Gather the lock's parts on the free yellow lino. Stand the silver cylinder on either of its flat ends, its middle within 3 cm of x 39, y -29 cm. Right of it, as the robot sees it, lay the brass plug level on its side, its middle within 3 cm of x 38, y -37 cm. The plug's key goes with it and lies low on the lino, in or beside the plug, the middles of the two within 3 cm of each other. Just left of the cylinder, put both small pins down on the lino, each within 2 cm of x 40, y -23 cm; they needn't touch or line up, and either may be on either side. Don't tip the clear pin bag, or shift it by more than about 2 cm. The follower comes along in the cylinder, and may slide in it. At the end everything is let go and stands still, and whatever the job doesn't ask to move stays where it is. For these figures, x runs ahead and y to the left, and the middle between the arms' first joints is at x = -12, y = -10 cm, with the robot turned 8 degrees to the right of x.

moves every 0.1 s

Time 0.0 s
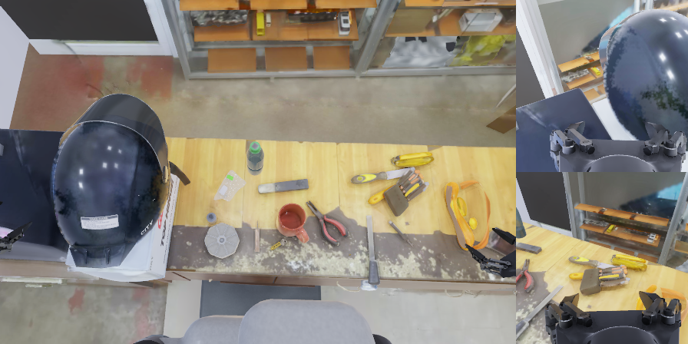C570 R644747296462559572588499547090e619723170 L361707302540558571586503449089e372699180

R498499503e501499502
R493497510500497499500e506498506
R483494520500494498500e512495514
R473491531500491497500e517492521
R463488539501488496500e522489528
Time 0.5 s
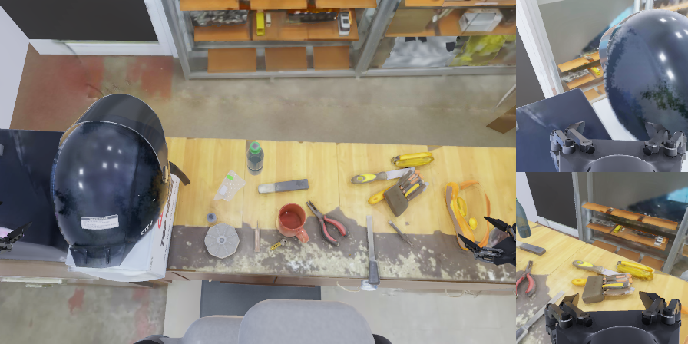C570 R637744305459560569584496554090e624720176 L361707302540558571586503449089e372699180

R453486545501486495500e525486535
R443486547500484494500e527482543
R433486548499482493500e527479550
R423487546499480492500e526475557
R414489541499478491500e523471562
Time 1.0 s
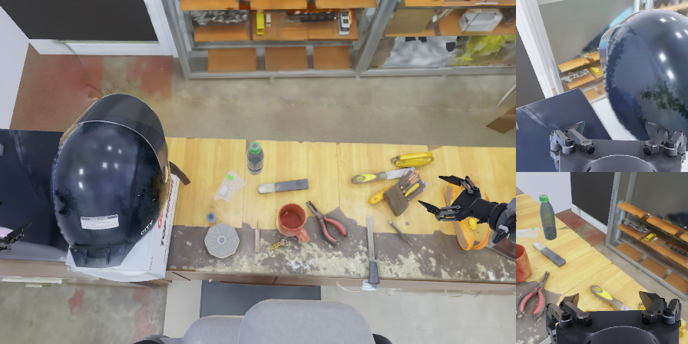C570 R607738328448566555565489575090e636710199 L361707302540558571586503449089e372699180

R408493534499477490500e518467566
R403497526499477489500e512463569
R400502516498477488500e505460572
R399509504497476487500e498458574
R401516493497475487500e489457574
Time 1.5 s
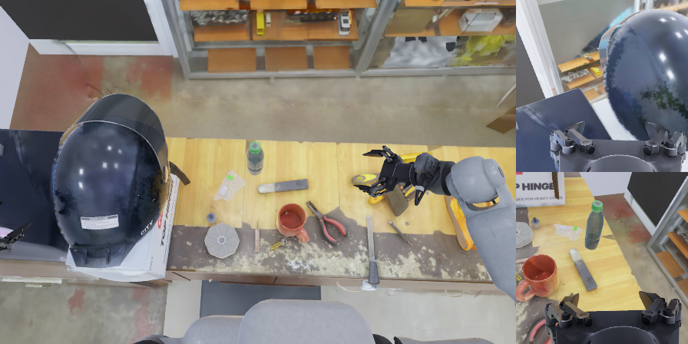C570 R561739339445578531529483594090e640692232 L361707302540558571586503449089e372699180

R409519484498476485500e481454572
R416523476498477484500e473454569
R424528467498478483500e466455566
R435532461498478483500e459457560
R446534457498479483500e454459554
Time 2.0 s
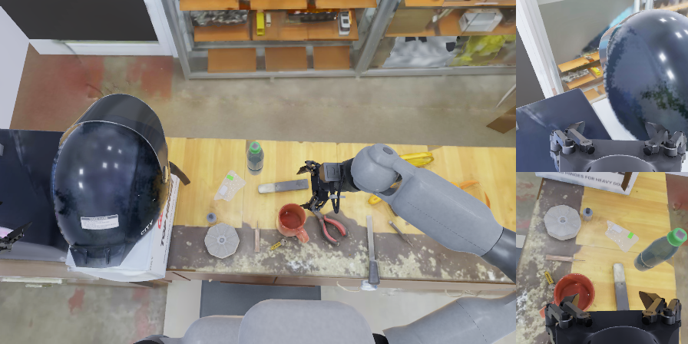C570 R524752326461591510489485598090e626671264 L361707302540558571586503449089e372699180

R459536457499481483500e450462548
R469536457499482483500e448465541
R479534458499483484500e447469535
R487531461500484485500e449472529
R494528465500486486500e452476523
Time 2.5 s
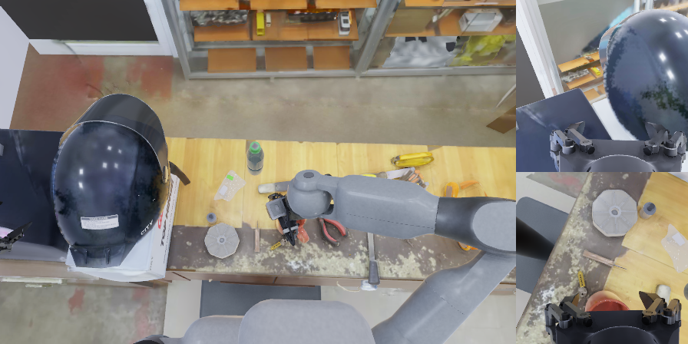C570 R511769308485599500459493591090e603656283 L361707302540558571586503449089e372699180

R499525470500488487500e456481518
R502521476501490489500e461484513
R504516481501492492500e469488509
R504511486500495494500e477491505
R503506492500497496500e486495503
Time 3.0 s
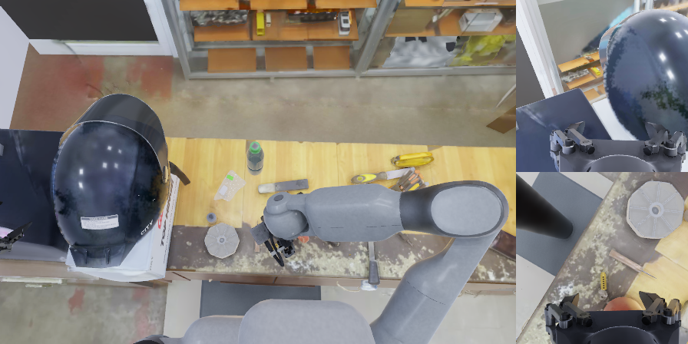C570 R511777298499600500447500585090e588650289 L361707302540558571586503449089e372699180

R502503497e493498502
hold
hold
hold
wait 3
R501510500501500499460
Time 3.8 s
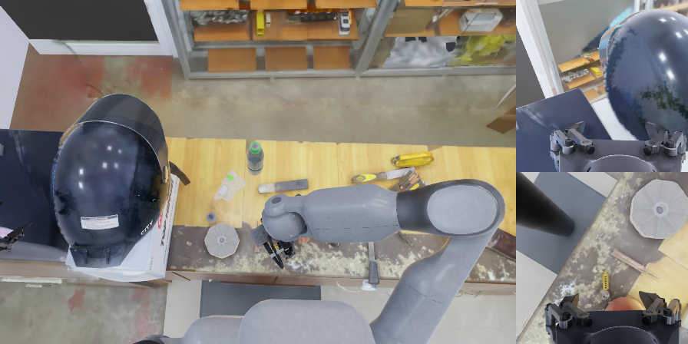C570 R512778298500600501446500584085e586649290 L361707302540558571586503449089e372699180

R501521500501500499460
R502532496500500498460e476504512
R503537496500500498467e469503513
R504532497500499497479
R503528497499500498490
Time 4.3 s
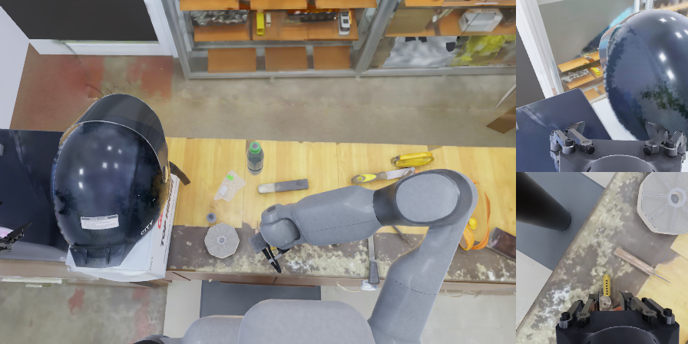C570 R512792298503600503446499584029e576652295 L361707302540558571586503449089e372699180

R501526498e477505509
R501517498e476494502
R503510501
R500509503
R499507501500500500472
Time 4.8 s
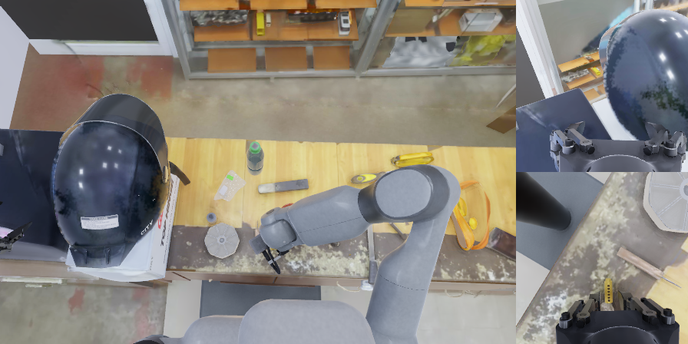C570 R513799297503600502446500584023e570653297 L361707302540558571586503449089e372699180

R500503499500500500472e487493498
R499501500500500500483e488491497
R501501501500499499490
R501501500500500500490
R501501500500500500490
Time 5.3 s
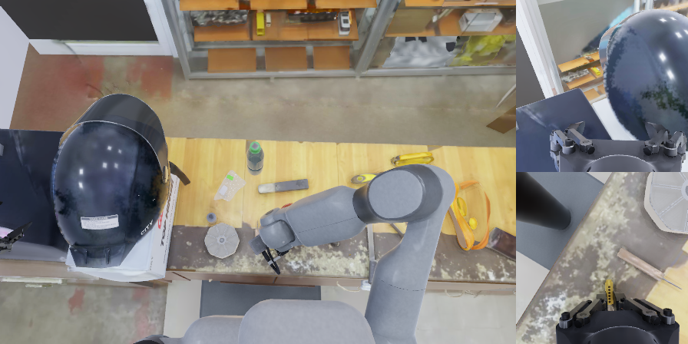C570 R513800298503600503446500584011e567651297 L361707302540558571586503449089e372699180

R500496499
R500490499
R499480500
R498473501
R497482502e499481487
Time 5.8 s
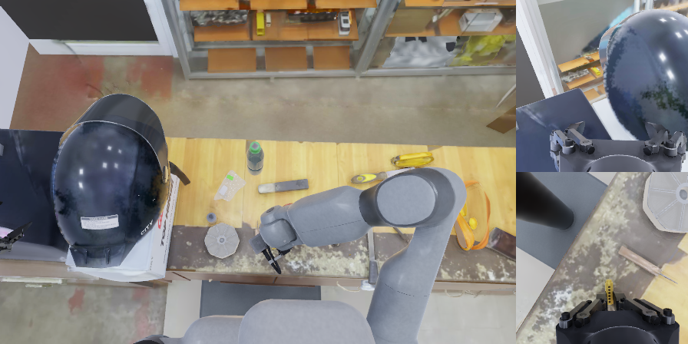C570 R513793297504600502446501584011e568646293 L361707302540558571586503449089e372699180

R497492502e496489493
R500498501
hold
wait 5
R492495509
R485490517
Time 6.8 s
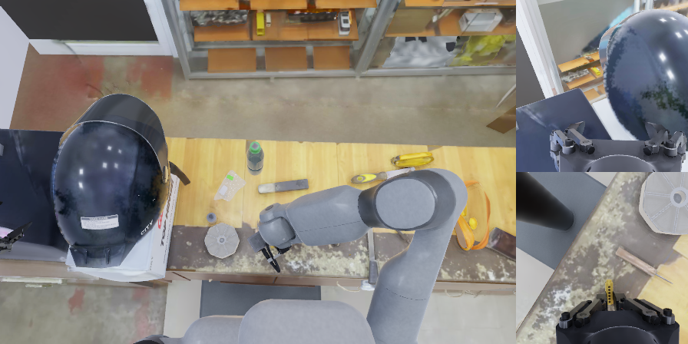C570 R512791299504600501446501584011e566643292 L361707302540558571586503449089e372699180

R480485528
R480484531
R480484533501499501490
R487486535
R494487538
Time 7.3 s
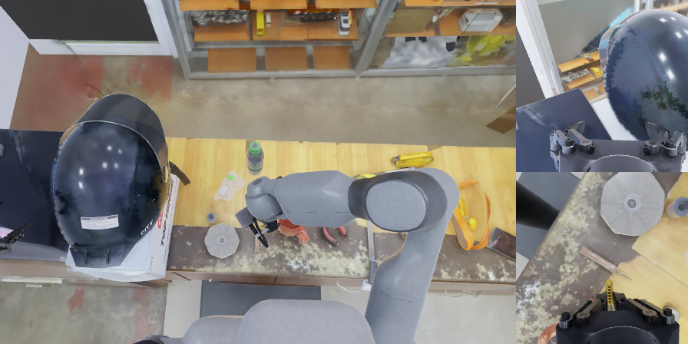C570 R504784313503600501444501583011e563642291 L361707302540558571586503449089e372699180

R498489540501500500490e507509506
R499493526e510511507
R504498522
R514500526499499500490
R520500535
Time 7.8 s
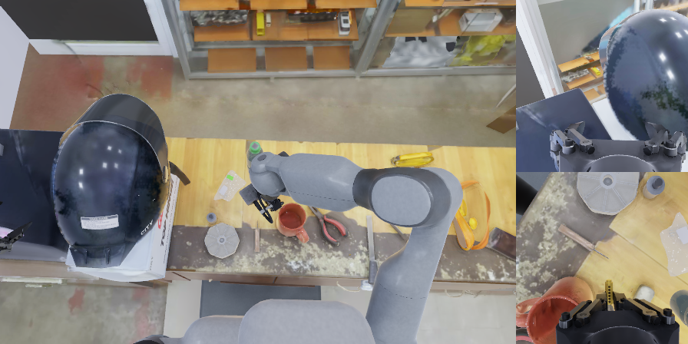C570 R508781327503600502442501582011e566644293 L361707302540558571586503449089e372699180

R514500522e519514507
R517503518e525517507
R519506519
R527507525500500501490
R519505517
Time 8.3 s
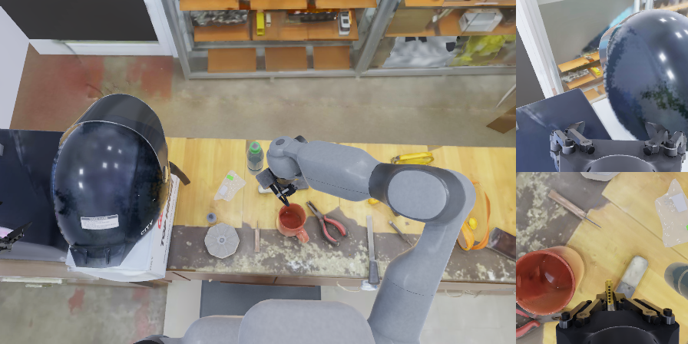C570 R518783338503600502442500581011e575650294 L361707302540558571586503449089e372699180

R521507513e519513502
R526509515e523515502
R531511517
R522508512
R523508512500500500490
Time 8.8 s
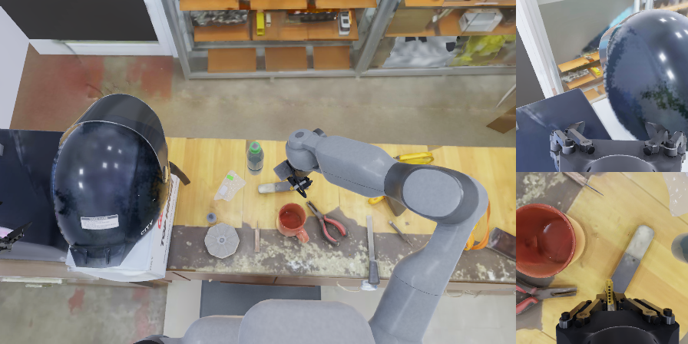C570 R529786344503600502441500581011e582654294 L361707302540558571586503449089e372699180

R527509515
R534510519
R523507512
R523508512
R527509516500499500490
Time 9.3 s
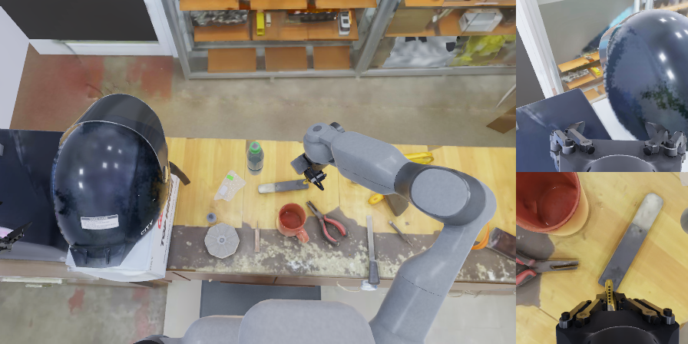C570 R541790350503600502440500580011e587657294 L361707302540558571586503449089e372699180

R534511520
R522508512
R519513510
R519517511
R518515509
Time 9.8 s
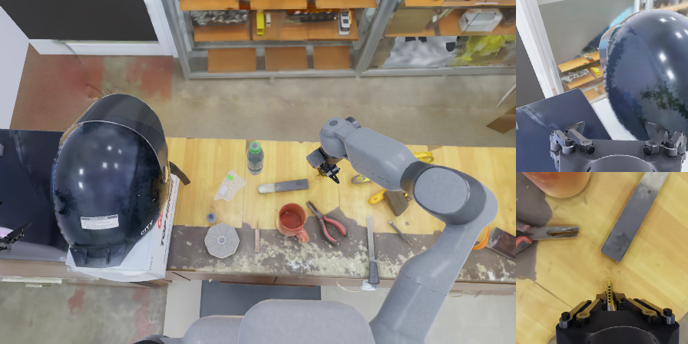C570 R552796357503600503440500580011e590661295 L361707302540558571586503449089e372699180

R509513503499500500490
R502514501
R502511500500500500515
R502505500500500499515
R501502501500500499512
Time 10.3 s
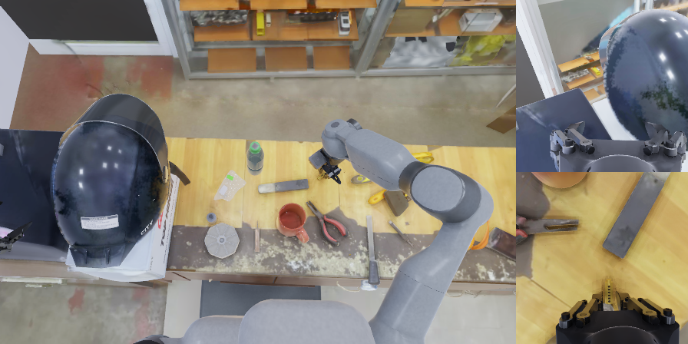C570 R553799357503600502439500579023e590664296 L361707302540558571586503449089e372699180

R501502500
R502497500
R502492500
R501482501
R500475501
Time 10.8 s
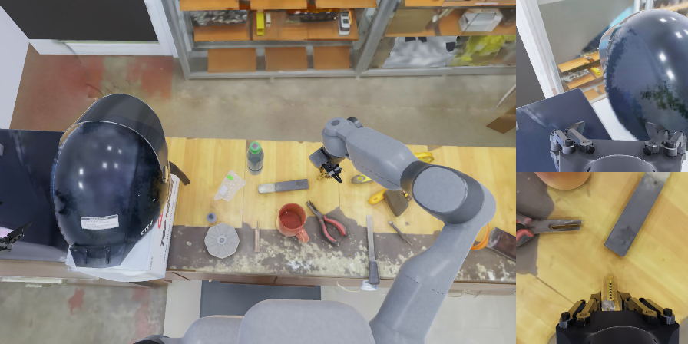C570 R554795357504600502439501579025e590662295 L361707302540558571586503449089e372699180

R499483502
R498493502
hold
hold
R491498496501497502500
R482497493502493503500
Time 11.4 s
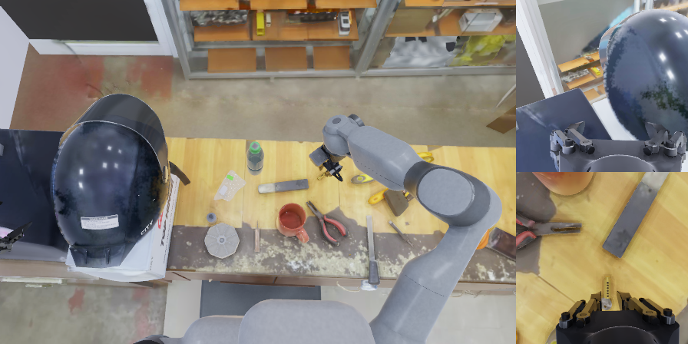C570 R552792356502600503437499578025e591660294 L361707302540558571586503449089e372699180

R472495490503489504500
R467494488504487505500
R474495490503490504500
R475496490503490503500
R470495490504488504500
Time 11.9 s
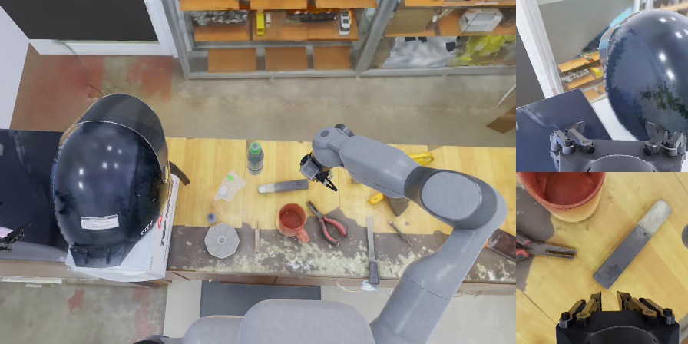C570 R538790352494599509423490563025e591657292 L361707302540558571586503449089e372699180

R471495489503489504500
R471495490503489504527
R468495490504487504527
R472496490503489503518
R472497489503489503505
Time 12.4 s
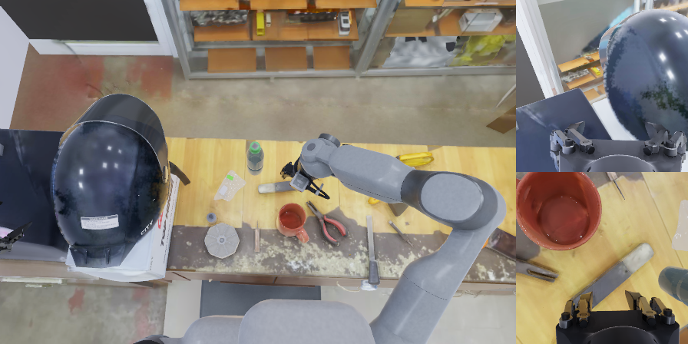C570 R523788347486598513413481546051e589655292 L361707302540558571586503449089e372699180

R467496489504487504500
R471497489503489504500
R472497489503490504500
R469498487503488504500
R472499486502489503500
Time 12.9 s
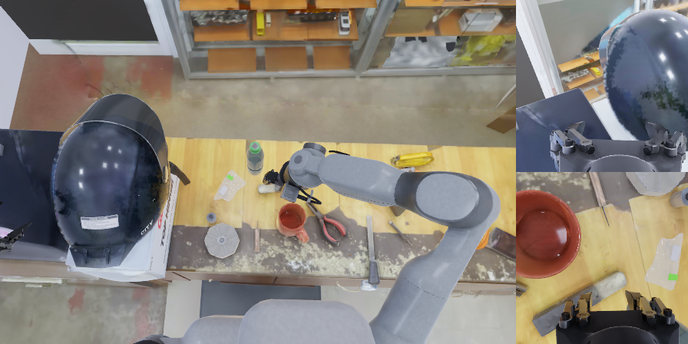C570 R508787343476596515408472526051e587655293 L361707302540558571586503449089e372699180

R472500485503489504500
R469499484504487505500
R474500484502489503500
R474500484502489503500
R469500482504487504500
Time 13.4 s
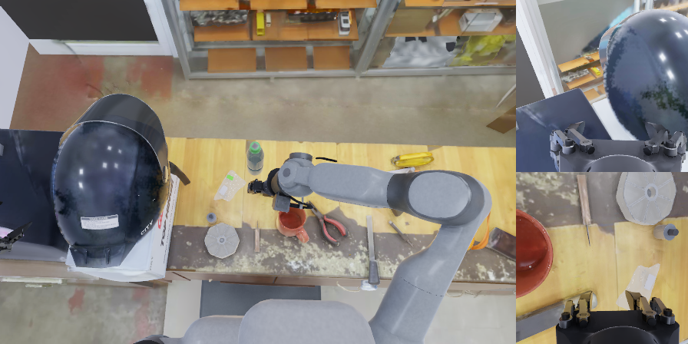C570 R494786336466593516406465505051e584655294 L361707302540558571586503449089e372699180

R474501482503489504500
R474501482502489504500
R471501481503487504500
R474501482503489503500
R475502482502490503500e496511507
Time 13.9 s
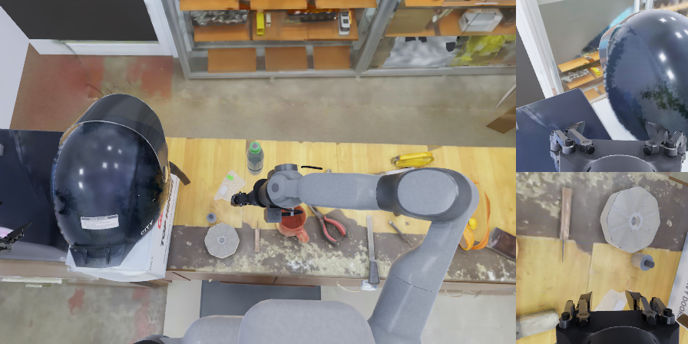C570 R481785329457589513410460484051e580657297 L361707302540558571586503449089e372699180

R475501483503490504500e497513507
R476501483502490504500
R484501488501493502500
R487501491501495501500
R488500493502495502500e501510504
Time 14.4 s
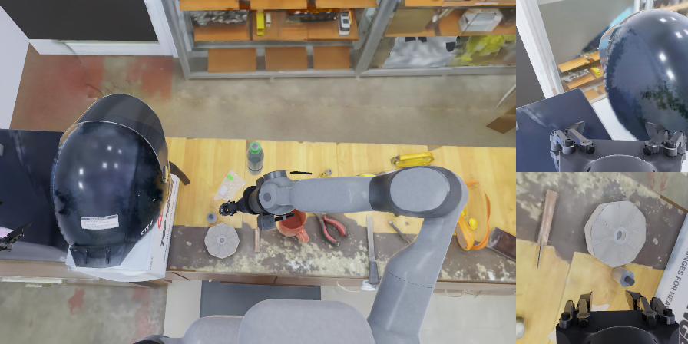C570 R472785323452587511415457470051e578660299 L361707302540558571586503449089e372699180

R488500493501495502500e503513505
R491501493500497502500
R493501496
R494500497501498501500
R493500496501497501500
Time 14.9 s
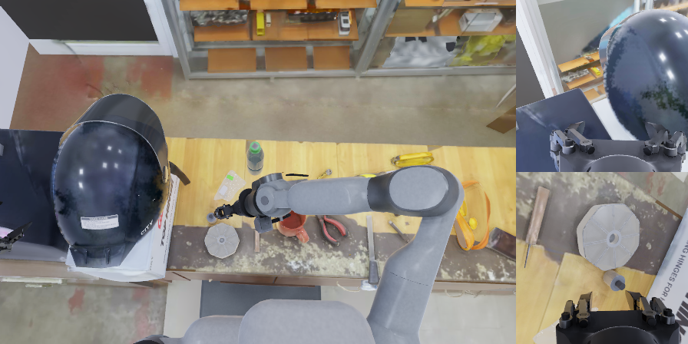C570 R468785321450586510418455465051e579664300 L361707302540558571586503449089e372699180

R493501495e502510503
R493501495500497501500e504512503
R495500496
R498500500
hold
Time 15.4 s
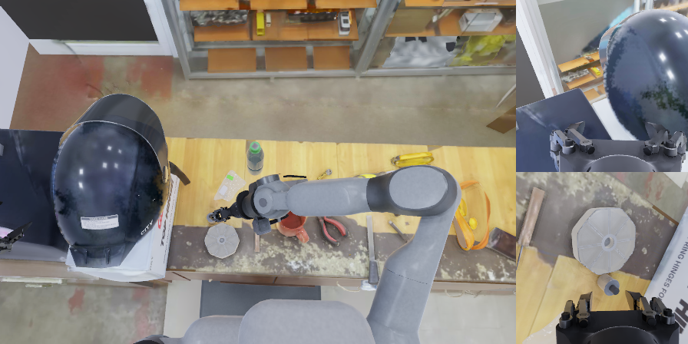C570 R466786319448585508419455462051e579667301 L361707302540558571586503449089e372699180

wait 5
R493509501
R486518502
R484524499
R486525497
R490520497e495525508
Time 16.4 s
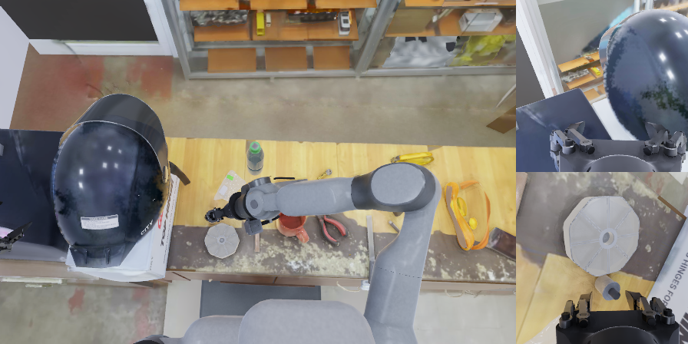C570 R460794320448585509419455462051e573673305 L361707302540558571586503449089e372699180

R494515497e500524506
R496507498499500500460
R499503499500500500460
R500500500500500500460
R500501499500500500464e504506500
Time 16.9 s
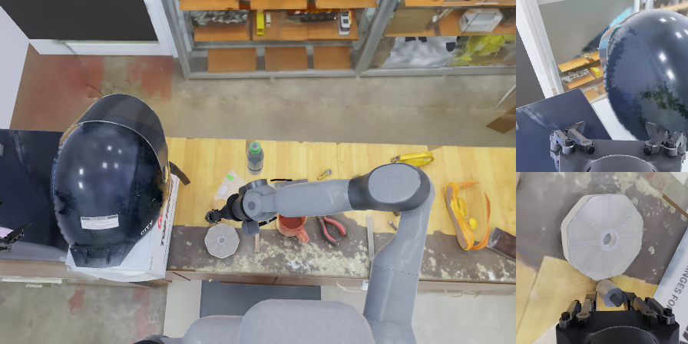C570 R459796320448585509419455462037e574678306 L361707302540558571586503449089e372699180

R501495498500500500464e507505499
R501489498499500500464
R499477499
R499468502
R499477502
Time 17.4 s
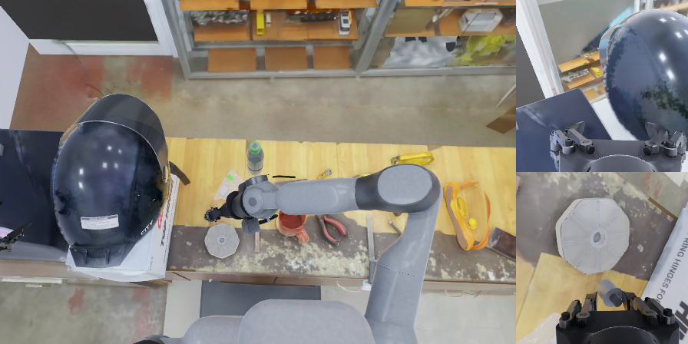C570 R459789320448585508419454463037e576676305 L361707302540558571586503449089e372699180

R499490502e505500499
R500498500e503504500
R499499498
hold
hold
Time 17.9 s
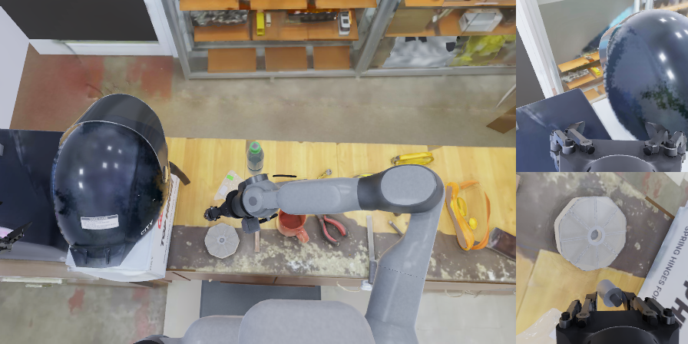C570 R459787320448585508419454462037e578675304 L361707302540558571586503449089e372699180

hold
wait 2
R511499507
R521499514
R530499521
R533499524
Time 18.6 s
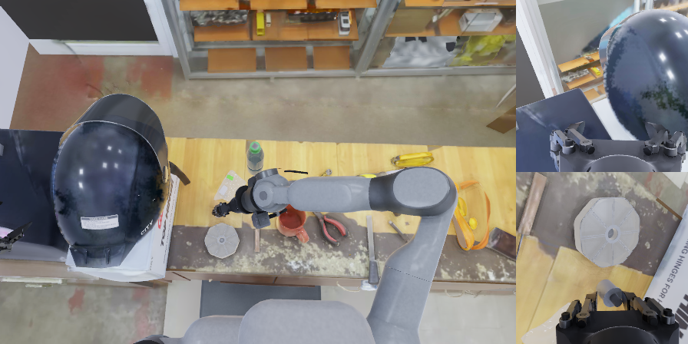C570 R467787323448585507420454461037e584675302 L361707302540558571586503449089e372699180

R534498527
R522499519
R522499518
R527499519
R534499526
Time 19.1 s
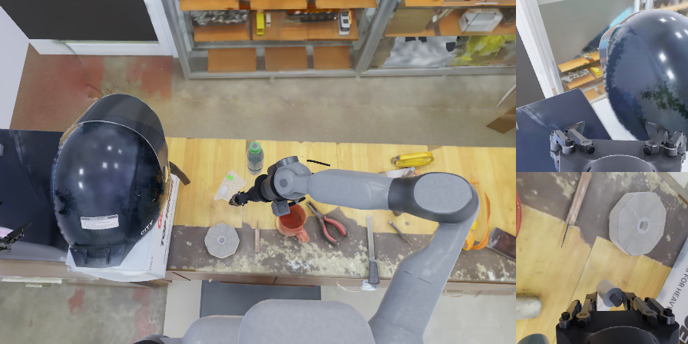C570 R480787332448585507420454461037e593675298 L361707302540558571586503449089e372699180

R524498520
R524498518
R528499520
R534499526
R524499519e506491494
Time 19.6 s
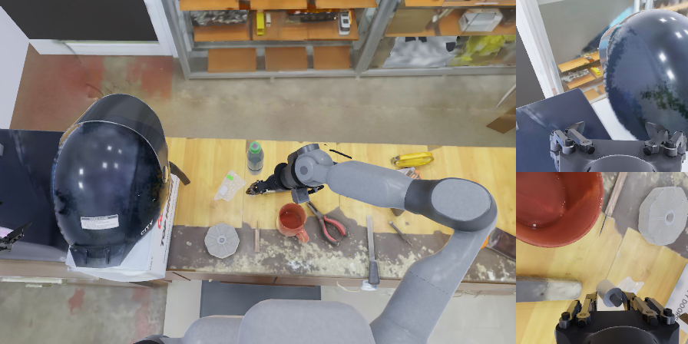C570 R493787340448585507420454462037e600675294 L361707302540558571586503449089e372699180

R524499518e504490495
R528500520
R534500526
R524500519
R524501519e500491497
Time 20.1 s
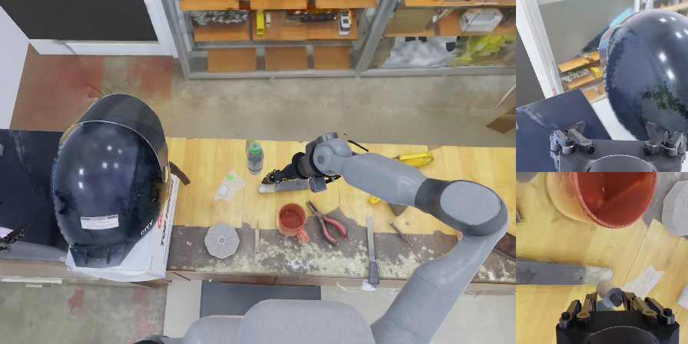C570 R505787348447585507420454462037e603673291 L361707302540558571586503449089e372699180

R527503519e497490498
R535504526
R524502518
R524502516
R529505514e496492500
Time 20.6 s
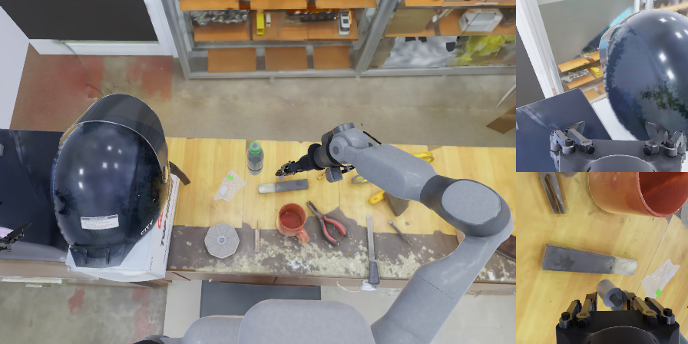C570 R517788355447585507420453462037e604672290 L361707302540558571586503449089e372699180

R537507520e494490501
R528505516
R523509509
R525515503e497499501
R521514502e493495503
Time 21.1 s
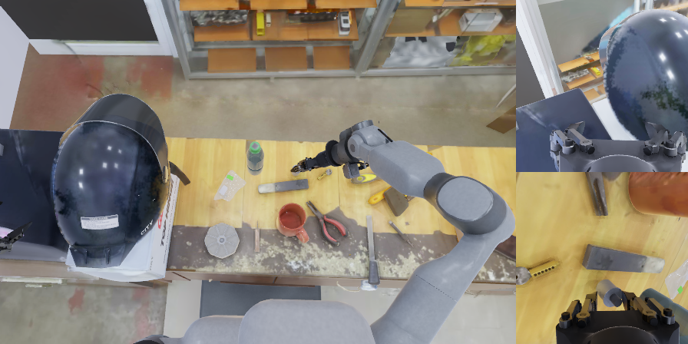C570 R530793359447585508420454462037e602670291 L361707302540558571586503449089e372699180

R511513501
R500509503
R500508502501500499516
R501505500500500499516e489494505
R501501500500500500513e489492504
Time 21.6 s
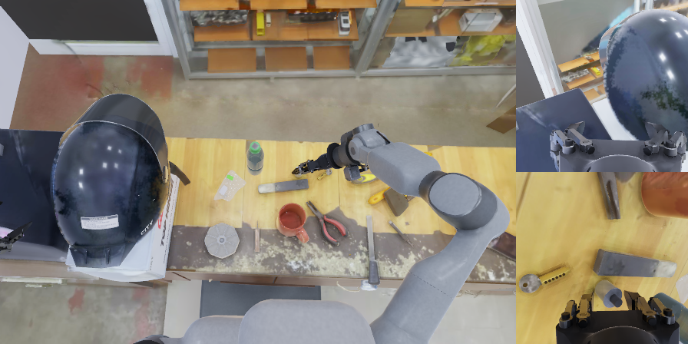C570 R531797360448585508420454462049e600670293 L361707302540558571586503449089e372699180

R502500500500500499505
R502493501
R501487501
R500474502
R501464501e493470491
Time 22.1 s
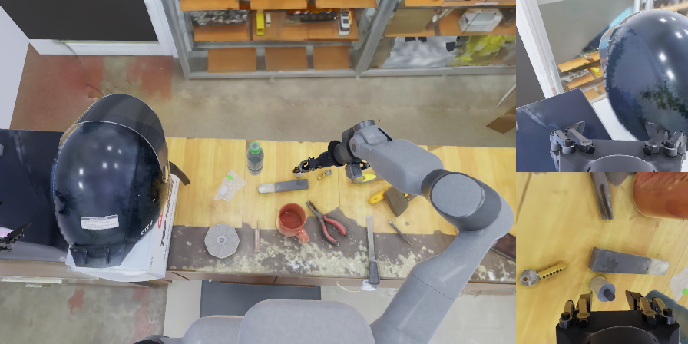C570 R531790359448585508419454463051e599665292 L361707302540558571586503449089e372699180

R501474502e491477494
R502491502
hold
hold
hold
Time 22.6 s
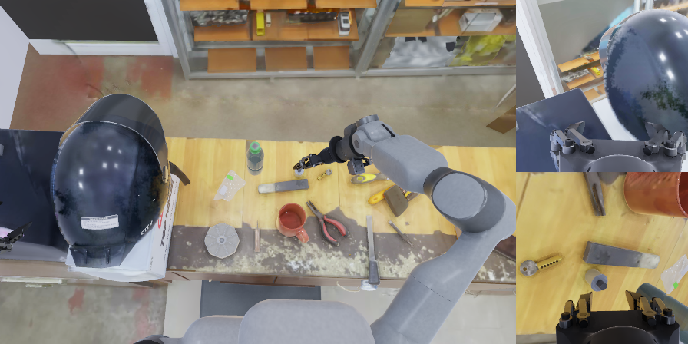C570 R532786360448585508419455462051e597660290 L361707302540558571586503449089e372699180

R504501493498504499500
R508501488497507498500
R514500479495511497500
R518500474493514497500e500476486
R518500470493515497500e497474485
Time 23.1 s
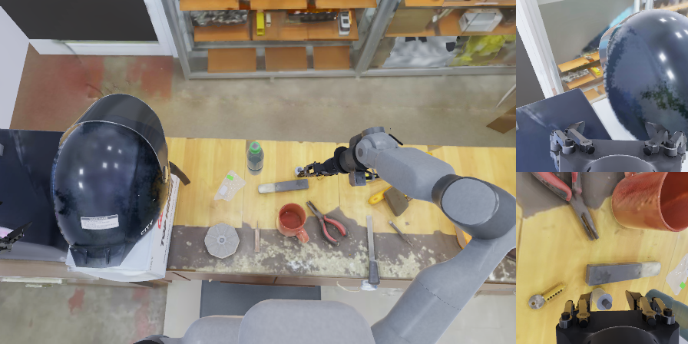C570 R537787351453588510412455482051e598654285 L361707302540558571586503449089e372699180

R521502470493516495500
R519500468492516495500
R520500469493516496500
R519500471493516496464
R520501469492516496464
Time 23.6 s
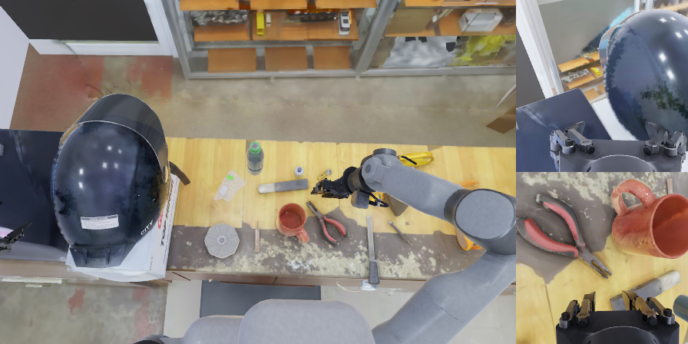C570 R546788335463592510409462515033e599644278 L361707302540558571586503449089e372699180

R519500470493516496474
R519500470493516496492
R519501470493516496500
R520501471493516496500
R520501469492516496500e511494483
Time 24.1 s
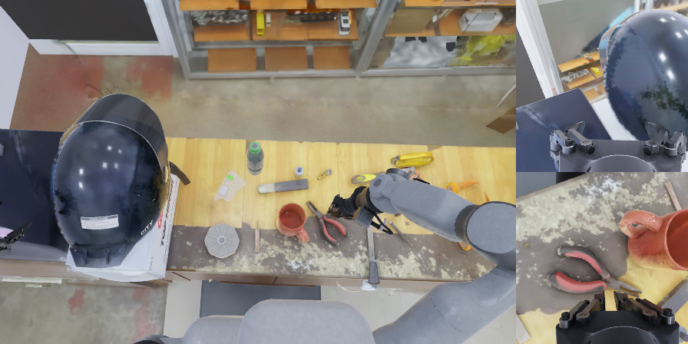C570 R555789319472596506416473546016e599638271 L361707302540558571586503449089e372699180

R520501470493516496500e515497482
R517501471493516497500
R518501470492516496500
R520502471493516496500e515500483
R520502472493516496500e521504480
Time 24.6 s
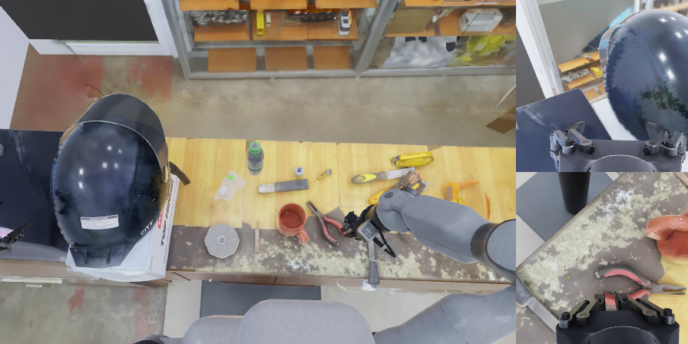C570 R565790304481598500432487572016e604636263 L361707302540558571586503449089e372699180

R509501483496510499500
R507502487497508499500
R510504484496510498500e515507489
R511505482496509498500e520510487
R504503489497507500500
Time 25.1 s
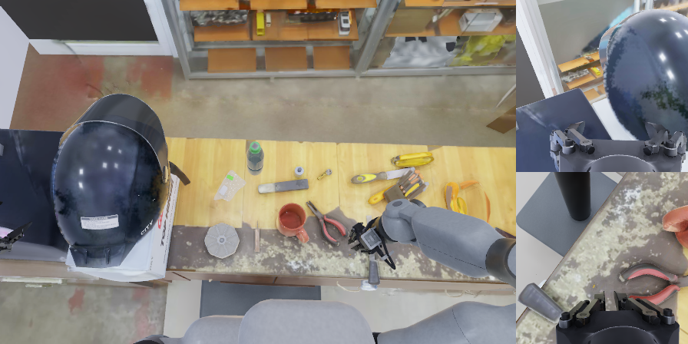C570 R570792295483598496444494582016e611639258 L361707302540558571586503449089e372699180

R503504492498506499500
R504506494498505499500e514511495
R503506492497505499500e518515493
R500505495498504500500
R500504497499503500500
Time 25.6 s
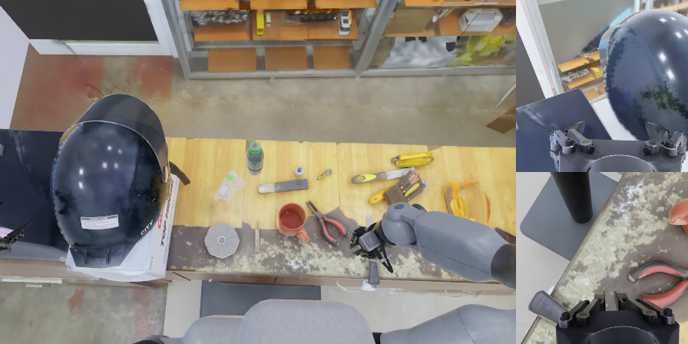C570 R571794292485599493450498587016e616643256 L361707302540558571586503449089e372699180

R502505496499503500500
R502505495499503500500e514513493
R502505494498504499500e517516492
R497502498
R497501500
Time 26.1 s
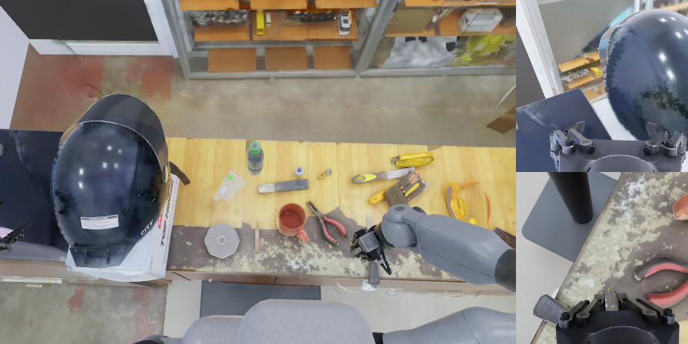C570 R572796290485599492454500589016e620648254 L361707302540558571586503449089e372699180

hold
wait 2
R499504499
R499507499
R498508498e510513499
R499506499e512515496
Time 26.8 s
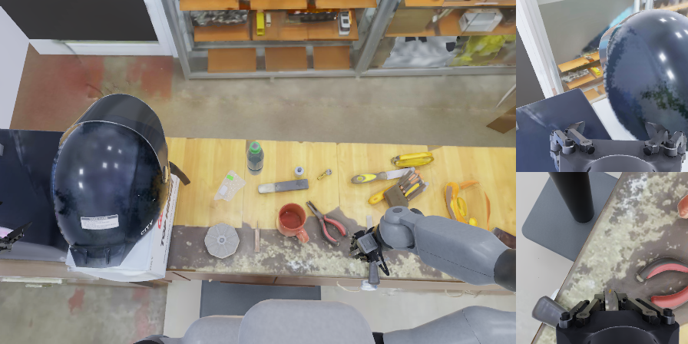C570 R572798290486599492454501589016e622650255 L361707302540558571586503449089e372699180

R497506499
R498506500
R500504501
R501503502e509511495
R501504502e511514494
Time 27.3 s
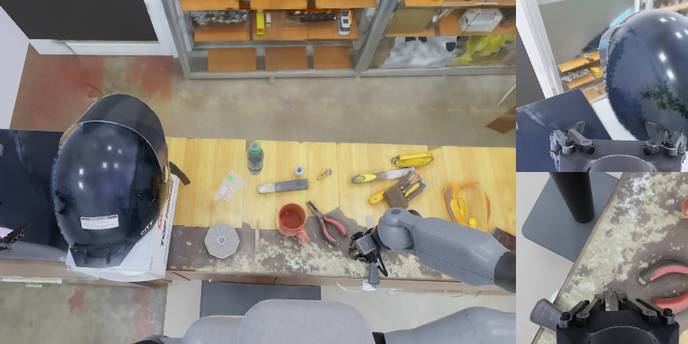C570 R571800289486599492454501589016e625654254 L361707302540558571586503449089e372699180

R498503501
hold
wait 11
R501503500
R501504500
R501504500500500500495
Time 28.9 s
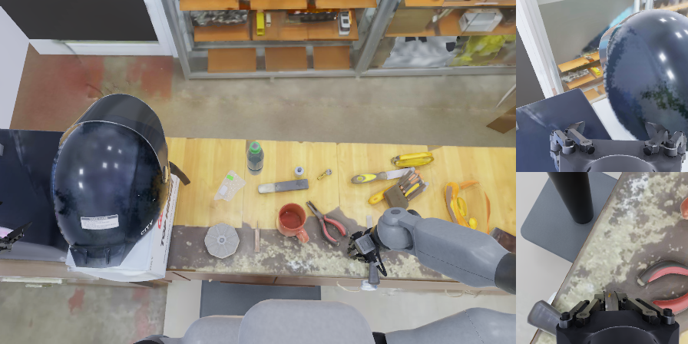C570 R571800290486599492454501589016e626656253 L361707302540558571586503449089e372699180

R501504500500501501495e508511495
R502502500500501501494e508509492
R501501501501501500495
R501501501501501500495
R501501501500500500495
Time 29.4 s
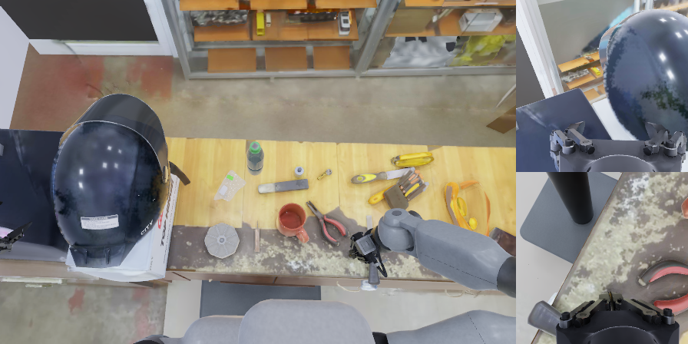C570 R571801289485599492454500589003e628658251 L361707302540558571586503449089e372699180

R502496501
R502492501
R501485502
R500479501e507499479
R500485502501500500506e507502484
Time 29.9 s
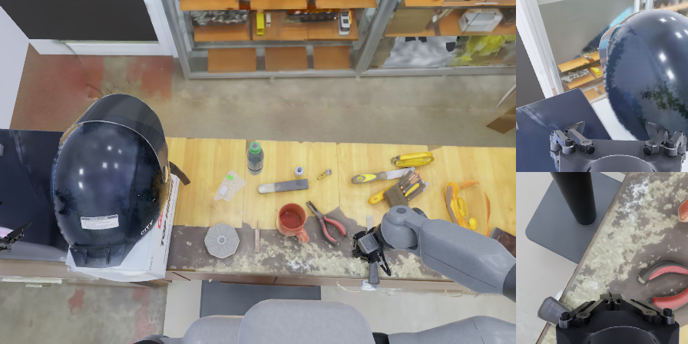C570 R572795289485599491454501589002e629657247 L361707302540558571586503449089e372699180

R498494504
hold
hold
hold
R494496509500499500500
R488492518500497500500
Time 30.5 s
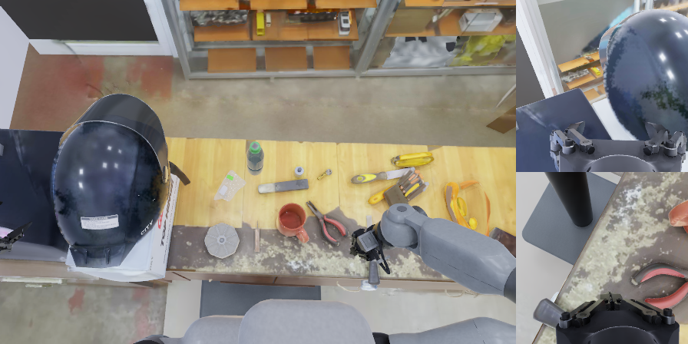C570 R569793292484598492453500588002e629657248 L361707302540558571586503449089e372699180

R485490527501495499500
R482490529500495499500
R482491528500495500500
R482492529500494500500
R481493529500494499500
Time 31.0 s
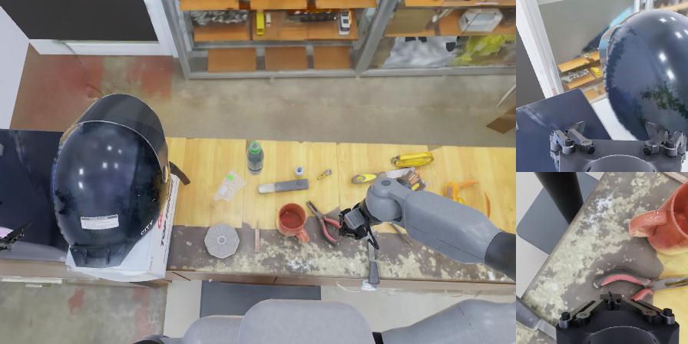C570 R560788306485598491446500584002e621654261 L361707302540558571586503449089e372699180

R480494531500495499500
R488497518500497499500
R487500518500496499500
R481501523500495500500
R477501531500495500500
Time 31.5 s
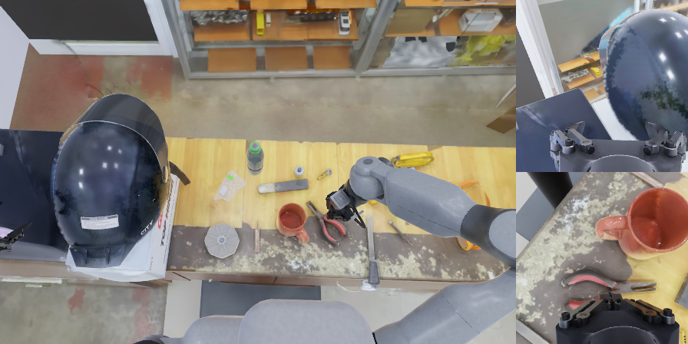C570 R552787318486598490440500580002e611653273 L361707302540558571586503449089e372699180

R486501518500497499500
R486503518500496499500
R481504523500495500500
R476504530500495500500
R485503517500497500500
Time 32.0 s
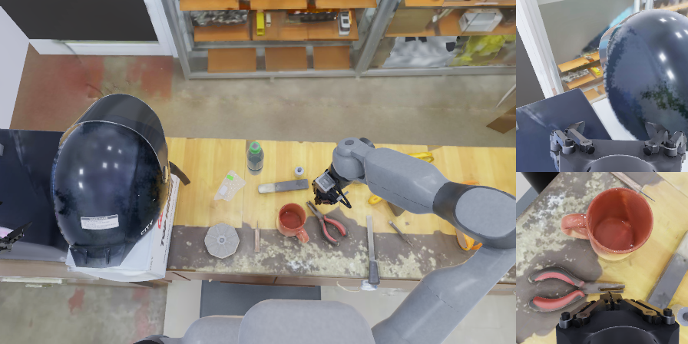C570 R544788329487599489435500576002e601655284 L361707302540558571586503449089e372699180

R485503518500497500500
R480503523500495500500
R475503530500494499500
R484503517500497499500
R484503518500497500500
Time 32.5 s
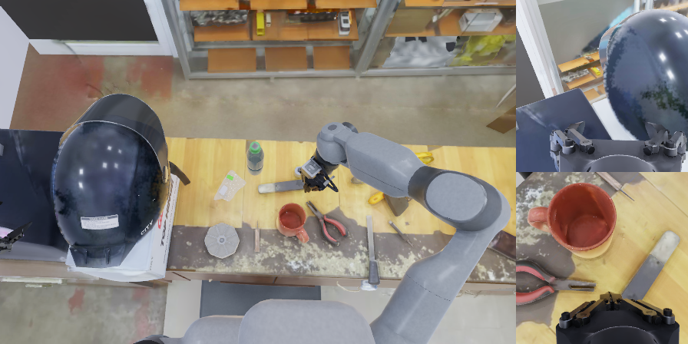C570 R536789339488599488430500572002e592658292 L361707302540558571586503449089e372699180

R480502523500496500500
R474502530500495500500
R482502518500496500500
R483507517500497500500
R479510521500496500500
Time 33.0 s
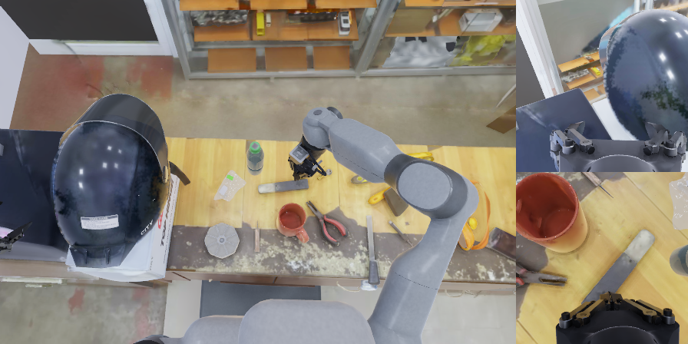C570 R528790350489599487426500567002e582663299 L361707302540558571586503449089e372699180

R473511525500495500500
R477517518500495500500e480528515
R482522512500496500500e487530512
R488519505499497501500
R493515502
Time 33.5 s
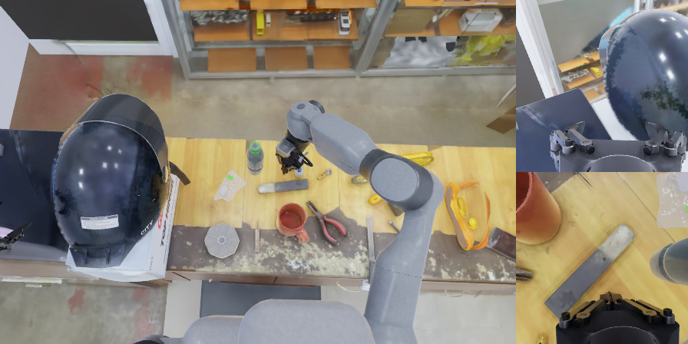C570 R520798358490599487421500562002e574674305 L361707302540558571586503449089e372699180

R497513501
R498509499500500500514
R499504499500500500514e505509501
R500501500500499500510e506508501
R500502498
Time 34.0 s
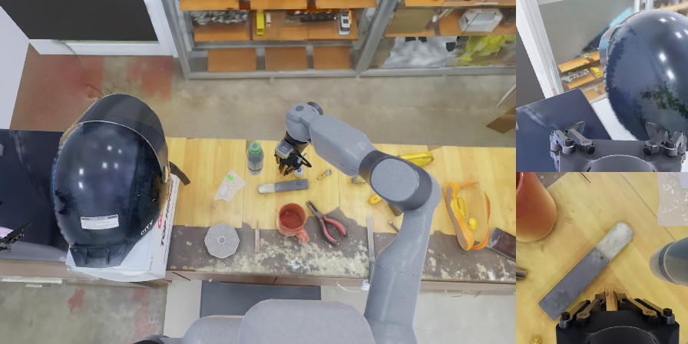C570 R519800358490599487421500561014e575677305 L361707302540558571586503449089e372699180

R500499498
R500496498
R500487499
R500479501
R499483503
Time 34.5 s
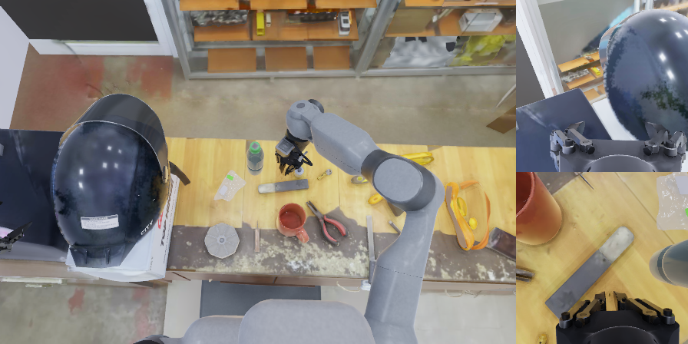C570 R520796358490599486421500561015e576675305 L361707302540558571586503449089e372699180

R499492502e506501499
R499498500e505504500
hold
hold
hold
hold
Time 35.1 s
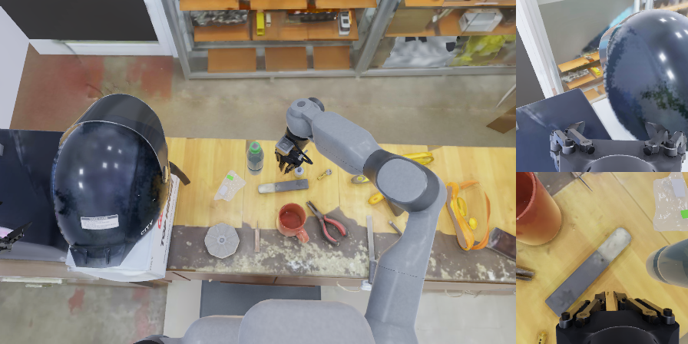C570 R519794358490599487421500561015e577675304 L361707302540558571586503449089e372699180

hold
hold
R501489500499502504500 L498491507504501499500
R501477499499503507500 L496482514509502498500
R504466500500504510500 L494473524513502495500e494496509
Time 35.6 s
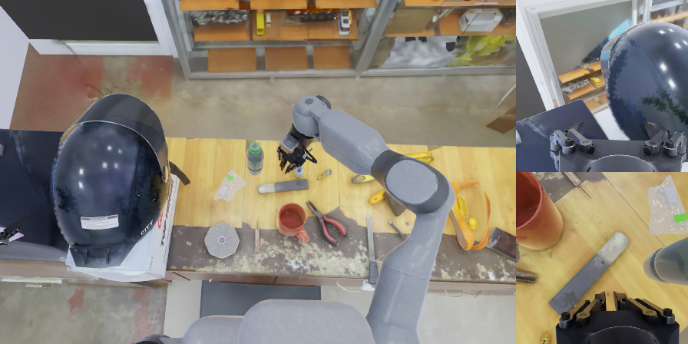C570 R519789357483598486422496563015e582674302 L360702306543551575585506447089e371700183

R503461500499504512500 L494468529516501493500e493494511
R506458500499505513540 L495470534516501492500
R507456500499506513540 L498471537515502491500
R510455499499505514540 L501468543514502489500
R511455498500505514540 L503465546513502487500
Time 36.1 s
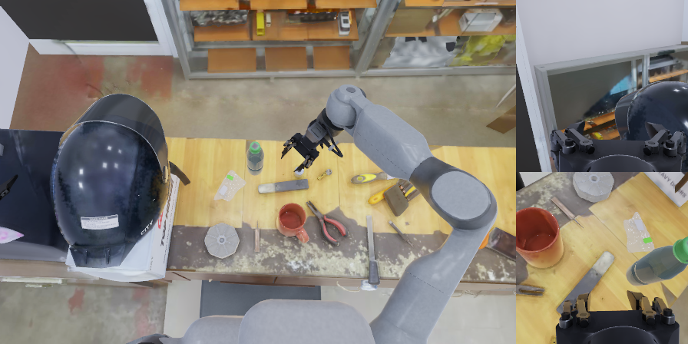C570 R522769356460590486431480570063e598669293 L361684326552520583584505446089e366701194

R512462498500505512533 L507475541509503490500
R512467497500504510520 L508484534505504492500
R511471497499504509507 L508485530503504492500
R511472497499503509500 L511487530502504493500
R511473497500503509500 L515488529501504494500
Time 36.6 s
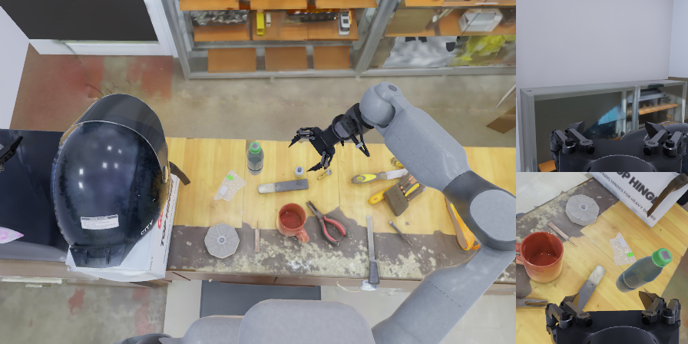C570 R527754353444582488440470574089e610669284 L367675343560505580580497440089e362700210

R511474497500504509500 L517490529500505494500
R508481498500502506500 L511493520500503496500
R508480498500502506500 L512495520499503497500
R509475497500503508500 L516493524498504497500
R512472497500503510500 L523492529498505497500
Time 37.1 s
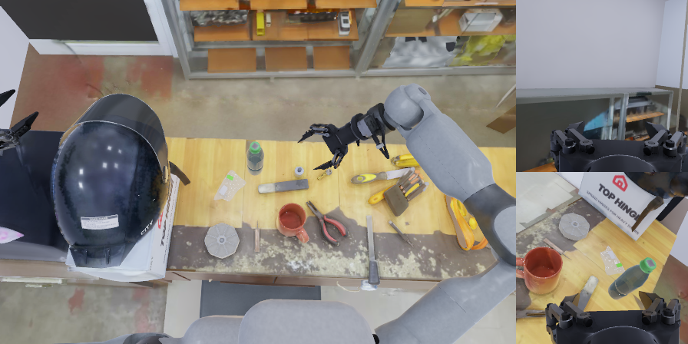C570 R532743351433574490448463577089e618670276 L377671355566502575574491434089e361697223

R508482498500502506500 L513494517499503498500
R508483499500503505500 L512496516498503499500
R509478497500503507500 L518496521497504499500
R512474497500503509500 L527494526498505499500
R509481498500502506500 L517496517499503499500
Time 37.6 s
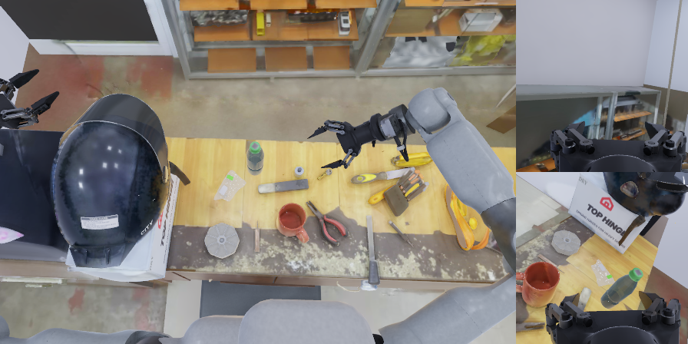C570 R536734350424565493457458580089e624672270 L387670365572504570569487429089e361695235

R508481498500502506500 L516497516498502500500
R509476497500503508500 L521499520497503502500
R512474497500504509500 L530498524497505503500
R509482498500502506500 L519498515498503501500
R508483498500502506500 L517499514497502502500
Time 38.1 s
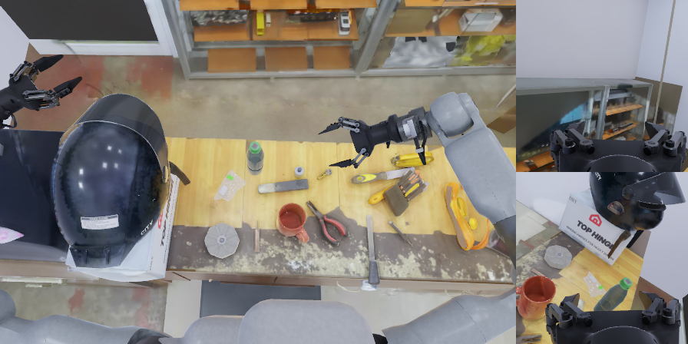C570 R540725348417555495465455582089e629675263 L398669374575509565566485426089e363693246

R509478498500502507500 L522501518496502504500
R511477497500503507500 L531500520496504505500
R508483499500503505500 L520501514497502504500
R506487499500502504500 L514502511498501504500
R504488498500501504500 L513504510498501505500
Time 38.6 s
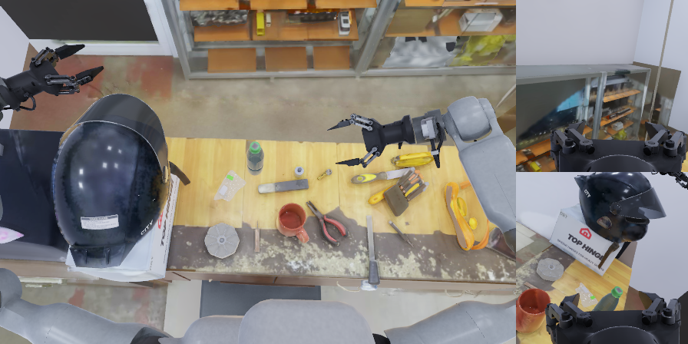C570 R544717347412547498473453584089e632677259 L409670381576519562564486425089e366689255

R504489499501501503500 L516503510498502505500
R503491499501501503500 L513502507498501504500
R502492499 L509502506498500503500e503488504
R502493499 L507502505e502488502
R501494499500500502500 L506502504499501502500
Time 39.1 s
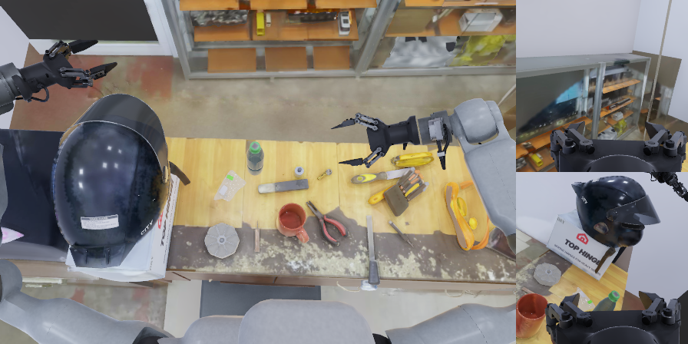C570 R545714346410544499476451584089e633677257 L415672384576525560564488424089e368685259

R501494500 L505502503
R502496501 L505500504500500502500
R502496501 L504501504
R502496500500501501500 L506501503499501502500
R501496500 L505501502e502490502
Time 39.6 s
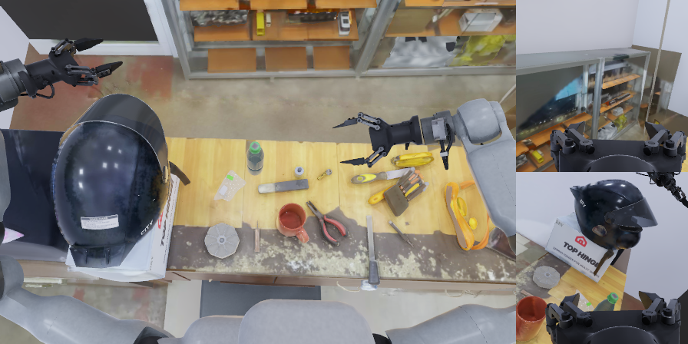C570 R546712346410543500477452584089e633678256 L417672386576528559563489423089e369684261

R501496500 L502500501e501491499
R499497500 L498501501
R499498501
R499498500
R499498500
R499498500
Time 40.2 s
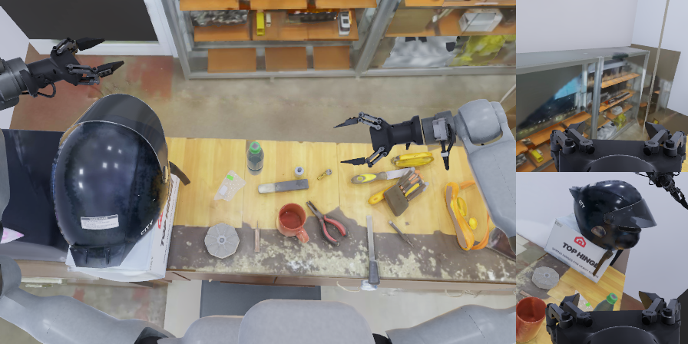C570 R546712346409542500477451584089e633678256 L418672386576528558563489423089e370681261

hold
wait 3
L512502503499501503500
L524504505498502506500
L536506505497504508500
L538508505497505509500
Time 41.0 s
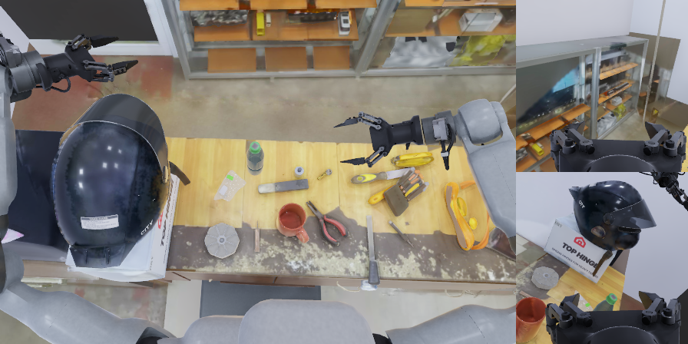C570 R546712346409542500477451584089e633678256 L426674388575536556562492422089e372679264

L538509505498504510500
L524506502499503506500e507483506
L524507501499503506500e508481505
L526513504498502510500
L539513502497505511500
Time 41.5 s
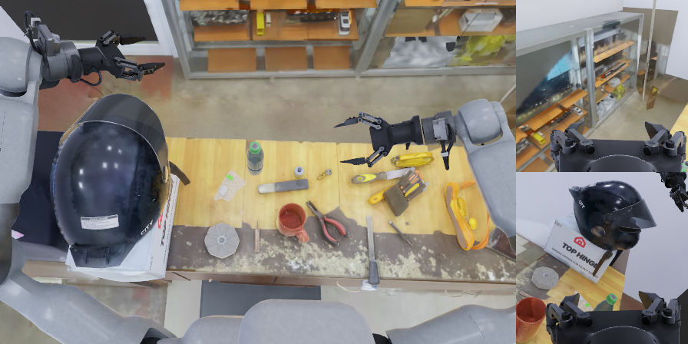C570 R546712346409542500477451584089e633678256 L441679390571548551558499419089e377671269

L527508500498504507500
L522511499499503507460
L526516500498503509460e512481507
L538518498498506511460e518475511
L524512498499504508460
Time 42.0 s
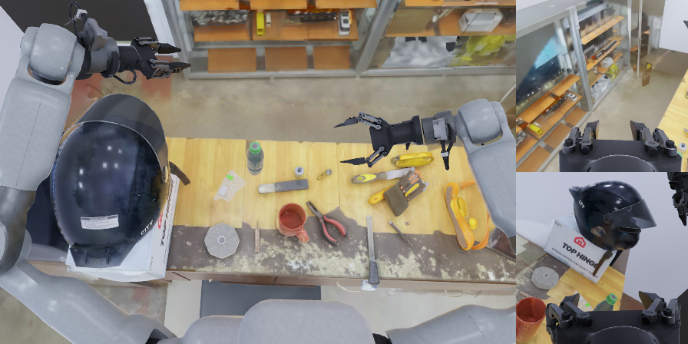C570 R546712346409542500477451584089e633678256 L455684389567559545552506415041e384663274

L518516498499503508468
L522522498498503511481
L532524495498505512494e520479510
L527526495498506512500e521477508
L520531494498505513500
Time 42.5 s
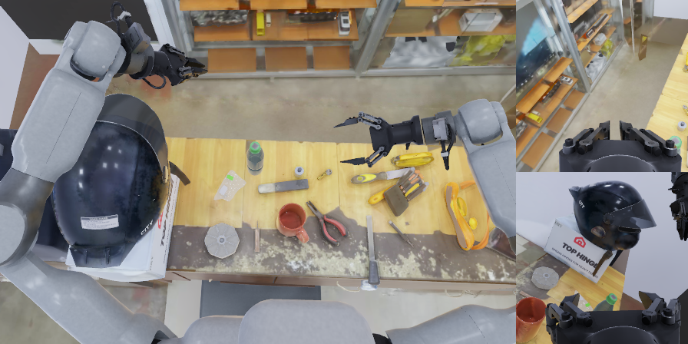C570 R546712346409542500477451584089e633678256 L466695388557572540545513412016e392655278

L517529494497504512500
L516530493497504512500
L514533492497504512500e522481507
L512533492496504512500e524480506
L506534491496503513500
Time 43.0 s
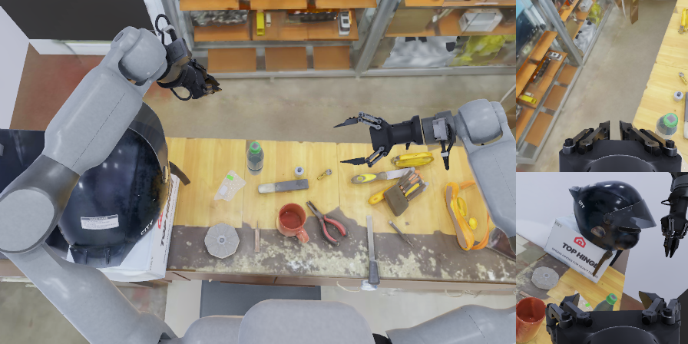C570 R546712346409542500477451584089e633678256 L472711385543584533536518408016e402648282

L504535491496503513500
L504534490496503512500e524487507
L503535489495503512500e528484507
L496535489495503514500
L497533490496503512500
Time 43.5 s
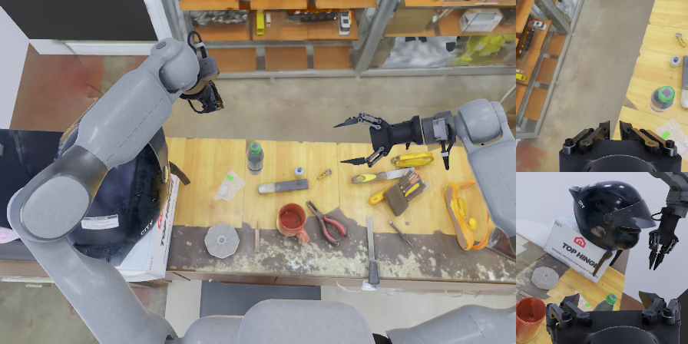C570 R546712346409542500477451584089e633678256 L473727381524594526527519406016e414643286

L496534488495503512500
L493536487494503513500e531491508
L494532487495502512500e532490507
L487530490496501513500
L484531490495501512500
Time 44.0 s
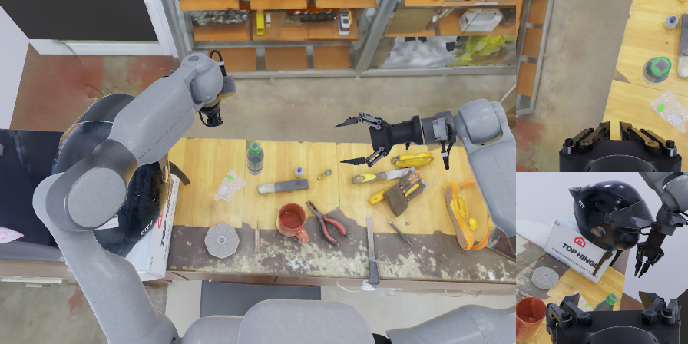C570 R546712346409542500477451584089e633678256 L468743376504598518520517403016e426641290

L485534489494501512500
L482532491494500512500e523505511
L480530493495500511500e523506511
L478530493495500511500
L485521495496500507500
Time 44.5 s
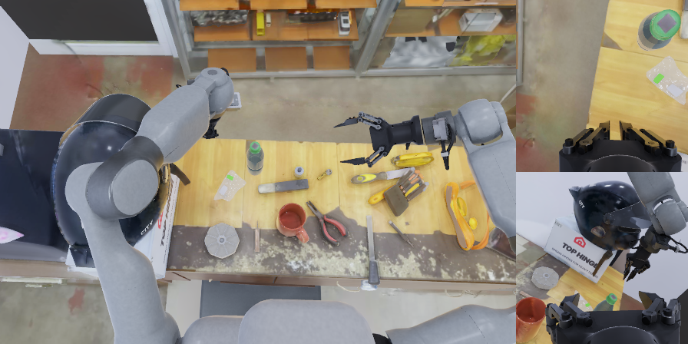C570 R546712346409542500477451584089e633678256 L459758372485598510516512402016e436645295

L485521495496500507500
L479524495496500509500
L477531492495499511500
L486519495497499507500
L486518495497500506500
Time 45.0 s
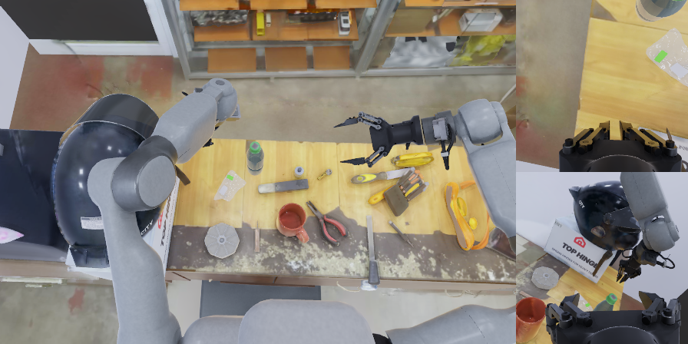C570 R546712346409542500477451584089e633678256 L450768371471596505515509402016e441651300

L480522495496500509500
L477530491494499510500
L486519495496499506500
L484517496497499506500
L480522495497500509500
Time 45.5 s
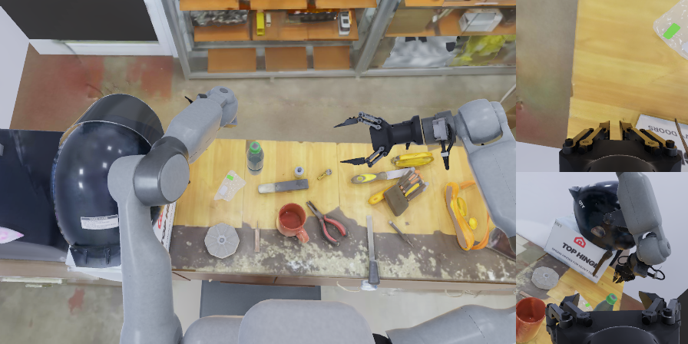C570 R546712346409542500477451584089e633678256 L440779369458591499516506401016e446659304

L479527491495500509500
L485521492496500507500e502521508
L487515496498500506500e499517506
L492514495497499504500
L492513495497499503500
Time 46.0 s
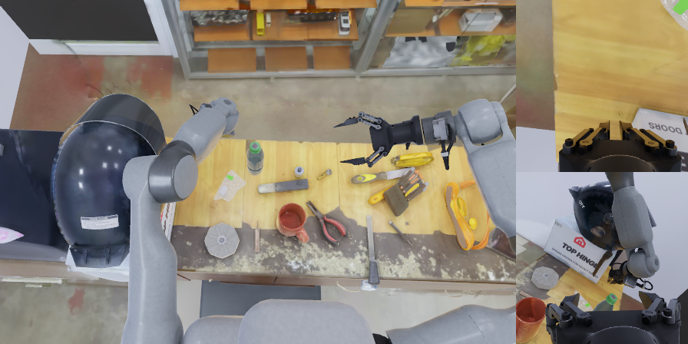C570 R546712346409542500477451584089e633678256 L433788366449585493516502401016e448668308

L493510497499500503500
L495507497
L496506497499501502500
L496506497498500503500
L497506497
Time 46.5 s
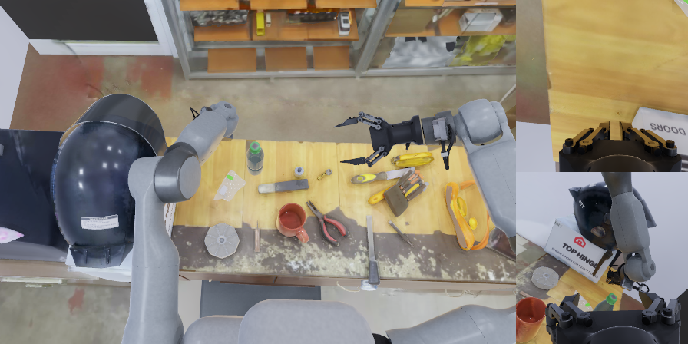C570 R546712346409542500477451584089e633678256 L430791365445583492516500401016e449672309

L497505499e497507502
L496504498499500502500e496506501
L497506496
L500505498
hold
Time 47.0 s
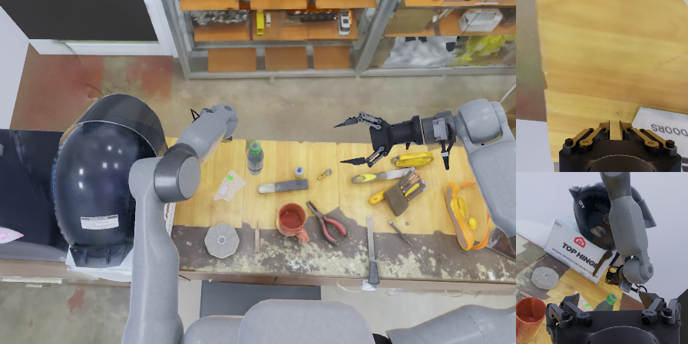C570 R546712346409542500477451584089e633678256 L428793365444582491516500401016e449674309

hold
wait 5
L499506498500498501500
L497512496500496501500
L493513496
L491509497
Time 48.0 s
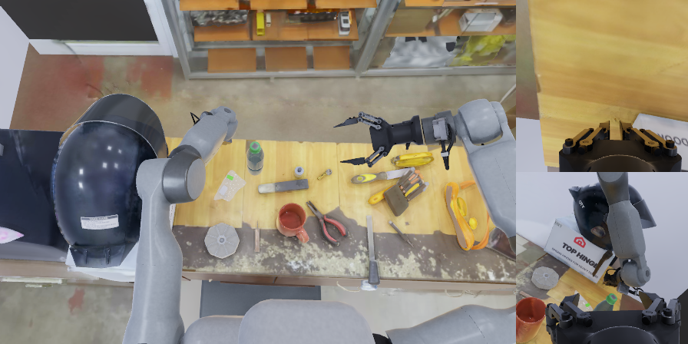C570 R546712346409542500477451584089e633678256 L427797363443582489519500402016e451677310

L493507497
L494505496499500501500
L495505496
L496505498
L496505499
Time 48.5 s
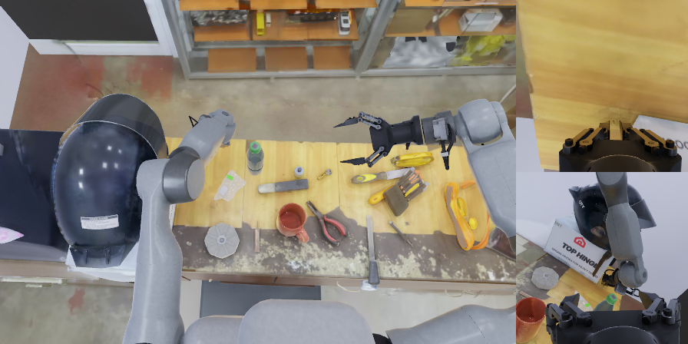C570 R546712346409542500477451584089e633678256 L425800362443581489519500402016e451679310

L495504500
L495503499500500501500
L495504500
L497503500
L499502499
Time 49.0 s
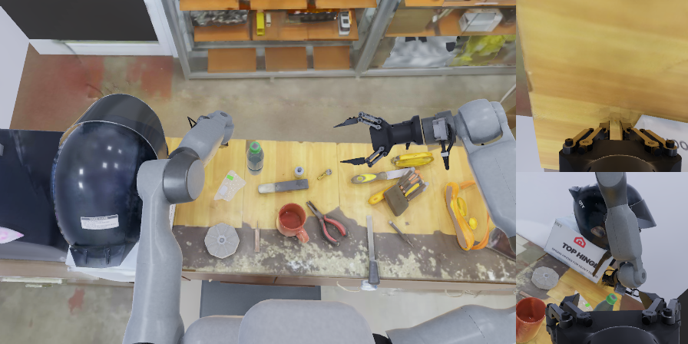C570 R546712346409542500477451584089e633678256 L424801362442581489519500402016e451680310

L500502498
L500502499
L500502499
L500502498
L500502498
L500502499
L500502499
L500502499
L500502499
L500502499
L500502499
L500503498500500500495
L500503498500500500495
L500503499500501500494
L500503498499501500495
L500503498499500500495
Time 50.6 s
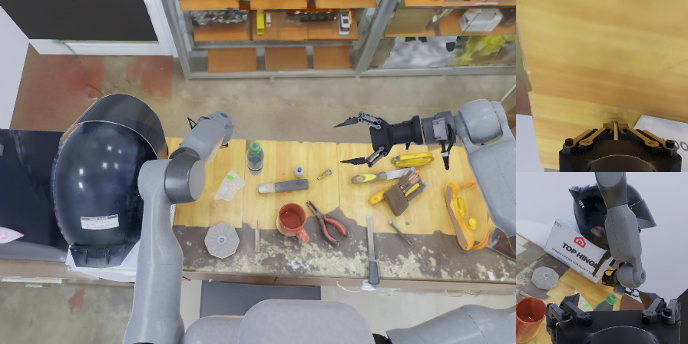C570 R546712346409542500477451584089e633678256 L423801362441580489519501402005e451680310

L501503499499500500495
L501502500
L501502499
L501499499
L502496499
L505490501500500499506
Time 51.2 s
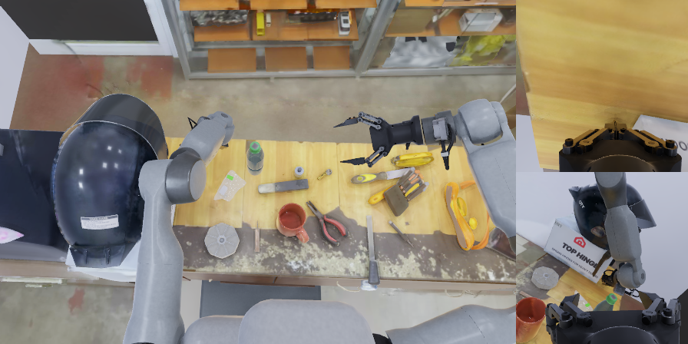C570 R546712346409542500477451584089e633678256 L424801362442580488519500402002e451679310

L508484503
L511480507501500498500
L512480507
L507487505
L503495502
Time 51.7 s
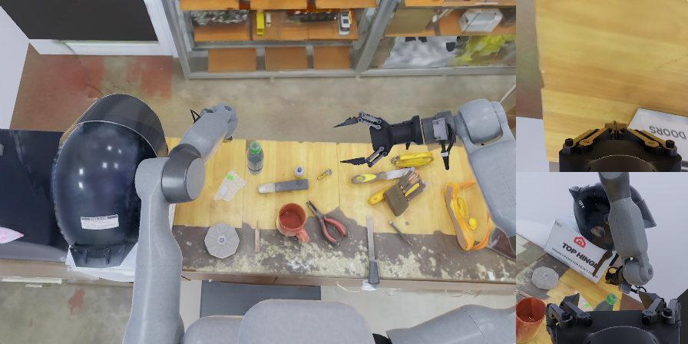C570 R546712346409542500477451584089e633678256 L428794364443582489519500402002e451675309

L500498501
L500498501
L500498501
L500498501
L500498501
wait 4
L511495498500501496500
L521491495499502492500
L528488492499503490500
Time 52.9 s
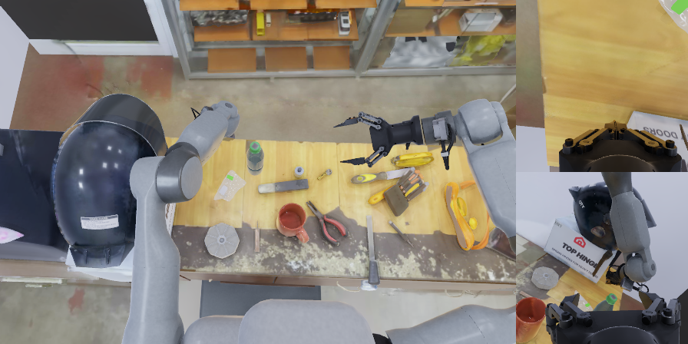C570 R546712346409542500477451584089e633678256 L434791363449585489517498402002e450670308

L531489489499504489500
L533490487499504489500
L532491484499504491500
L532493482498505491500e486486493
L533493482498506491500e485488494
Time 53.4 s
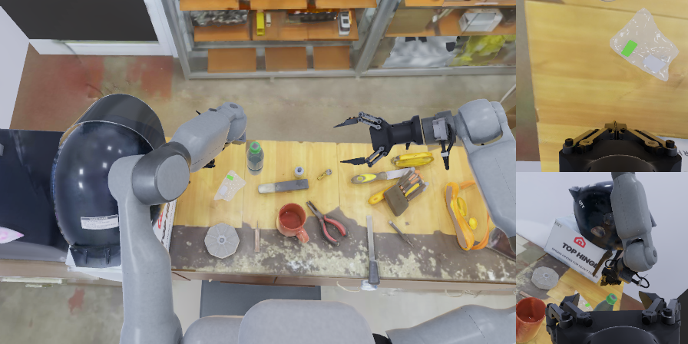C570 R546712346409542500477451584089e633678256 L450785356464593491509494401002e444660305

L519496489499503495500
L520498487499504496500
L525499481499505495500
L531497478499506494500
L530499478499507495500
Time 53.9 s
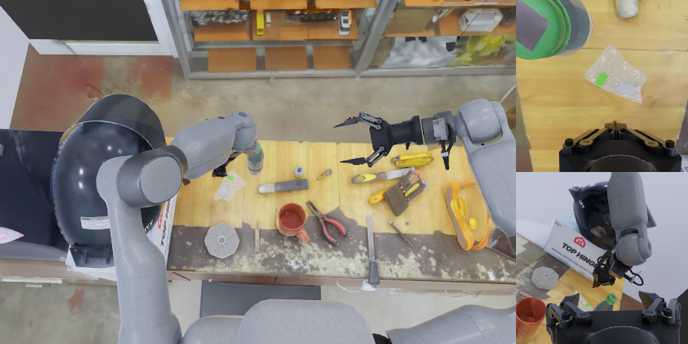C570 R546712346409542500477451584089e633678256 L463784348471596493500493400002e442656302

L530500478500508495500
L531500478500508495500
L533501481501508495500
L534502486502508495500
L535502486502508495500
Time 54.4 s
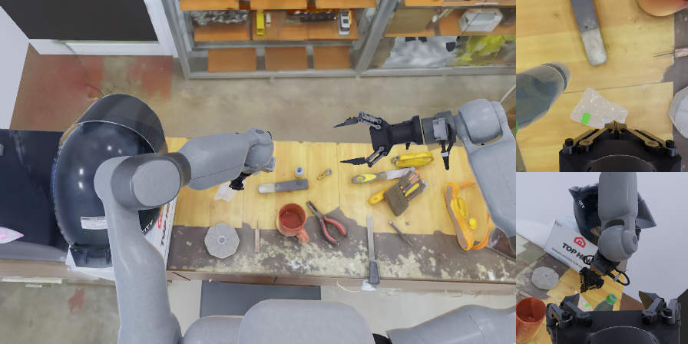C570 R546712346409542500477451584089e633678256 L479784340479598499485496401002e442653301

L536502492503507494500
L537503496504507493500
L537504497505506493500e508501501
L536506500505505493500e509503502
L535506506505504493500
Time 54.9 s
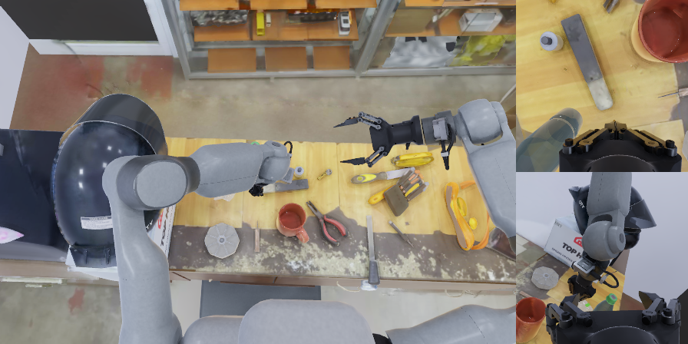C570 R546712346409542500477451584089e633678256 L498785340492599510475508403002e445654302

L533507509505502493500
L531508515505499492500
L528509520505497492500
L523509521505497493500
L518512523505495493500
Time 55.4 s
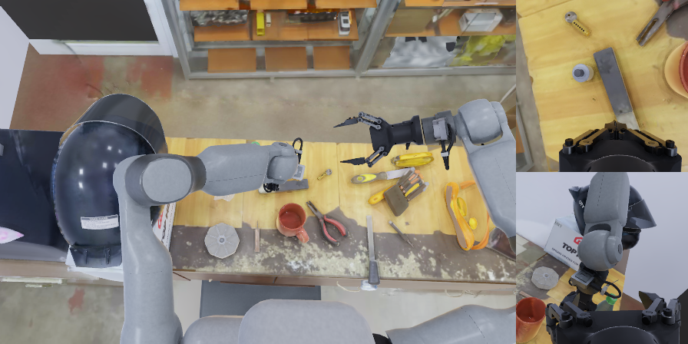C570 R546712346409542500477451584089e633678256 L512789349505598520479520404002e446662305

L514517526505493493500
L508516521504493494500e503515506
L504517512501497497500e507510504
L501520507
L499519502
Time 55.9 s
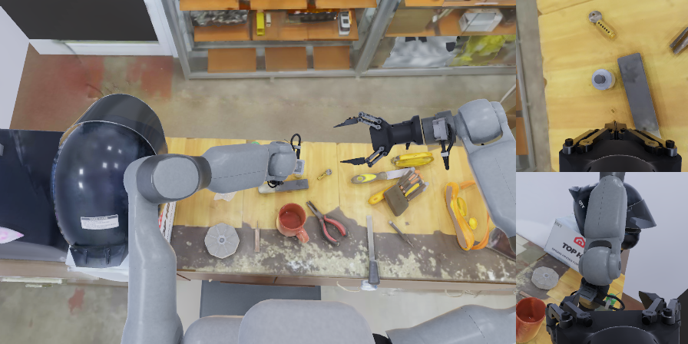C570 R546712346409542500477451584089e633678256 L516797357510597524487525404002e448669308

L499514500
L500508500
L500507500
L500505500500500500514
L500503500500500500513
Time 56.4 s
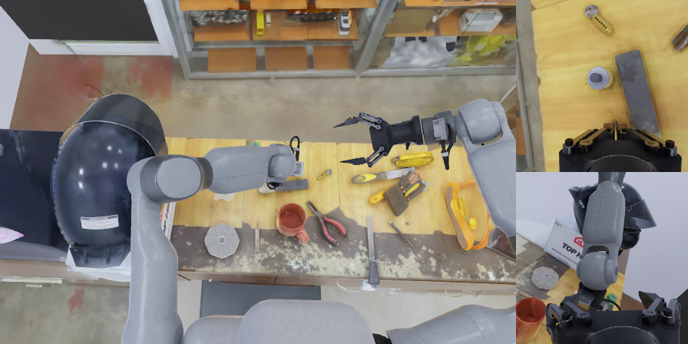C570 R546712346409542500477451584089e633678256 L515800357510597524487525404008e448672309

L500502500500500500509
hold
L500498499
L500493499
L500484499
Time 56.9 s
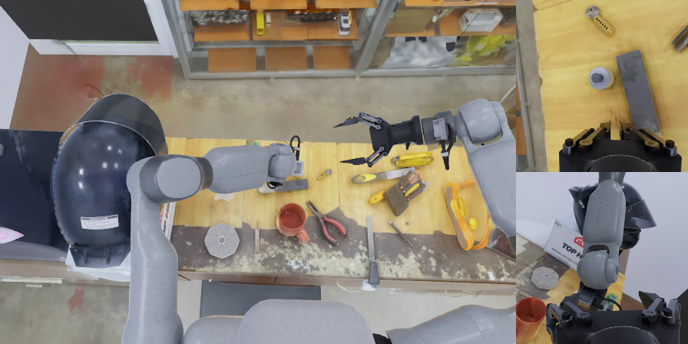C570 R546712346409542500477451584089e633678256 L515798357510597524487525404014e448671308

L500477499
L500484500
L500495500
L499501498
L499501498
L499501498
L499501498
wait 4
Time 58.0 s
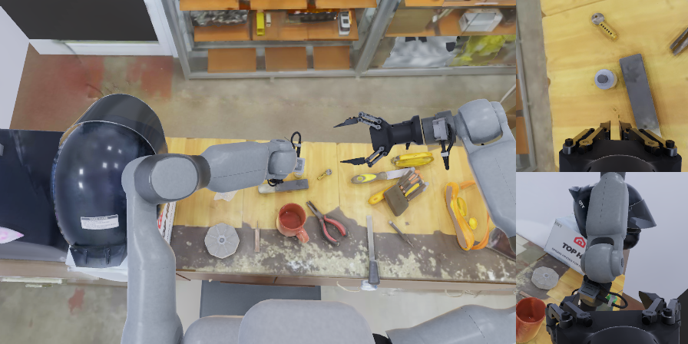C570 R546712346409542500477451584089e633678256 L516793357510597524487525404014e447666307

hold
L500486499500500500507
L501472499500500500507
L504457499501500500515
L505452494501500500512
L505452491501500499516
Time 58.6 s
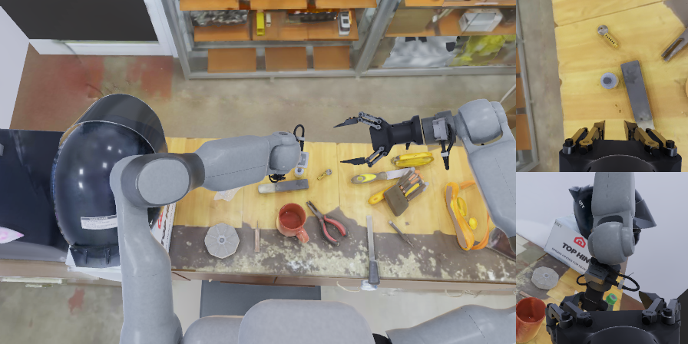C570 R546712346409542500477451584089e633678256 L516777354509597524488525404031e445657303

L505455491501501499511
L503474495501501500507e504477487
L503491499e507488494
hold
hold
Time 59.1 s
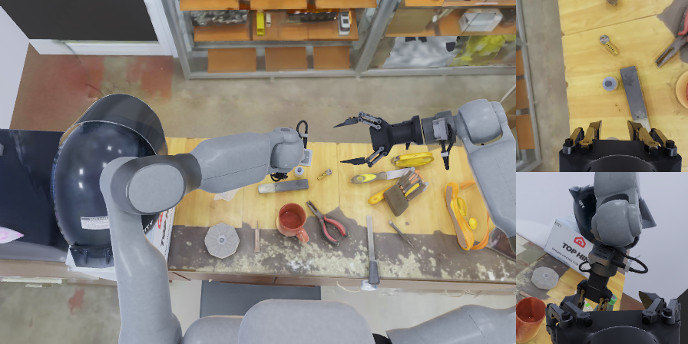C570 R546712346409542500477451584089e633678256 L517768352509597524488525404040e445649299

hold
hold
hold
hold
hold
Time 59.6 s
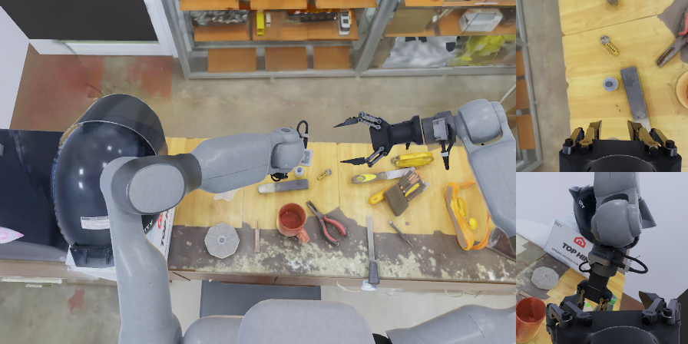C570 R546712346409542500477451584089e633678256 L517768352510597524487525404040e445649299

hold
hold
hold
hold
hold
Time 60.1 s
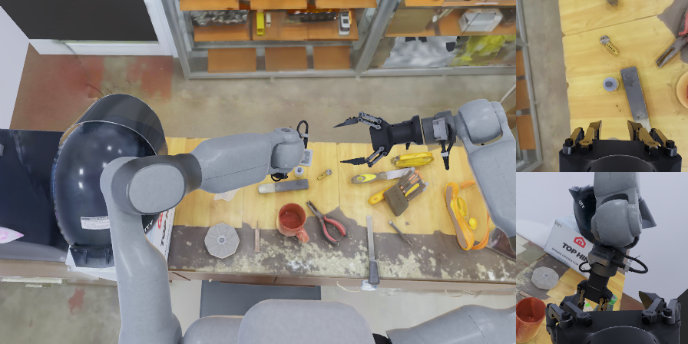C570 R546712346409542500477451584089e633678256 L517768352510597524487525404040e445649299

done
